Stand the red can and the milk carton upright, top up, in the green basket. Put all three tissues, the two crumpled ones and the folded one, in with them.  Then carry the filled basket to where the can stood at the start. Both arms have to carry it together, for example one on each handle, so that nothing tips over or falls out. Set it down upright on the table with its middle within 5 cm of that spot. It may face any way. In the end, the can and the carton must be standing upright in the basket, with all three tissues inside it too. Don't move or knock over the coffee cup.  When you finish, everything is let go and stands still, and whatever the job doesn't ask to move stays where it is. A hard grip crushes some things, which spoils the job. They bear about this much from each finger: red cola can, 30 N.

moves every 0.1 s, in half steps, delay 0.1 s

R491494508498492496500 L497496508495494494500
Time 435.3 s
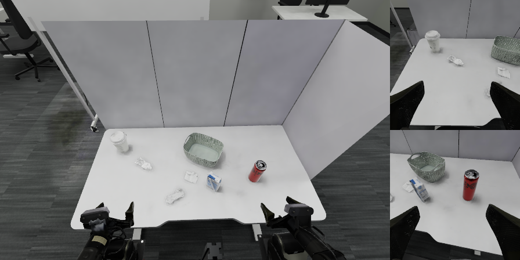C550 R574669303480548586598503521100 L430664300500550587600497501100

R481488518495484494500 L494490518490490487500
R463484537488470489493 L490486537479480477500
R447476551486462485493 L486482552473472473500
R434482565485456484491 L487484568469466472492
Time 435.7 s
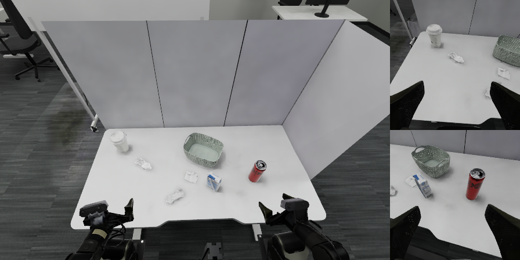C550 R569668307472556578594500534094 L429663305498560580599488511100

R426488572484454485495 L490490577469464472492
R420504578484454485492 L494500588469460475492
R413514580484454485494 L497510595469458477500
R409534579484456485492 L501524606470454483494
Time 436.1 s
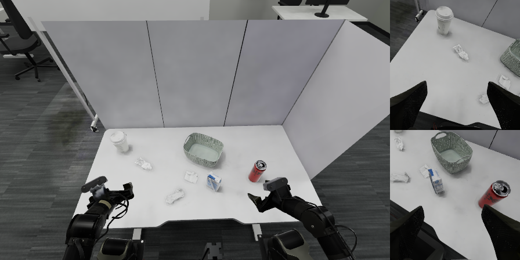C550 R557669319459569560581497558083 L428663318493576565591479535089

R407546575485456484494 L505534611471452486500
R411560566488462486491 L513552614473452490494
R414568558490466487494 L518566613476452492495
R423574550492474491500 L523580607480456497494
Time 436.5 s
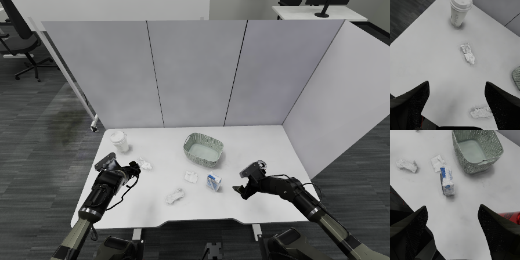C550 R543680329455579542566498575073 L429671336482587546577483562082

R430576548495480494500 L525590601482458501500
R445566537497488498500 L524598588486462505492
R460554530 L523602577488464506494
R477530518 L516600572492470507500
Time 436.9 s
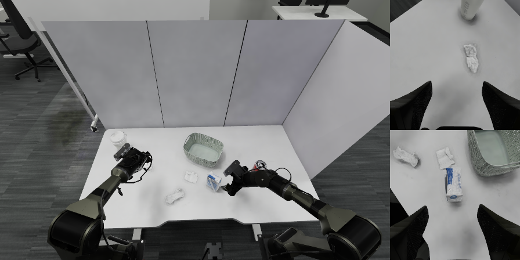C550 R534692335454582534558500581073 L433688351471591530561493579073

R487512510 L511596573495474506500
R495504504 L502588578496482505500
R499506502 L495582584498486503500
R499506502 L492562574498494503500
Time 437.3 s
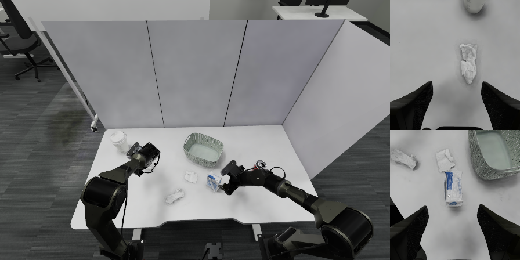C550 R533693336453581534558499581073 L434704364465591523552498586073

R499506502 L486546562
R499506502 L490524537
R499506502 L492510517
R499504502 L495502506
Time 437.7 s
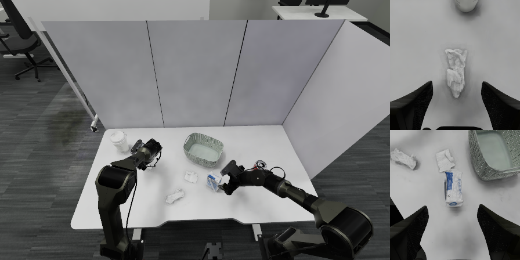C550 R533693336453581534558499581073 L433710371465591522550498587073

L496500505
L496502502
L496502502
L496502502
L494502501
L496502502
L496502502
L496502502
L496502502
L496502502
hold
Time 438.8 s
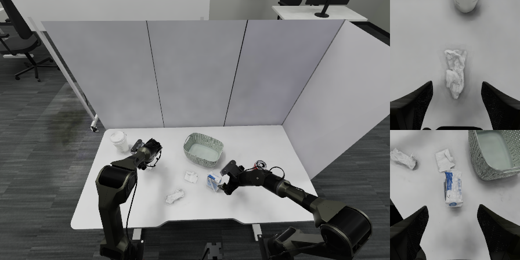C550 R532694336453581534558499581073 L433710372465591522550498586073

hold
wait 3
R494514505 L494516498
R486526512 L487534498500496500500
R481538518 L481548498
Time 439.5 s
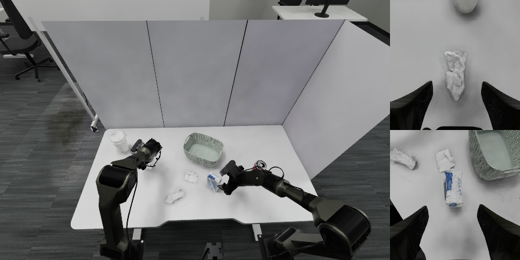C550 R531696337453582534558499581073 L432711372464591522551499586073

R479542522 L480556497
R478536523 L481552498
R477530521504502501500 L484546501
R478524519 L486540502
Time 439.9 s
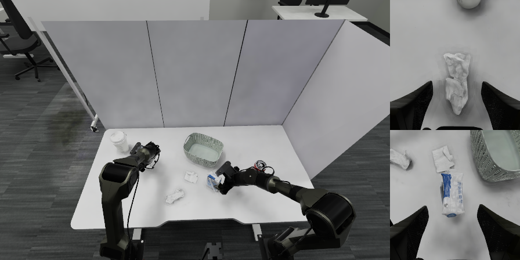C550 R528703340454582534558499581073 L429719373464591523550498587073

R481520518 L487536500
R488512513502500501460 L491524496498498499460
R492502507502500501460 L496514495500498500460
R494496505502500501471 L499508494500498500460
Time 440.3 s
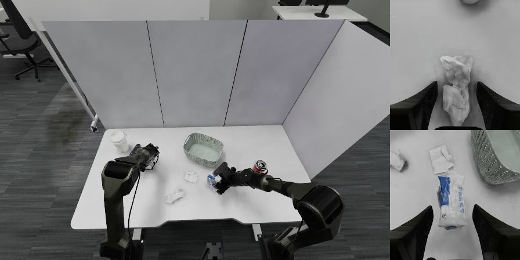C550 R526706341454582535559499581039 L427723374464591523550498587039

R496494505502500501490 L499506492498498499470
R496494505500500503493 L500506490497498500474
R496496505500500503494 L500508490497500500475
R496468505500502503494 L506480492497504500475
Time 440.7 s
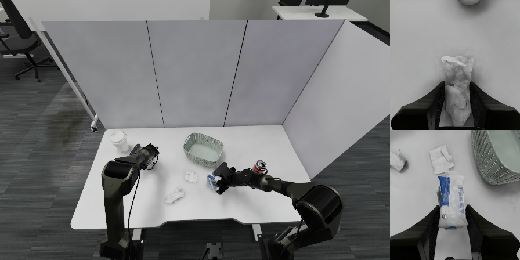C550 R526706341454581535559499581036 L427723375464590523550498587035

R496442505499504504504 L511452496497508500490
R500410510499506504500 L526434499498520503490
R503392512 L539424504496528505490
R507378528 L559430511497540508490
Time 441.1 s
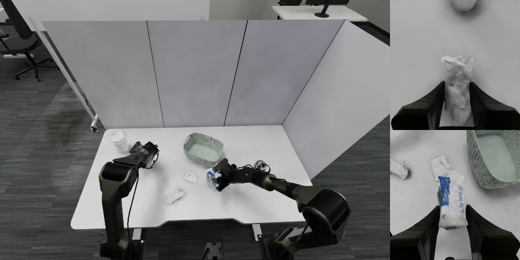C550 R525696343453581536560500580036 L430716375465590525558500581034

R510370540 L570438512494548511490
R513390570 L575442513494552511490
R514414592502500494500 L575444513494554511490
R514448588 L574442515494554511490
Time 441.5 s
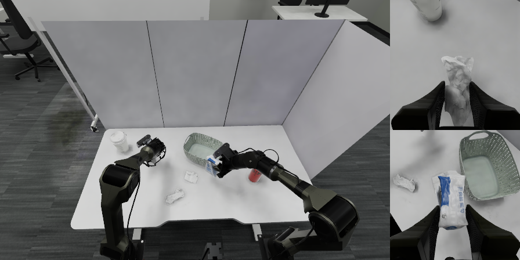C550 R524677353452580536560500580036 L441707379468589533579506561034

R514470572 L574442515494554511490
R513486540 L575442513494556511490
R511492518 L576442512494556511490
R511496506 L574446510493554510490
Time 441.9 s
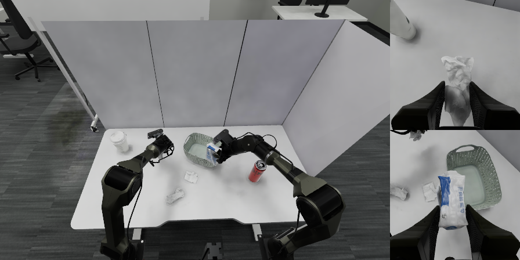C550 R525674362453581536560499580036 L453699382474588540594513532034

R509496504 L573450509493554510490
R509496504 L560460507494544508490
R508496503 L548472503495534506490
R508496503 L528484499495518504490
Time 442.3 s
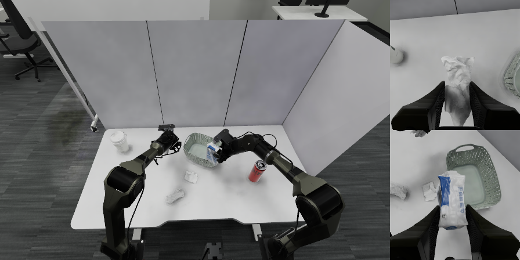C550 R525674362453581536560499580036 L462692385480587544598519506034

R508496503 L516496495496508502490
R506496502 L509502492
R506496502 L507502490
R505496504 L508502493
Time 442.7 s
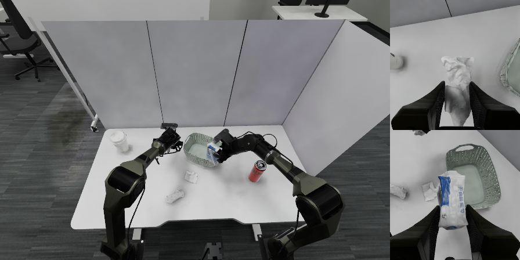C550 R526674362454581536560499580036 L463691385480588544598521502034

R503496502 L506502492
R503496502 L506502492
R503496502 L506502492
R503496502 L506502492
R503496502 L506502492
R503498502 L506502492
R504498501 L505502494
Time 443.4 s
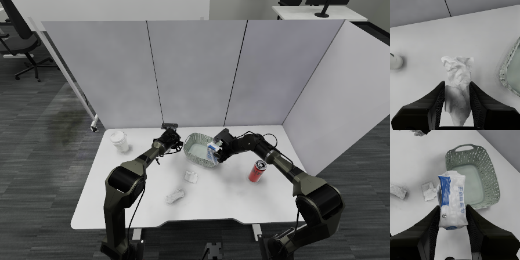C550 R526674362454581536560499580036 L464691385481588544598521502034

L501500496
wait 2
R503498522
R503496542
R503504580
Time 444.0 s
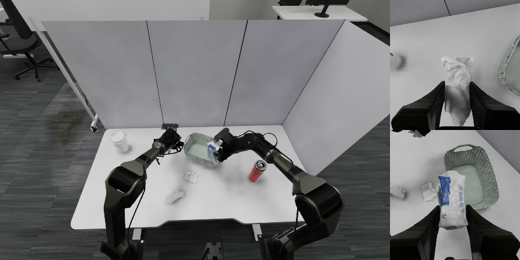C550 R526673365454581536560498580036 L464691384481588543598520502034

R505514604
R505542611
R501564606500500503500
R499582582
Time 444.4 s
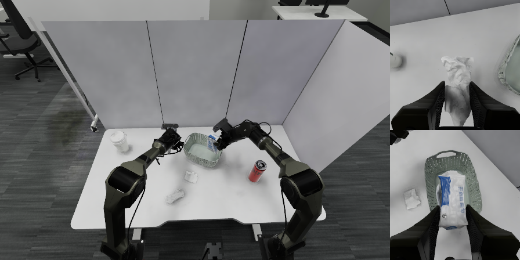C550 R528680383455582536560498580036 L464691384481588543598520502034

R495586564
R496586539
R494586521
R496572509
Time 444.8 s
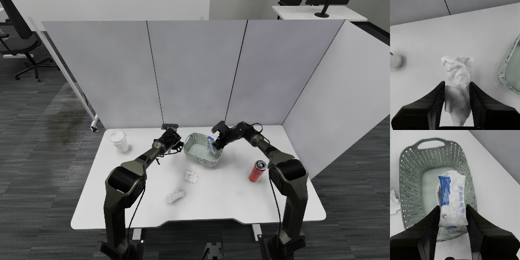C550 R528695390455582535559498581036 L464691384481588543598520502034

R496560505
R498544506
R498534506
R499520504
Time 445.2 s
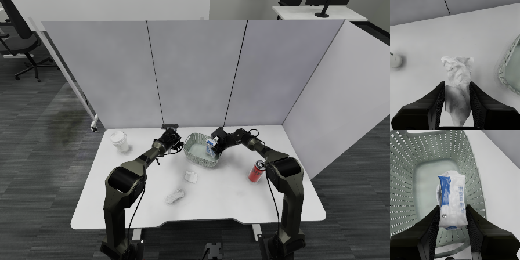C550 R527704390454582535559498581036 L464691384481588543598520502034

R500510503
R500502503499504502519
R500500503499504502519
R500498503499504502511
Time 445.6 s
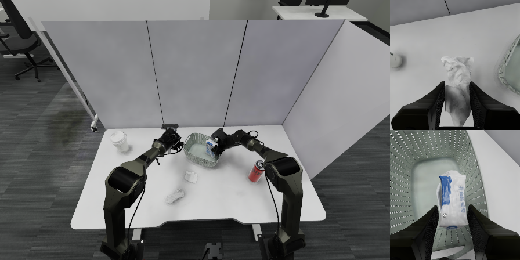C550 R527706390454581535559498581052 L464691384481588543598520502034

hold
R499474502500504503500
R499450502499506504500
R500416497499510504500 L522498507500506500490
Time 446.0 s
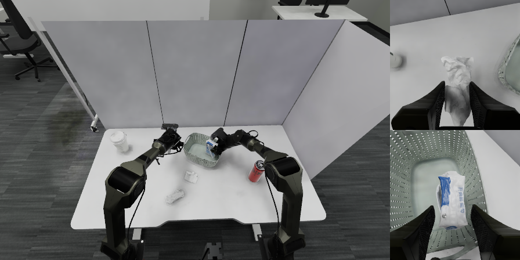C550 R527704390454581535560499580053 L464691384481588543598520502034

R502390491502512504500 L543494512499512502490
R533410465502522504506 L584490525498524503490
R565444439502530504506 L612488533496534505490
R584470420502534504509 L628496535495540506490
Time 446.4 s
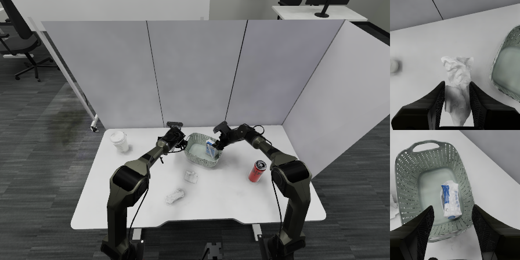C550 R530691388456581540566499575057 L472689387483588544598521495034

R594480423503536502506 L633504536497542508490
R595476426505536504508 L613544532496544509490
R592472426506536505506 L594580528496544509490
R592472426508534503508 L569608521496540509490
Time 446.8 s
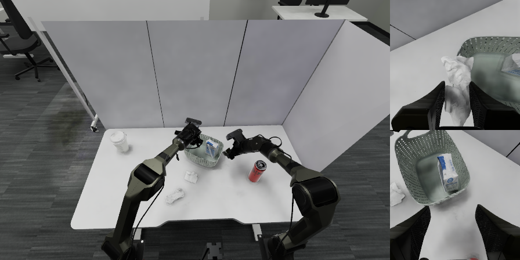C550 R547687371464580548580500560069 L493694392491589545592525469034

R592474424508534503506 L559614521497536508490
R592476424505534504508 L540602517500522503490
R591478421503534502506 L523590512501508498490
R590478420503534502508 L513570510
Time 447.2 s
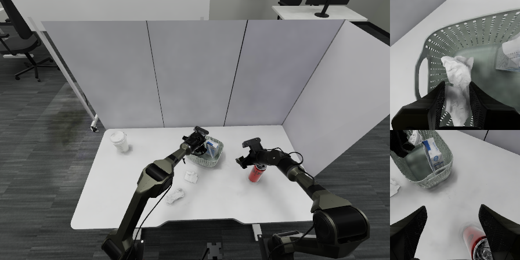C550 R560683360471578555589500546078 L498710394493590542586527457034

R590478415503534502506 L508560509
R588482416503530502509 L506536509503502500520
R584484418503528500507 L504518508503502500520
R557506453500518500500 L502506507503502500515
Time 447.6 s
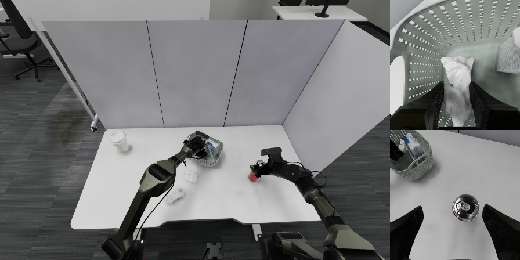C550 R578678345484576563596498526091 L499719394494591542586526457051

R530526487500512503500 L504502508
R510524503500506503500 L502476507504504501500
R504514505 L504450505504508501500
R502506504 L493420492500510500500
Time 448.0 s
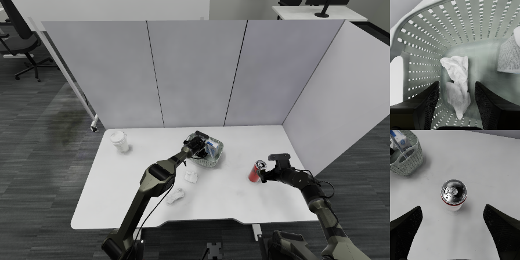C550 R581681343487576563597498523091 L499717394494590542586526456053

R500504503 L486400479497512498500
R500504503 L476394455491516496500
R500504503 L468400436484522495500
R500504503 L460420416479526494500
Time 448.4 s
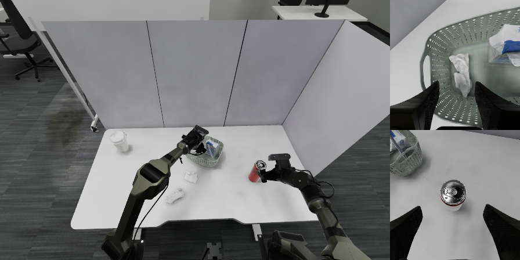C550 R581681343487576563597498523091 L497701389499592540583524449053

R500504503 L457436403479528494500
R500504503 L454464394479530494507
R500504503 L453484388480530493507
R500504503 L452506387482528491508
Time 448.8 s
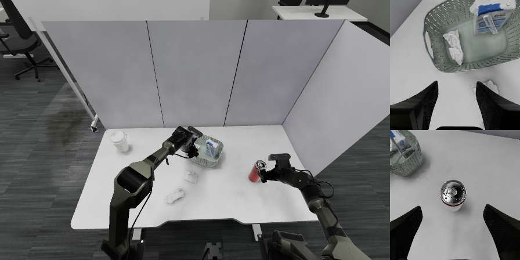C550 R581681343487576563598499522091 L488690369507596526573513433059

L455516389484528491505
L457528393484526491505
L459536395484526491500
L458546396484526491505
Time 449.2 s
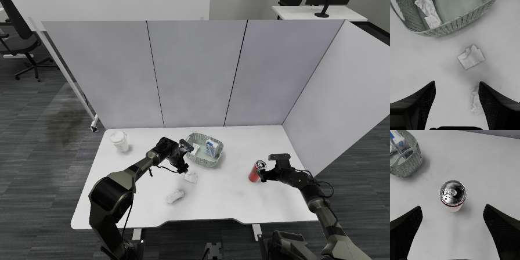C550 R581681343487576564598499521091 L480693352513598514564502423065

L456550398484526491500
L460554403484526491500
L462556407486524492500
L481558436490518493500
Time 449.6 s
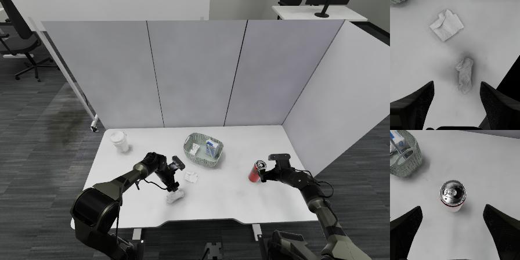C550 R581681343487576564598499521091 L470703331519598498551489415069

L497560463495512496500
L507538490500506497500
L506522502
L505512504
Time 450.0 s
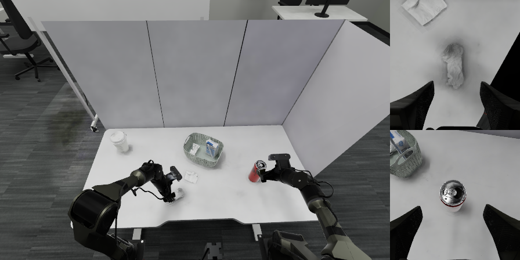C550 R581681343487576564598499521091 L469709326520598495547486413069

L503510502
L503510502
L503508502
L503508502
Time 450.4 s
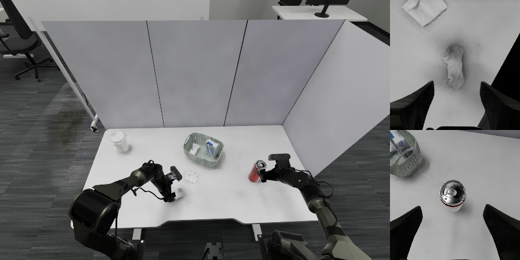C550 R581681343487576564598499521091 L470709326520598495546486412069

L503508500
L503508502
L503508502
L503508502
L503508502
L504508501
L503506502
L502504501
hold
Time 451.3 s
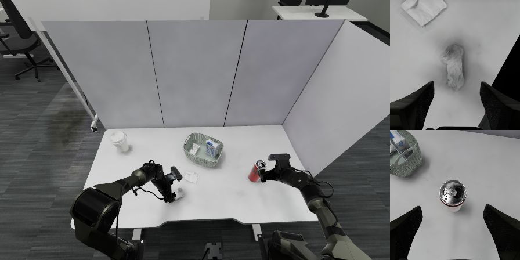C550 R581681343487576564598499521091 L470709326520598495546486412069

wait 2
R495516514 L505518504504494495500
R491532526 L507534508506488492500
R487546538 L511548508506486489500
R485550544 L516554509507486488500
R486546539501498498494 L515550506506490492500
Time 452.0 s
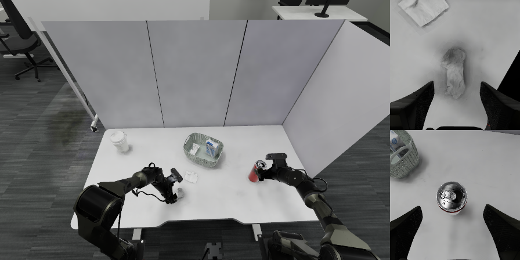C550 R581688348487577563598500520091 L472716326526597499550485415069

R488538536503498500494 L514544505504494495500
R487532530503498500488 L511536506
R489528529503498500489 L512534501
R490518517501498498488 L507522500500500500494
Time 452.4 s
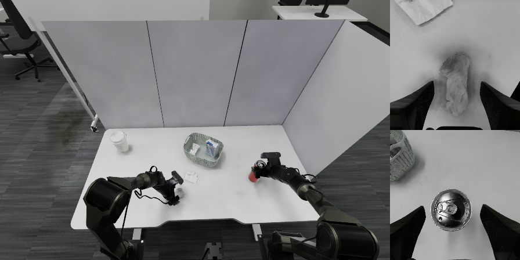C550 R579695354487576563598499520077 L474723327528596501553485416069

R492508507500498500488 L503512500500500500494
R493502502500498500488 L500504497500500500488
R494500501500498500488 L501504496500502500488
R493500500500498500488 L499504494499502502488
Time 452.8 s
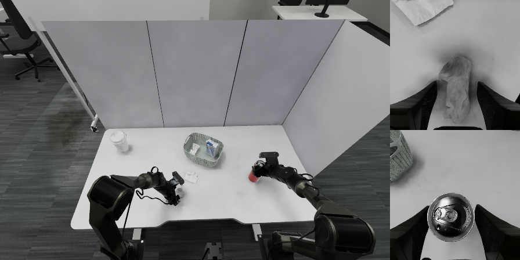C550 R579696355488576563598499520059 L474724328528596502553486416054

R493500500500498500492 L501504496499502502488
R493500500500498500495 L501504496499500502488
R493500500 L498502496500500500488
R493500500 L498502496500500500488
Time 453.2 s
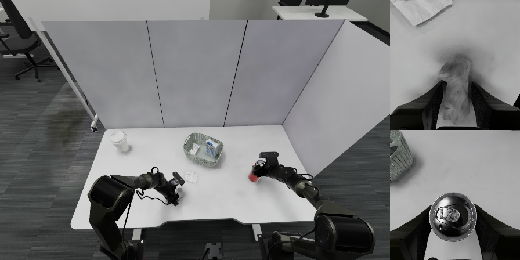C550 R579696355488576564598499520056 L474725327528596502553486416036

R494500498500498500506 L498502496500500500488
R494500498 L498502496499500502488
R494500498 L498502496497500500488
R492476501500498503500 L498476503498496499488
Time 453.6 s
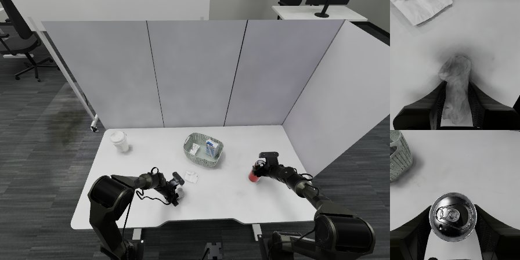C550 R579696355488576564598499520056 L474725328528596502553486416032

R488450503502500504500 L497450510498492499494
R473430510 L496428532500482497494
R462420514503496502500 L492420551501474496494
R439428522499494502500 L485426574499460494504
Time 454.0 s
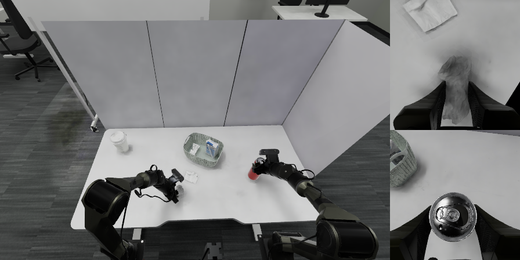C550 R577690356487576564598501519056 L474718330529596504557486419032

R420436528497492500500 L481434586496450492500
R409436532498494499500 L480436594497446490500
R407438535498494499500 L479436599497444490500
R407438535 L479438599497444490500
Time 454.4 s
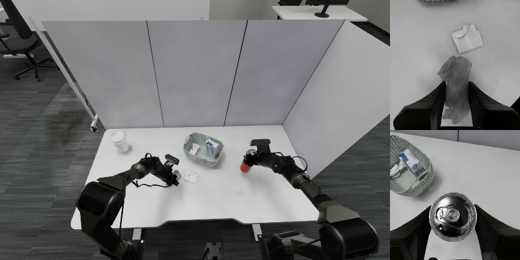C550 R562678362483576563597502524056 L472706347532594513579482441032

R407436535500494500500 L477438598497444490500
R409436535 L477438595497444490500
R412438534501494498500 L478438593497446490500
R433450527 L480450574496456492500
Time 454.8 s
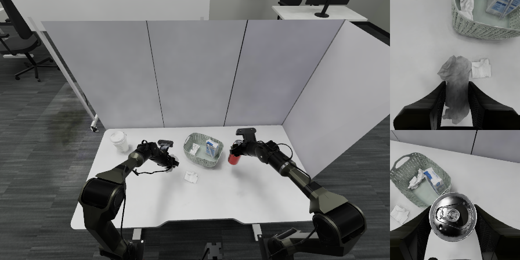C550 R546668369480576562596502528056 L470696363532592522592476468032

R450462520 L483462557496464495500
R476476509 L487478530497480498500
R490486503 L492488514497490500500
R498490499 L494494505
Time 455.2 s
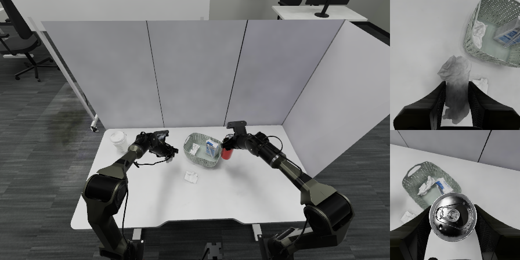C550 R540665371480576562596502529056 L468692370531592525595473482032

R500492500 L492494504
R500490500 L495494504
R500490500 L495494504
R500490500 L494494505
R500490500 L494492505
R499490502 L494492505
R500490503 L494492505
R502490501 L494494505
R502490501 L494494505
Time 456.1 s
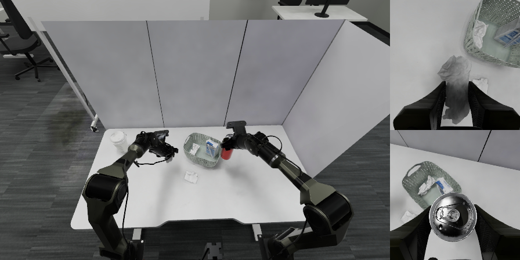C550 R539665371480576562596501529056 L468692370531592525595473483032

R502490501 L495494504
R500490500 L496496502
R502490501 L496496502
R502490501 L496496502
R500490500 L496496502
R500490500 L496496502
R500490500 L496496502
R500490500 L496496502
R502490501 L498496503
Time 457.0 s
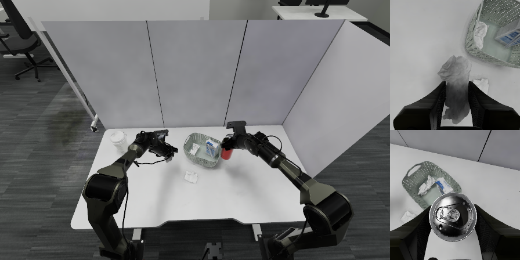C550 R539665371481576562596501529056 L468692370530592525595474483032

R502492501
R500494500
R500496500
R500496500
R482494507500498500500
R465494514
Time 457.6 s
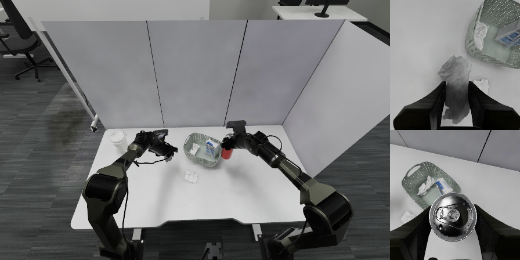C550 R539664372481576562596501529056 L467692370530592525595474483032

R430492528
R407494535500496500500
R392498542
R389502542500496500500
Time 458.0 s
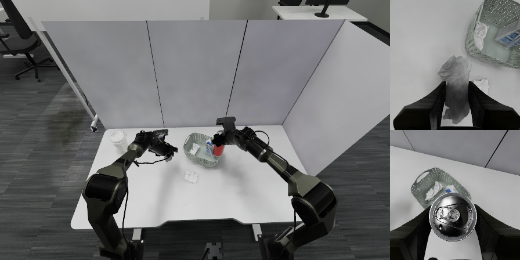C550 R524663377479576562595501531056 L467692370530592525595474483032

R419544532
R447584521500496500500
R478602513
R492602511
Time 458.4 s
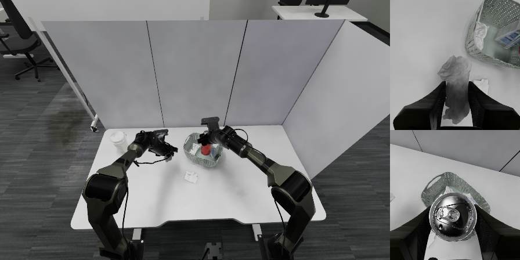C550 R514672381478577560594501533056 L467692370530592525595474483032

R500590510
R501582508
R501564508
R502550507
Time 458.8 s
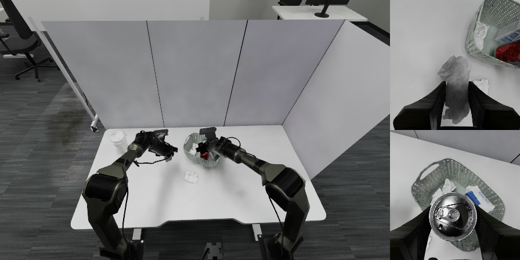C550 R513690381478577560594500534056 L467692370530592525595474483032

R504536508
R504530508
R505518506
R506510505
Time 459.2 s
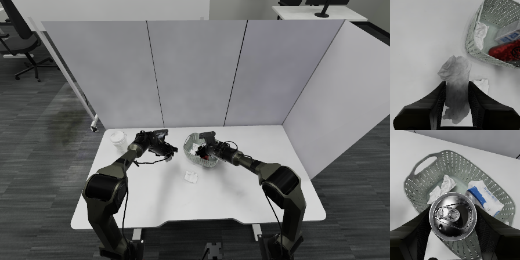C550 R513695382477576561594501534056 L467692370530592525595474483032

R508504503500502500528
R506504502500502500528
R506502502500502500517
R508502503
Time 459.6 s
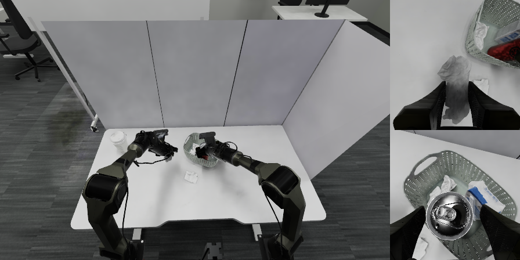C550 R513695382477576561594501534083 L467692370530592525595474483032

R506474502501498498500
R504448501502496497500
R504414498494504501500 L512500504503512502500
R504386495488514506500 L524500508508522506500
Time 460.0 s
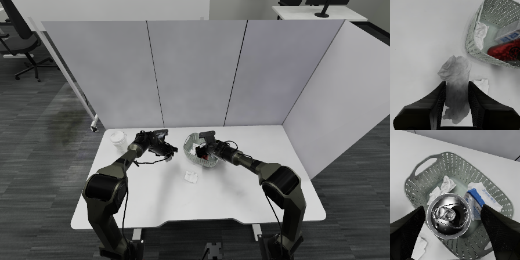C550 R513691382478576561594499534083 L468692371530592525595474483032

R527402487478530513494 L540502520511536508500
R552434481468542516494 L551504528513546512500
R577474470461546516488 L559504534515552514500
R597498467459548515488 L561504533515554514500
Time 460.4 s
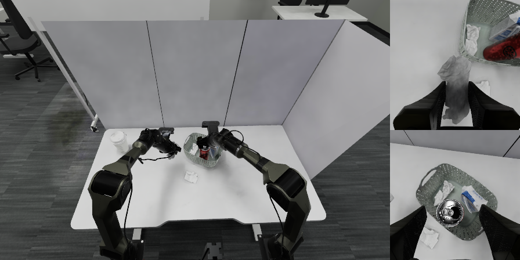C550 R518678380483583553598510516074 L474692376531592525590480462032

R602504464462548514488 L561504533515554514500
R600506462462546514488 L561504533515554514500
R597510463462546514488 L561504533515554514500
R596512462462544514488 L562504531515554516500
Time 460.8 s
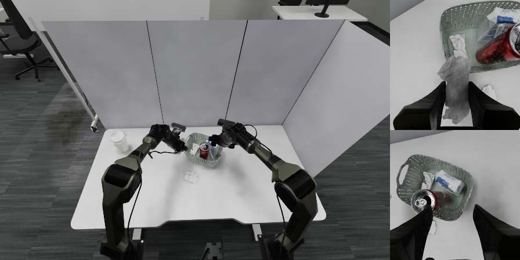C550 R533679375489592538598517487055 L483693382531592523576490436032

R593516462464544515488 L562504531515554516500
R591518461464544515488 L562504531515552516500
R572516466470536513488 L560504530515552514500
R556512472477528511489 L559504529515554514500
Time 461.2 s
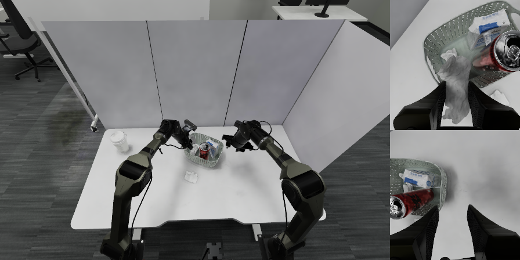C550 R548682371491597523590518461037 L493694389531592523555502417032

R530504480485516506493 L544526521512550514500
R515500486492508504500 L529546511509546514500
R504496491496504502500 L514566501503530510500
R503496492 L509574494498516506500
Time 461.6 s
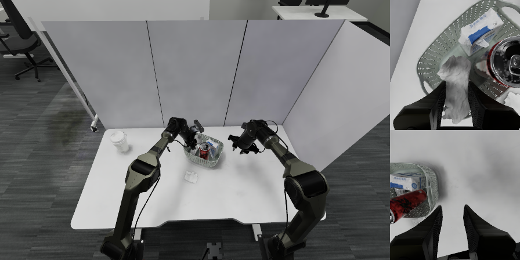C550 R551683369490598518587517455030 L498700392530594519532509406032

R503496492 L508564496499506502500
R503496492 L508554499
R503496492 L511532498501502498520
R503496492 L511512498501502498520
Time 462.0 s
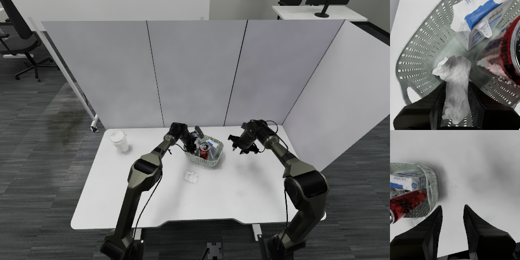C550 R551683369490598518587517455030 L497709392528594518531509405039

R502496494 L510502497501502498512
R502498497 L511498496
L509474494
L506450495502500497500
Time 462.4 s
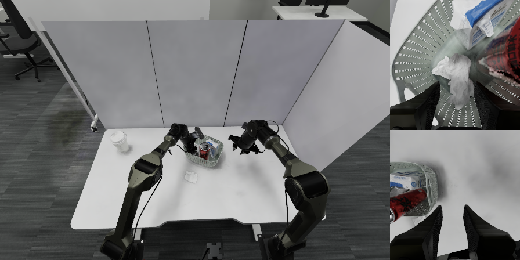C550 R552682369490598518587517454030 L497709392528594518531509405051

L496428475501508496500
L487412458499514494500
L476418428498522493508
L466434408496528492508
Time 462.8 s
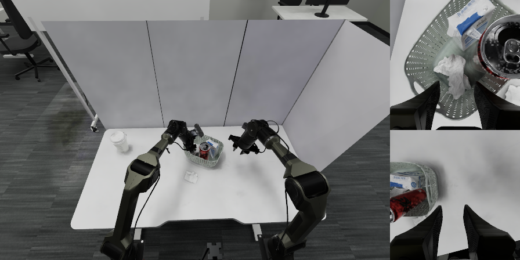C550 R552682369490598518587517454030 L496697386531594516525509404054

L462468394493532492516
L463492393493532490513
L467530401494532491517
L469556407496532489511
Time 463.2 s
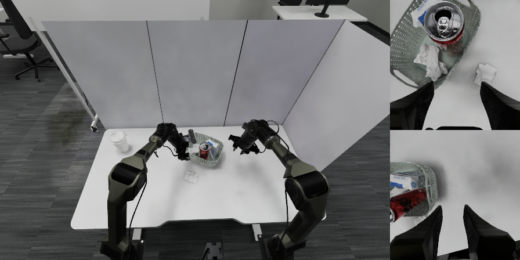C550 R552682369490598518587517454030 L489694371535593506510503401073

L475574417497530490515
L480578423497528490511
L497568448499520492505
L511558468499512494500
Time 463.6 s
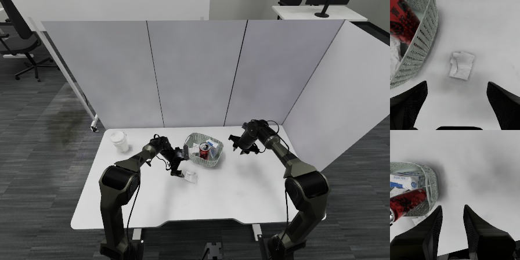C550 R552682369490598518587517454030 L484708355540592495491498400090

L515534486501504496500
L510520493
L509510492
L507506490
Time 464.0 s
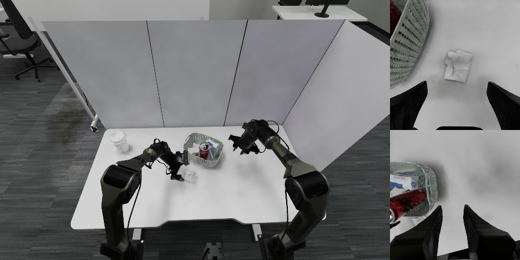C550 R552682369490598518587517454030 L484711355541591496491500400090

L507506490
L506506492
L506506492
L504506491
L506506492
L506506492
L506506492
L506506492
L506506492
L504506491
L502504494
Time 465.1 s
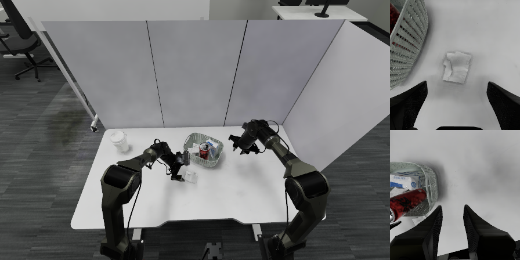C550 R552682369490598518587517454030 L485712354542591495490499400090

hold
hold
hold
L509516502500498500500
L516530505500494500500
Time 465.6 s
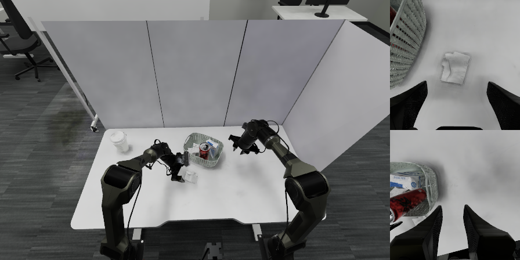C550 R552682369490598518587517454030 L485712354542591495490499400090

L524544505500492500500
L526550505500494500500
L523546502
L520540503
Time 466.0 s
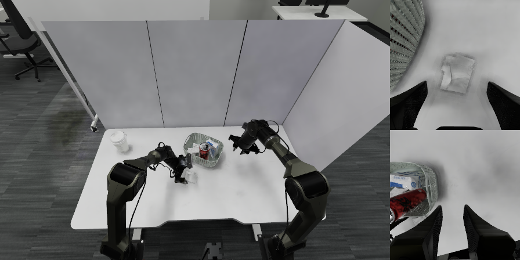C550 R552682369490598518587517454030 L489720355542591496494499400090

L518532503
L518528503
L512518504501500498460
L508506506503500500460
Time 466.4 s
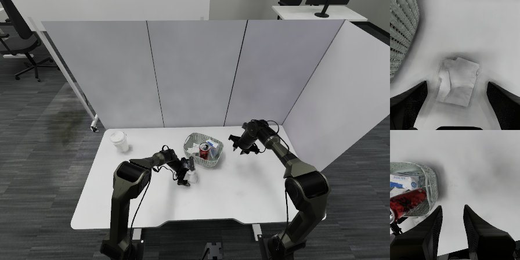C550 R552682369490598518587517454030 L492725355542591496494499400076

L504502505503500500460
L500502503502500501464
L500502503500500500468
L500504503500500500470
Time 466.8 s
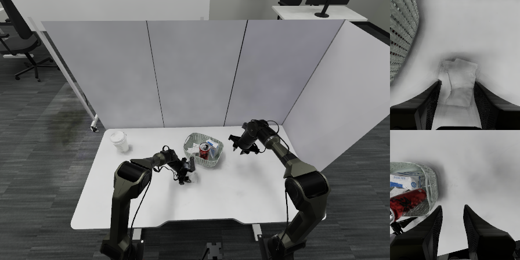C550 R552682369490598518587517454030 L492725354542591496493499400050

L499478504500496500471
L501452506500494500471
L500424510502494501490
L502400511504496501490
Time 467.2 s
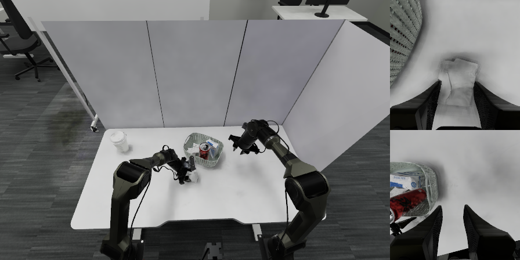C550 R552682369490598518587517454030 L492721355542591498497499400049

L502380517508496499490
L503370520510496497490
L502362521511496498490
L500358520511494498490
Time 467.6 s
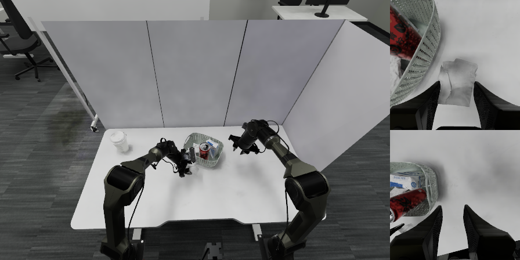C550 R552682369490598518587517454030 L493702359543590503499504400049

L501358526513494500490
L502358531513492500474
L503380557517490498486
L503400580520490497500
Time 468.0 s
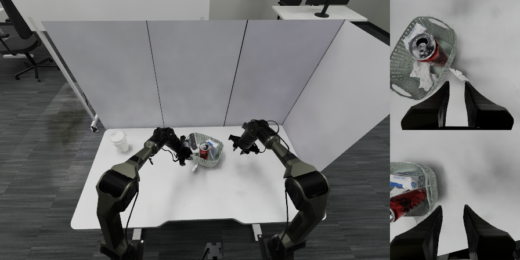C550 R552682369490598518587517454030 L494681365544589511503511401021

L507434608524490495500
L500500500500500500500
L500500500500500500500
L499496494
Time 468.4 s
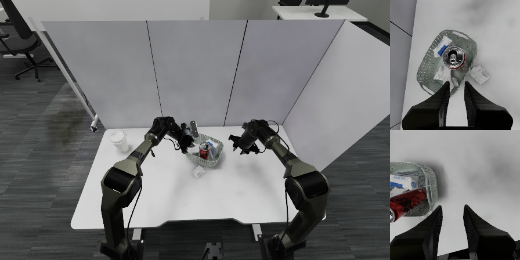C550 R552682369490598518587517454030 L495677371545588516505516401021

L505478514507500498500
L502484507
L500488503
L500488503
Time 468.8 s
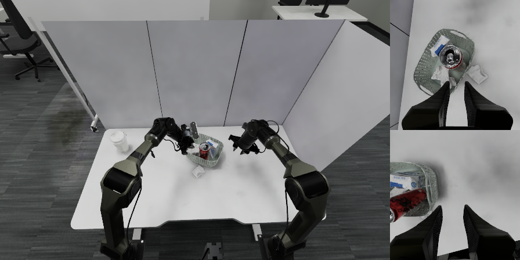C550 R552682369490598518587517454030 L496675373546587518505517402021

L504500495501492498507
L505510486498484496507
L503536475495468494519
L500552470492456491516
L499564467492446491524
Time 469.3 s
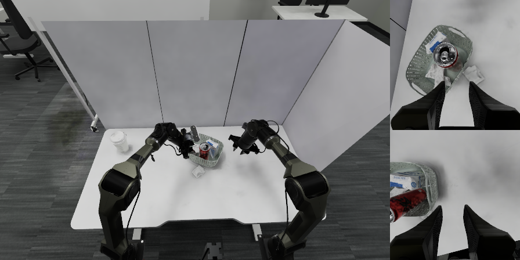C550 R552682369490598518587517454030 L497682368545587520518513402041

L498568469490444490517
L498568469492442491524
L497568470492442491517
L499574472492444491524
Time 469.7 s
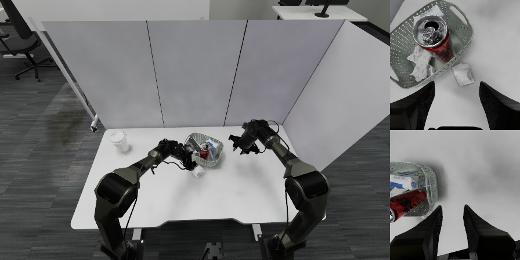C550 R552682369490598518587517454030 L497697360540588525548504412073

L500580473492446491518
L509564492495462494508
L516552509499476494500
L511526516502488497500
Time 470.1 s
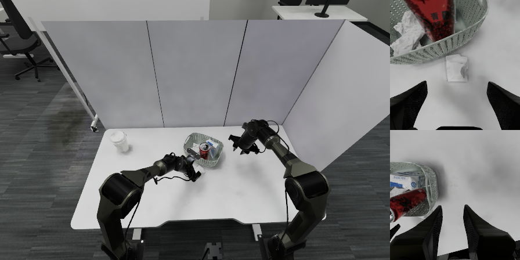C550 R552682369490598518587517454030 L498709356536589530567498426090

L506508512504494498500
L501498508
L502496507
L501496506
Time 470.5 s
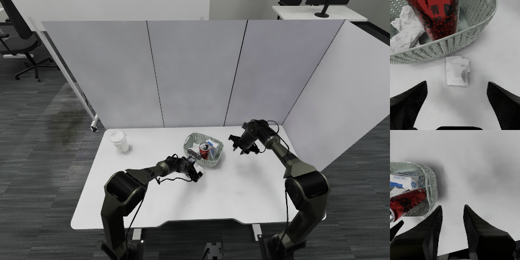C550 R552682369490598518587517454030 L498711357536588531569497428090

L501496506
L501496506
L501496506
L501496506
L501496506
L502496504
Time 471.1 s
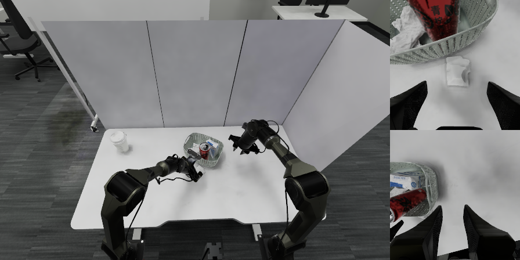C550 R552682369490598518587517454030 L498711358536588532569498428090

hold
hold
L500498503
L500496503
L500498503
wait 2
L505512506502504501500
L509526512503506502500
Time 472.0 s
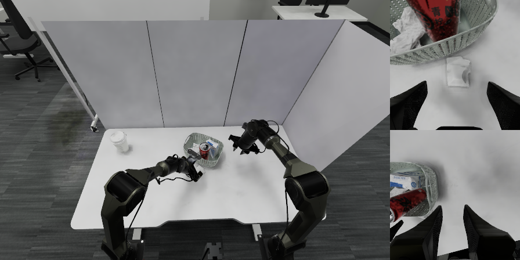C550 R552682369490598518587517454030 L498711358535588532569498428090

L515540516503506502500
L522542521
L522538521
L520532520
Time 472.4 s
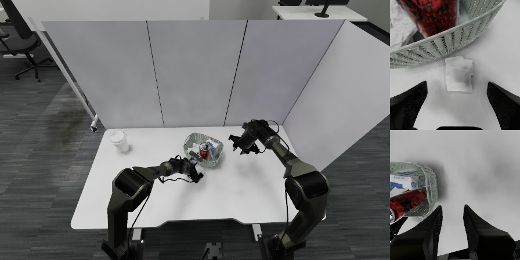C550 R552682369490598518587517454030 L500719360534589531567500426090

L518526519
L518522519
L513512512502498497460
L508504509502498497460
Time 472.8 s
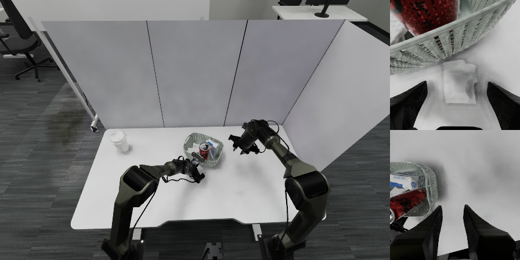C550 R552682369490598518587517454030 L502724362535588531567500426083

L506498505502500497460
L505498504501500498464
L503498502500500500476
L501502498498500499481
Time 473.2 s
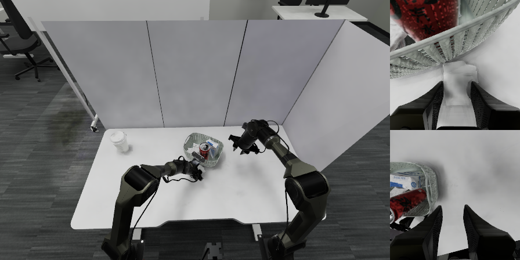C550 R552682369490598518587517454030 L503724363536587533568500426039

L490482493496496499481
L478462489496494499482
L472438484496496499490
L469422482497500500484
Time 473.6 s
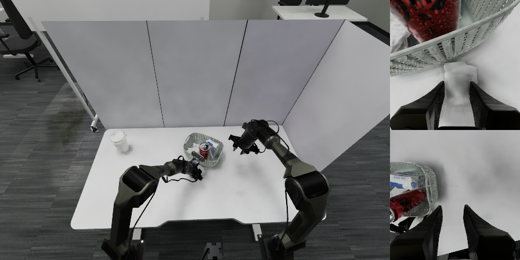C550 R552682369490598518587517454030 L502719361536588533569499427034

L474410485500504500486
L477406488502506501486
L481396488504514505486
L484384491505520506490
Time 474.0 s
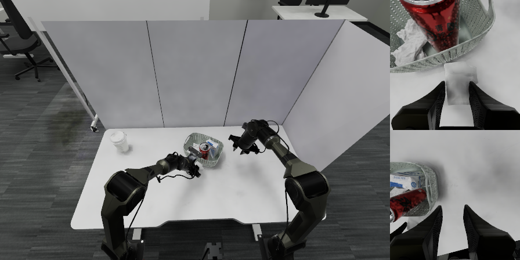C550 R552682369490598518587517454030 L499704359537587532566500425034

L490370497508524506490
L490364500510526507490
L493374520511528506490
L496386539511530506490
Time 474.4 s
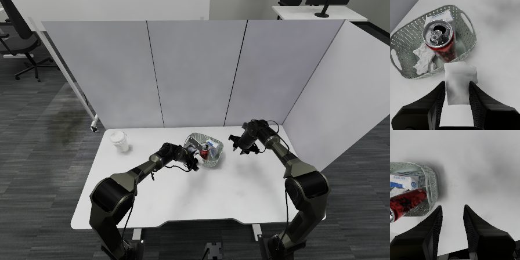C550 R552682369490598518587517454030 L499684361539587532555506416034

L499414572514530505490
L504438592514530505490
L504472608514528505490
L505488614515526504490
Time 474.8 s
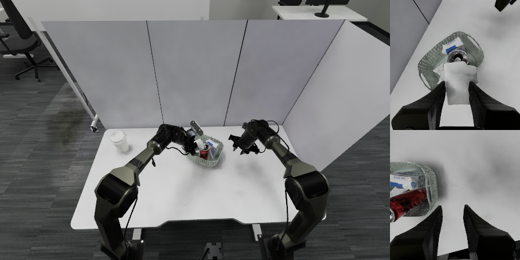C550 R552682369490598518587517454030 L499671376542584534540517410034

L507512612512528504490
L507528608509530504490
L506562579503530510490
L503586552496530512490
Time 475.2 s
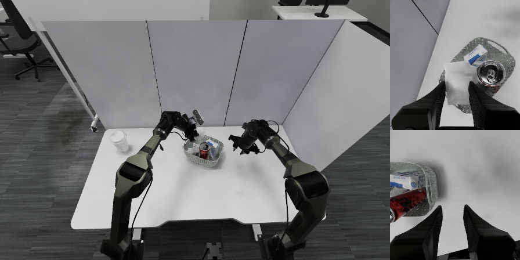C550 R552682369490598518587517454030 L500677396544583534525524406034

L499582524492524511490
L500566507491518508490
L498532499495510504490
L500504497497506500490
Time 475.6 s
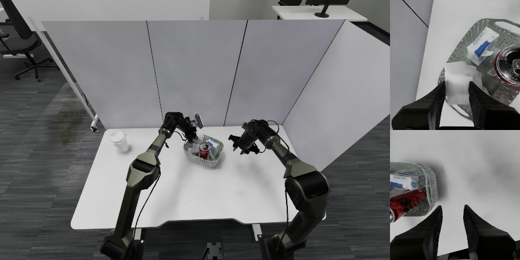C550 R552682369490598518587517454030 L500691399542587525514521403034

L500490497
L501488496
L499492494
L499494494
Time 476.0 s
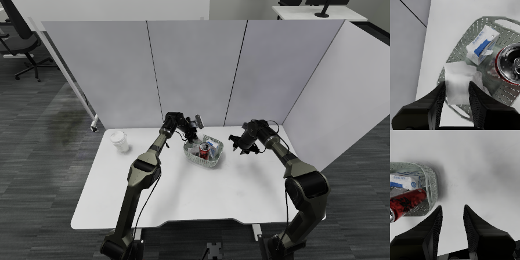C550 R552682369490598518587517454030 L501690400542587525513522403034

L498494496
L498494496
L498494496
L499494494
L499494494
L498494496
L498494496
L498494496
L499494494
L499494494
L499494494
L498494496
L498494496
L498494496
L500494497
L500494497
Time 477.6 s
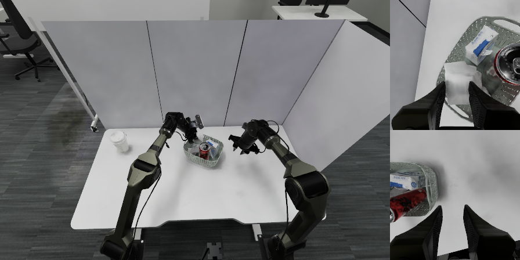C550 R552682369490598518587517454030 L501690399542587525513521403034

L500494497
L500494497
L498494499
L498500493495494494490
L497506488488488489490
L496526485484484488490
L495540486484482488490
L496552492492490491490
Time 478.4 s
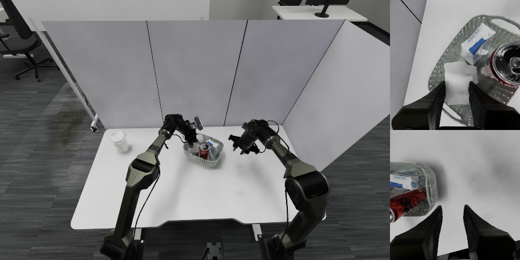C550 R552682369490598518587517454030 L500696396544588520519513403034

L498560499496498495490
L499548504
L499538504
L498524503501498498529
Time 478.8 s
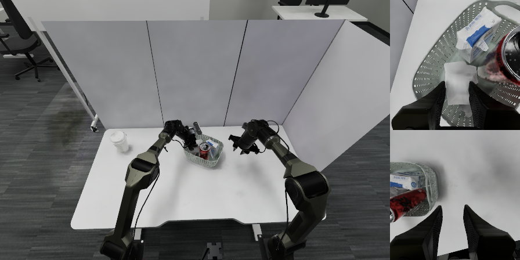C550 R552682369490598518587517454030 L500704396545587519520511403034

L498510503501498498529
L499500502501498498519
L499496502
L499472502500496497500
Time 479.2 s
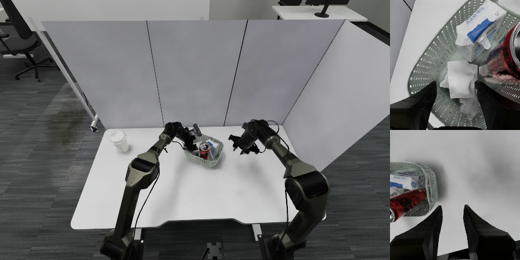C550 R552682369490598518587517454030 L500706396545587520521511403061

L496444502500494497500
L490426500495482494500
L480414497492472491500
L472432501490460490494
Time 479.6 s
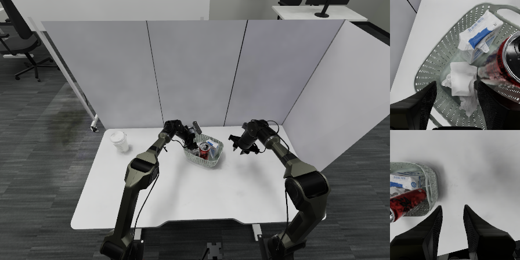C550 R552682369490598518587517454030 L500699396545587521529508405061

L466452505490452487494
L465472504487448488492
L465480507487448488494
L464484508488448486490
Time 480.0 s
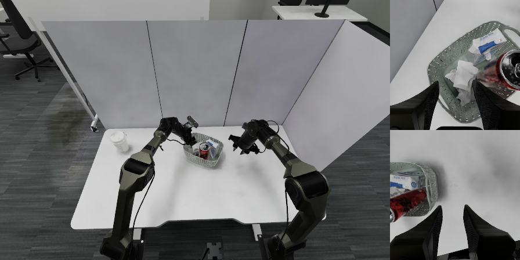C550 R552682369490598518587517454030 L496693396544586526550500413052

L461484509488448486492
R482512511500498500500 L461490509488446486490
R462522524500496500500 L461494509490446487493
R432540542 L462496507490448487492
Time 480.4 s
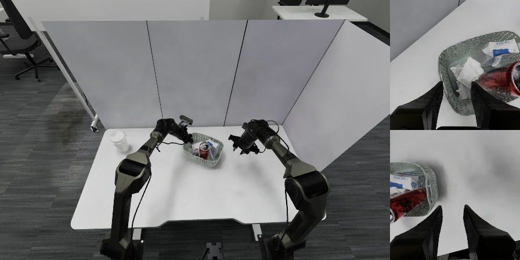C550 R551683370490598517587517453030 L490693396541585532575489435038

R409554552500494500500 L464496508491448486494
R415550547500494500500 L468494509493458490495
R434542535498494499500 L474494508496468492500
R463524523 L482490507499482494500
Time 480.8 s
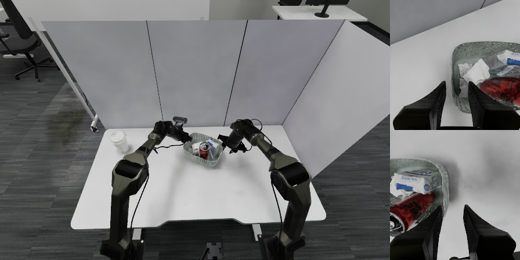C550 R538691376489598514588517455030 L486694397537585537588481456031

R480510513 L489490504501490498500
R491504506 L492488504
R495502504 L493488502
R496502502 L495488504
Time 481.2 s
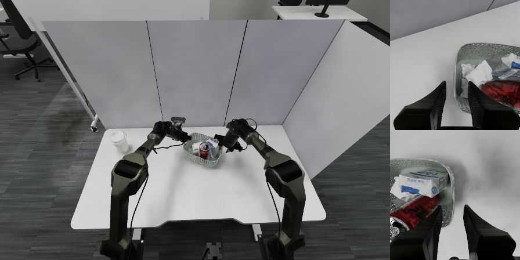C550 R536692378489598515588517455030 L485694397536585537589480459031

R494504501 L495488504
R494504501 L495490504
R494504501 L496490502
R494504501 L496490502
R494504501 L495490504
R496504502 L495490504
L495488504
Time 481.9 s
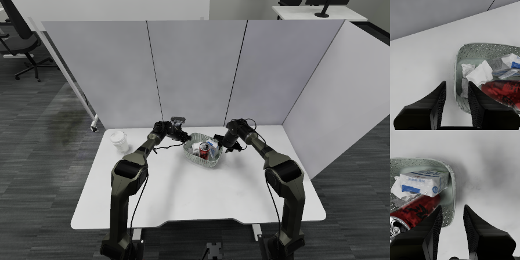C550 R536693378489598515588517456030 L485694397536585537589480459031

L496488502
L496488502
L496488502
L495490504
L495490504
L498492503
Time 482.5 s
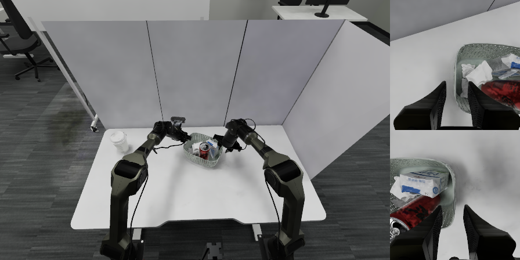C550 R536693378489598515588516456030 L485694397536585538589481459031

L496492502
L496492502
L498492503
L496494502
L496494502
L498494503
L498494503
R499518502 L507510508
R496536502 L518528513501500498500
R495550504 L520540520
R494556508 L523544522
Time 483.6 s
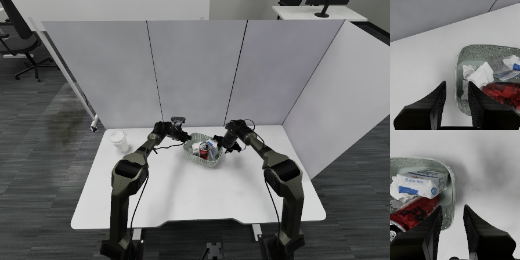C550 R535697378490598514589516456030 L486697399536585538589481460031

R493548510 L524536521
R493542510 L522528521
R495526506503500502486 L516514515502500497485
R498514503502500501486 L510506510502500497485
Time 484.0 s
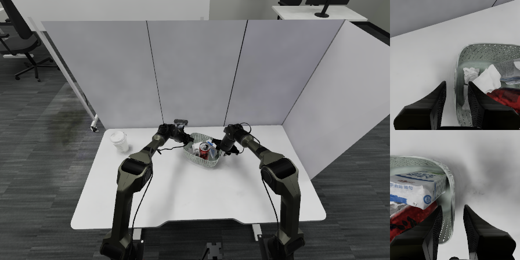C550 R535703379490599514588515456024 L488703401535586538589481459024

R498506503502500501484 L508498506501500498484
R499504502502500501490 L506496505501500498490
R499504502502500501489 L508498503501500498489
R499504502502500501495 L506500502501500498494
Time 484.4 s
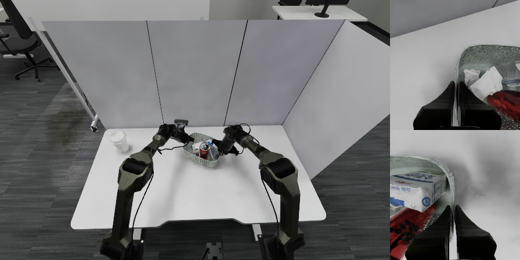C550 R535704379490599514589515456004 L488703401536585538589481459004

R498504503 L507500500
R498504503 L507502500
R498488503 L506486499
R498470503505500504497 L506470499
R499458504 L507458498
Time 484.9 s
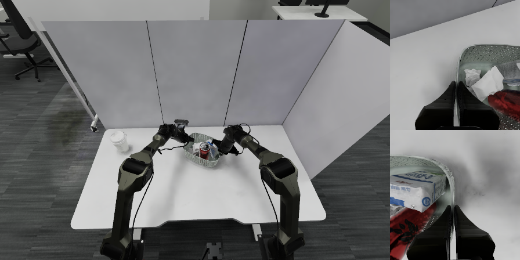C550 R535704378490599514589515456003 L489703401535585538589482458004

R499446504 L506446499
R498446506 L504446498
R499452504504502501497 L504452498
R499464504 L506464499
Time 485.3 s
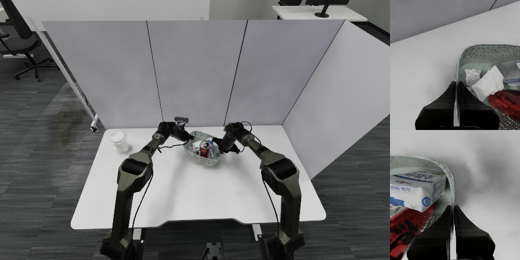C550 R535699378490599514589515456003 L489698401535586538589482458003

R498474506 L506474499
R496480505 L504480498
R496482505 L506482499
R496484505 L506482499
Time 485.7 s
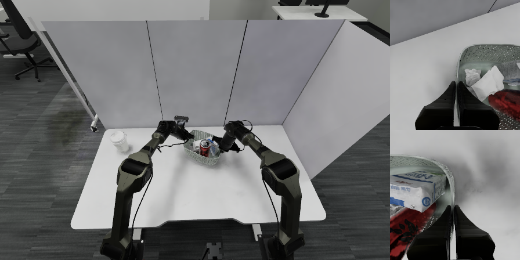C550 R535697379491599514589514456003 L489697401535585538589482458003

R496484505 L504482498
R498484506505500504497 L506482499
R496484505 L506482499
R498484506 L506482499
R498484506 L506482499
R498484506 L506482499
R498484506 L504484498
R498484506 L504486498
R498488506 L504490498
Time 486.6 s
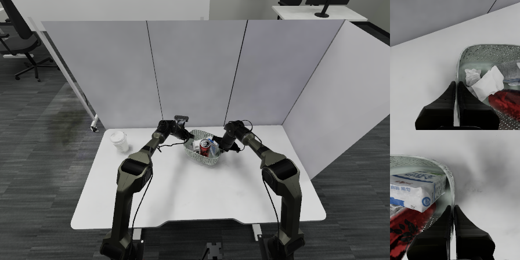C550 R535697378491599514589515456003 L489696401535585538589483458003

R498490506 L503492500
R498492506 L503492500
R498492506 L503492500
R496492505 L503494500
R496492505 L503494500
R498492506 L503494500
R498492506 L503494500
R498492506 L503494500
R496492505 L503494500
R496492505 L503494500
R498492506 L503494500
R498492506 L503496500
R511496498 L515498494
R525498493503496502497 L525500486
R544500481 L548502476
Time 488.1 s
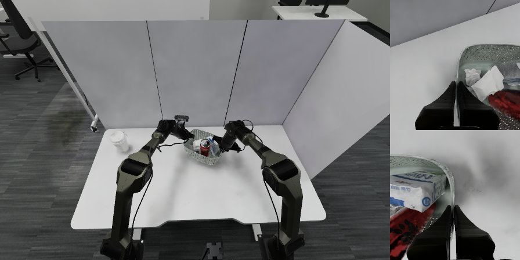C550 R536696377491599514589515456003 L490695400536585538589482458003

R559504474504496501497 L562502467
R568504468504496501497 L573502462
R572504466504496501497 L575500459
R559504474506496502497 L562500467
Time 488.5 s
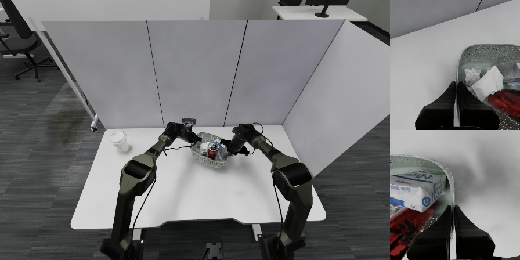C550 R548696371491599514589514456003 L501695394536586538589481458003

R559504474506496502497 L563502469
R563504472 L567504470
R556502475504496501497 L560504473
R561502475 L564504471
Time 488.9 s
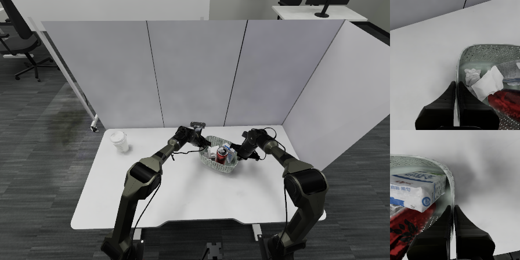C550 R557696366491599514589515457003 L511695388535586538589482458003

R566502472 L568504468500498497497
R558502476 L563504472
R560502473 L565504469
R564502471506498502497 L567502467
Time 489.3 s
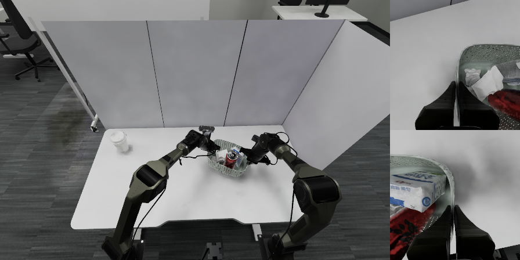C550 R569696359491599513589514457003 L522695382535586537589481459003

R558502476506498502497 L561502471
R562502474 L564502471
R564502471 L568502468
R559502474 L562502474
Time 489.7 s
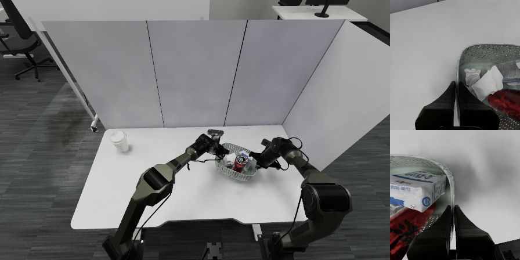C550 R580696353490599513589514457003 L533695376535586537589481459003

R560500473504498501497 L564502471
R564500468 L568500468
R556500472 L560500473
R554502471 L559502471
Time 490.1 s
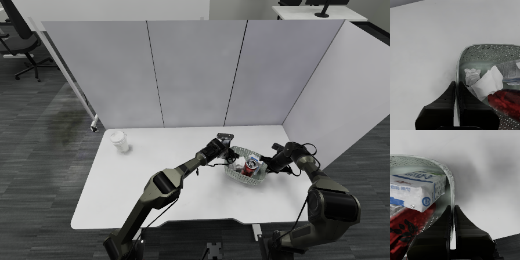C550 R590696348490599514589515457003 L544695370535586538589482459004

R553502472 L557504473
R547504477 L551506475
R539508481 L543510479
R527518487 L534516488502500497497
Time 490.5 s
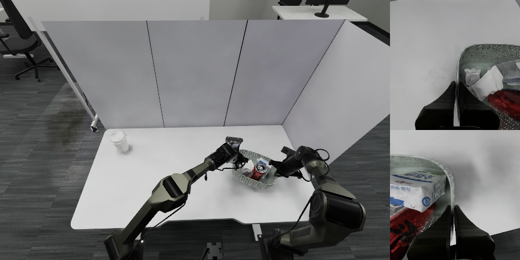C550 R599697343490599514590515458003 L552695365535586538590482460004

R522526491502500501497 L530520493
R514532495 L521530498
R510538500 L516538502
R505540504 L511540506502500497497
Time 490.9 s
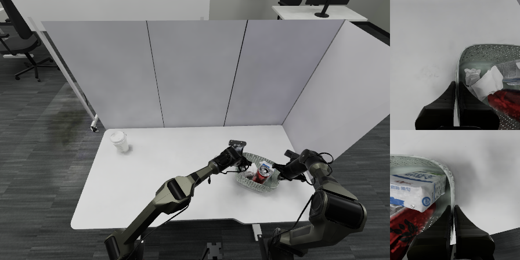C550 R601701341490599513590514458003 L555699363535586537590481460004

R502538504 L510538507
R501526506 L507524508
R501516506 L507514508
R499510504503500502527 L506510509504500498527
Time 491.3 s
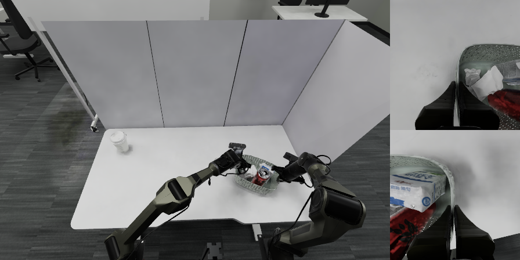C550 R602704341490599514590514458003 L555703363535586537590481460004

R499508504502500504527 L505508506503500500527
R497508500500502503519 L504508508504504501518
R498508496 L501510508506508505500
R502488494 L493498500508510506500
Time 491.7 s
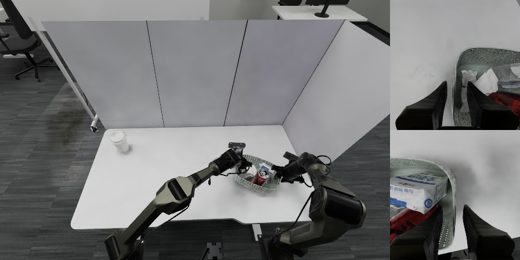C550 R602704342490598516590516459029 L556701363537585537590476464029

R505468494 L486478495508510506500
R511444488499504502500 L475462487508510506500
R513428482 L472450481508510506500
R526424475500502500500 L456448492508512509500
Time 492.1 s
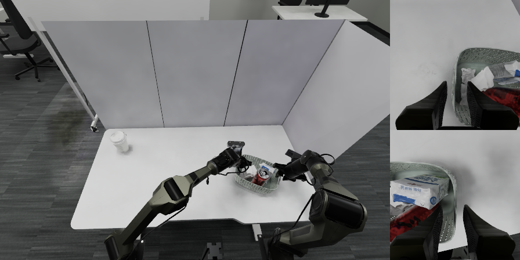C550 R603696342490598518589517458030 L553694361538585537590476464029

R538426466498498499500 L445450507509514512500
R538442469498498499500 L446466515508514513500
R533456472498496499500 L449480522508512513500
R520478480 L464502518505510514500
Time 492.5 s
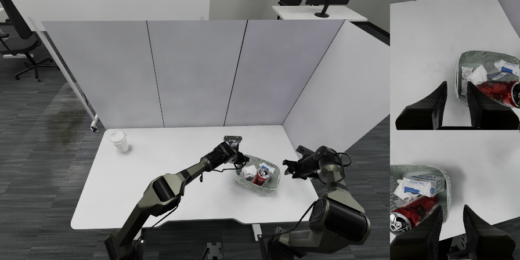C550 R608686339491598519589516458030 L548683360539584538589475463029

R510492487 L479516512505510514500
R504498491 L488522506505510514500
R502500494 L492520504506512512500
R502500494 L494520505507512510500
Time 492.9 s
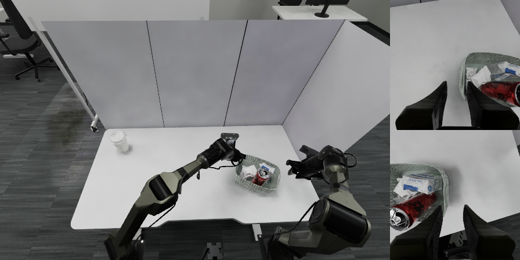C550 R610684338491598519590516459030 L545682362538585537590476463029

R502500494 L494520505507512510500
R502500494 L495520506507510510500
R502500494 L494518508507510510500
R502500494 L495516506507510510500
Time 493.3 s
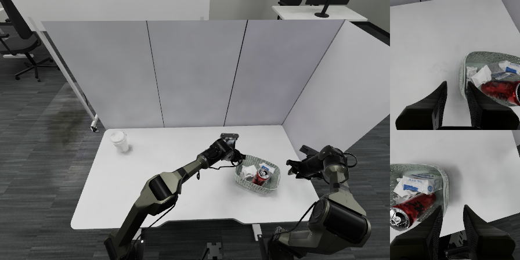C550 R610684338491598519590516459030 L544682361538585537590476463029

R502500494 L497518508507510510500
R501500496 L495516506507510510500
L495516506507510510500
L495518506507510510500
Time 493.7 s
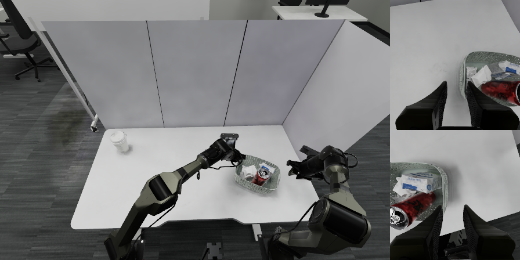C550 R610684337491598518590516459030 L544682362538585537590476463029

L495518506507510510500
L495518506507510510500
L495518506507512510500
L497518508507512510500
L495516506506510509500
L495516506505508506500
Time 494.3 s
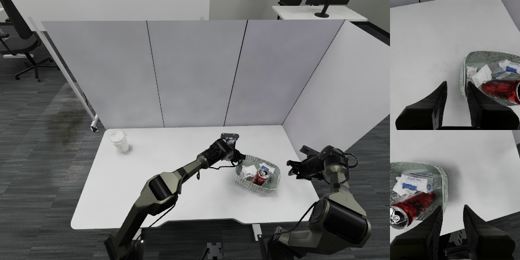C550 R610684337491598518590516459030 L544682362538585537589477461029

L495516506505506506500
L497516508505506506500
L497514508505506506500
L497512508505506506500
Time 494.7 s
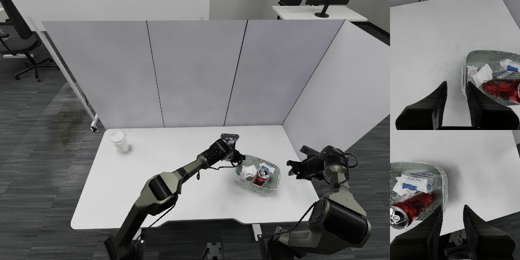C550 R610684337491598518590516459030 L544683361537585537589478461029

L497512508505506506500
L497512508505506506500
L497512508505506506500
L497512508505506506500
L498512506505506506500
L498512506504504505500
L499510504
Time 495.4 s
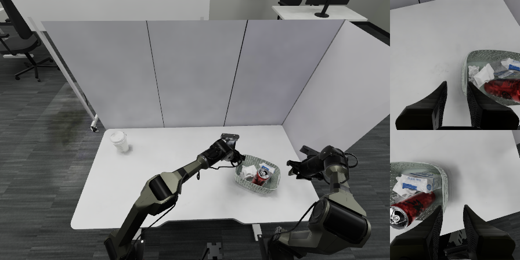C550 R610684337491598518590516459030 L544684362536585538589480459029

L500506503
L500504503
L500504503
L500504503
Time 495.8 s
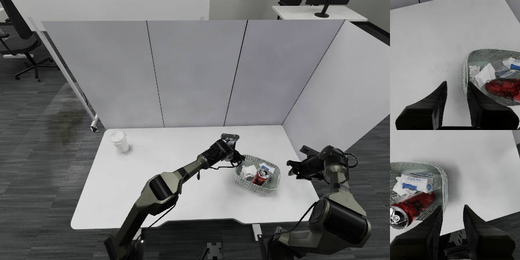C550 R610684337491598518590516459030 L544684362536585537589481459029

L500504503
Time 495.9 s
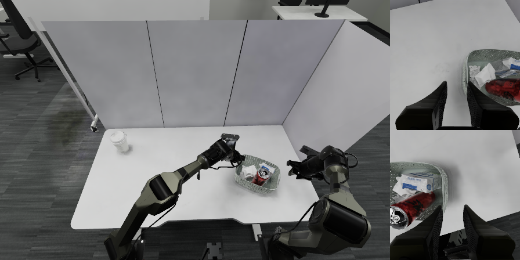C550 R610684337491598518590516459030 L544684362536585537589481459029

done
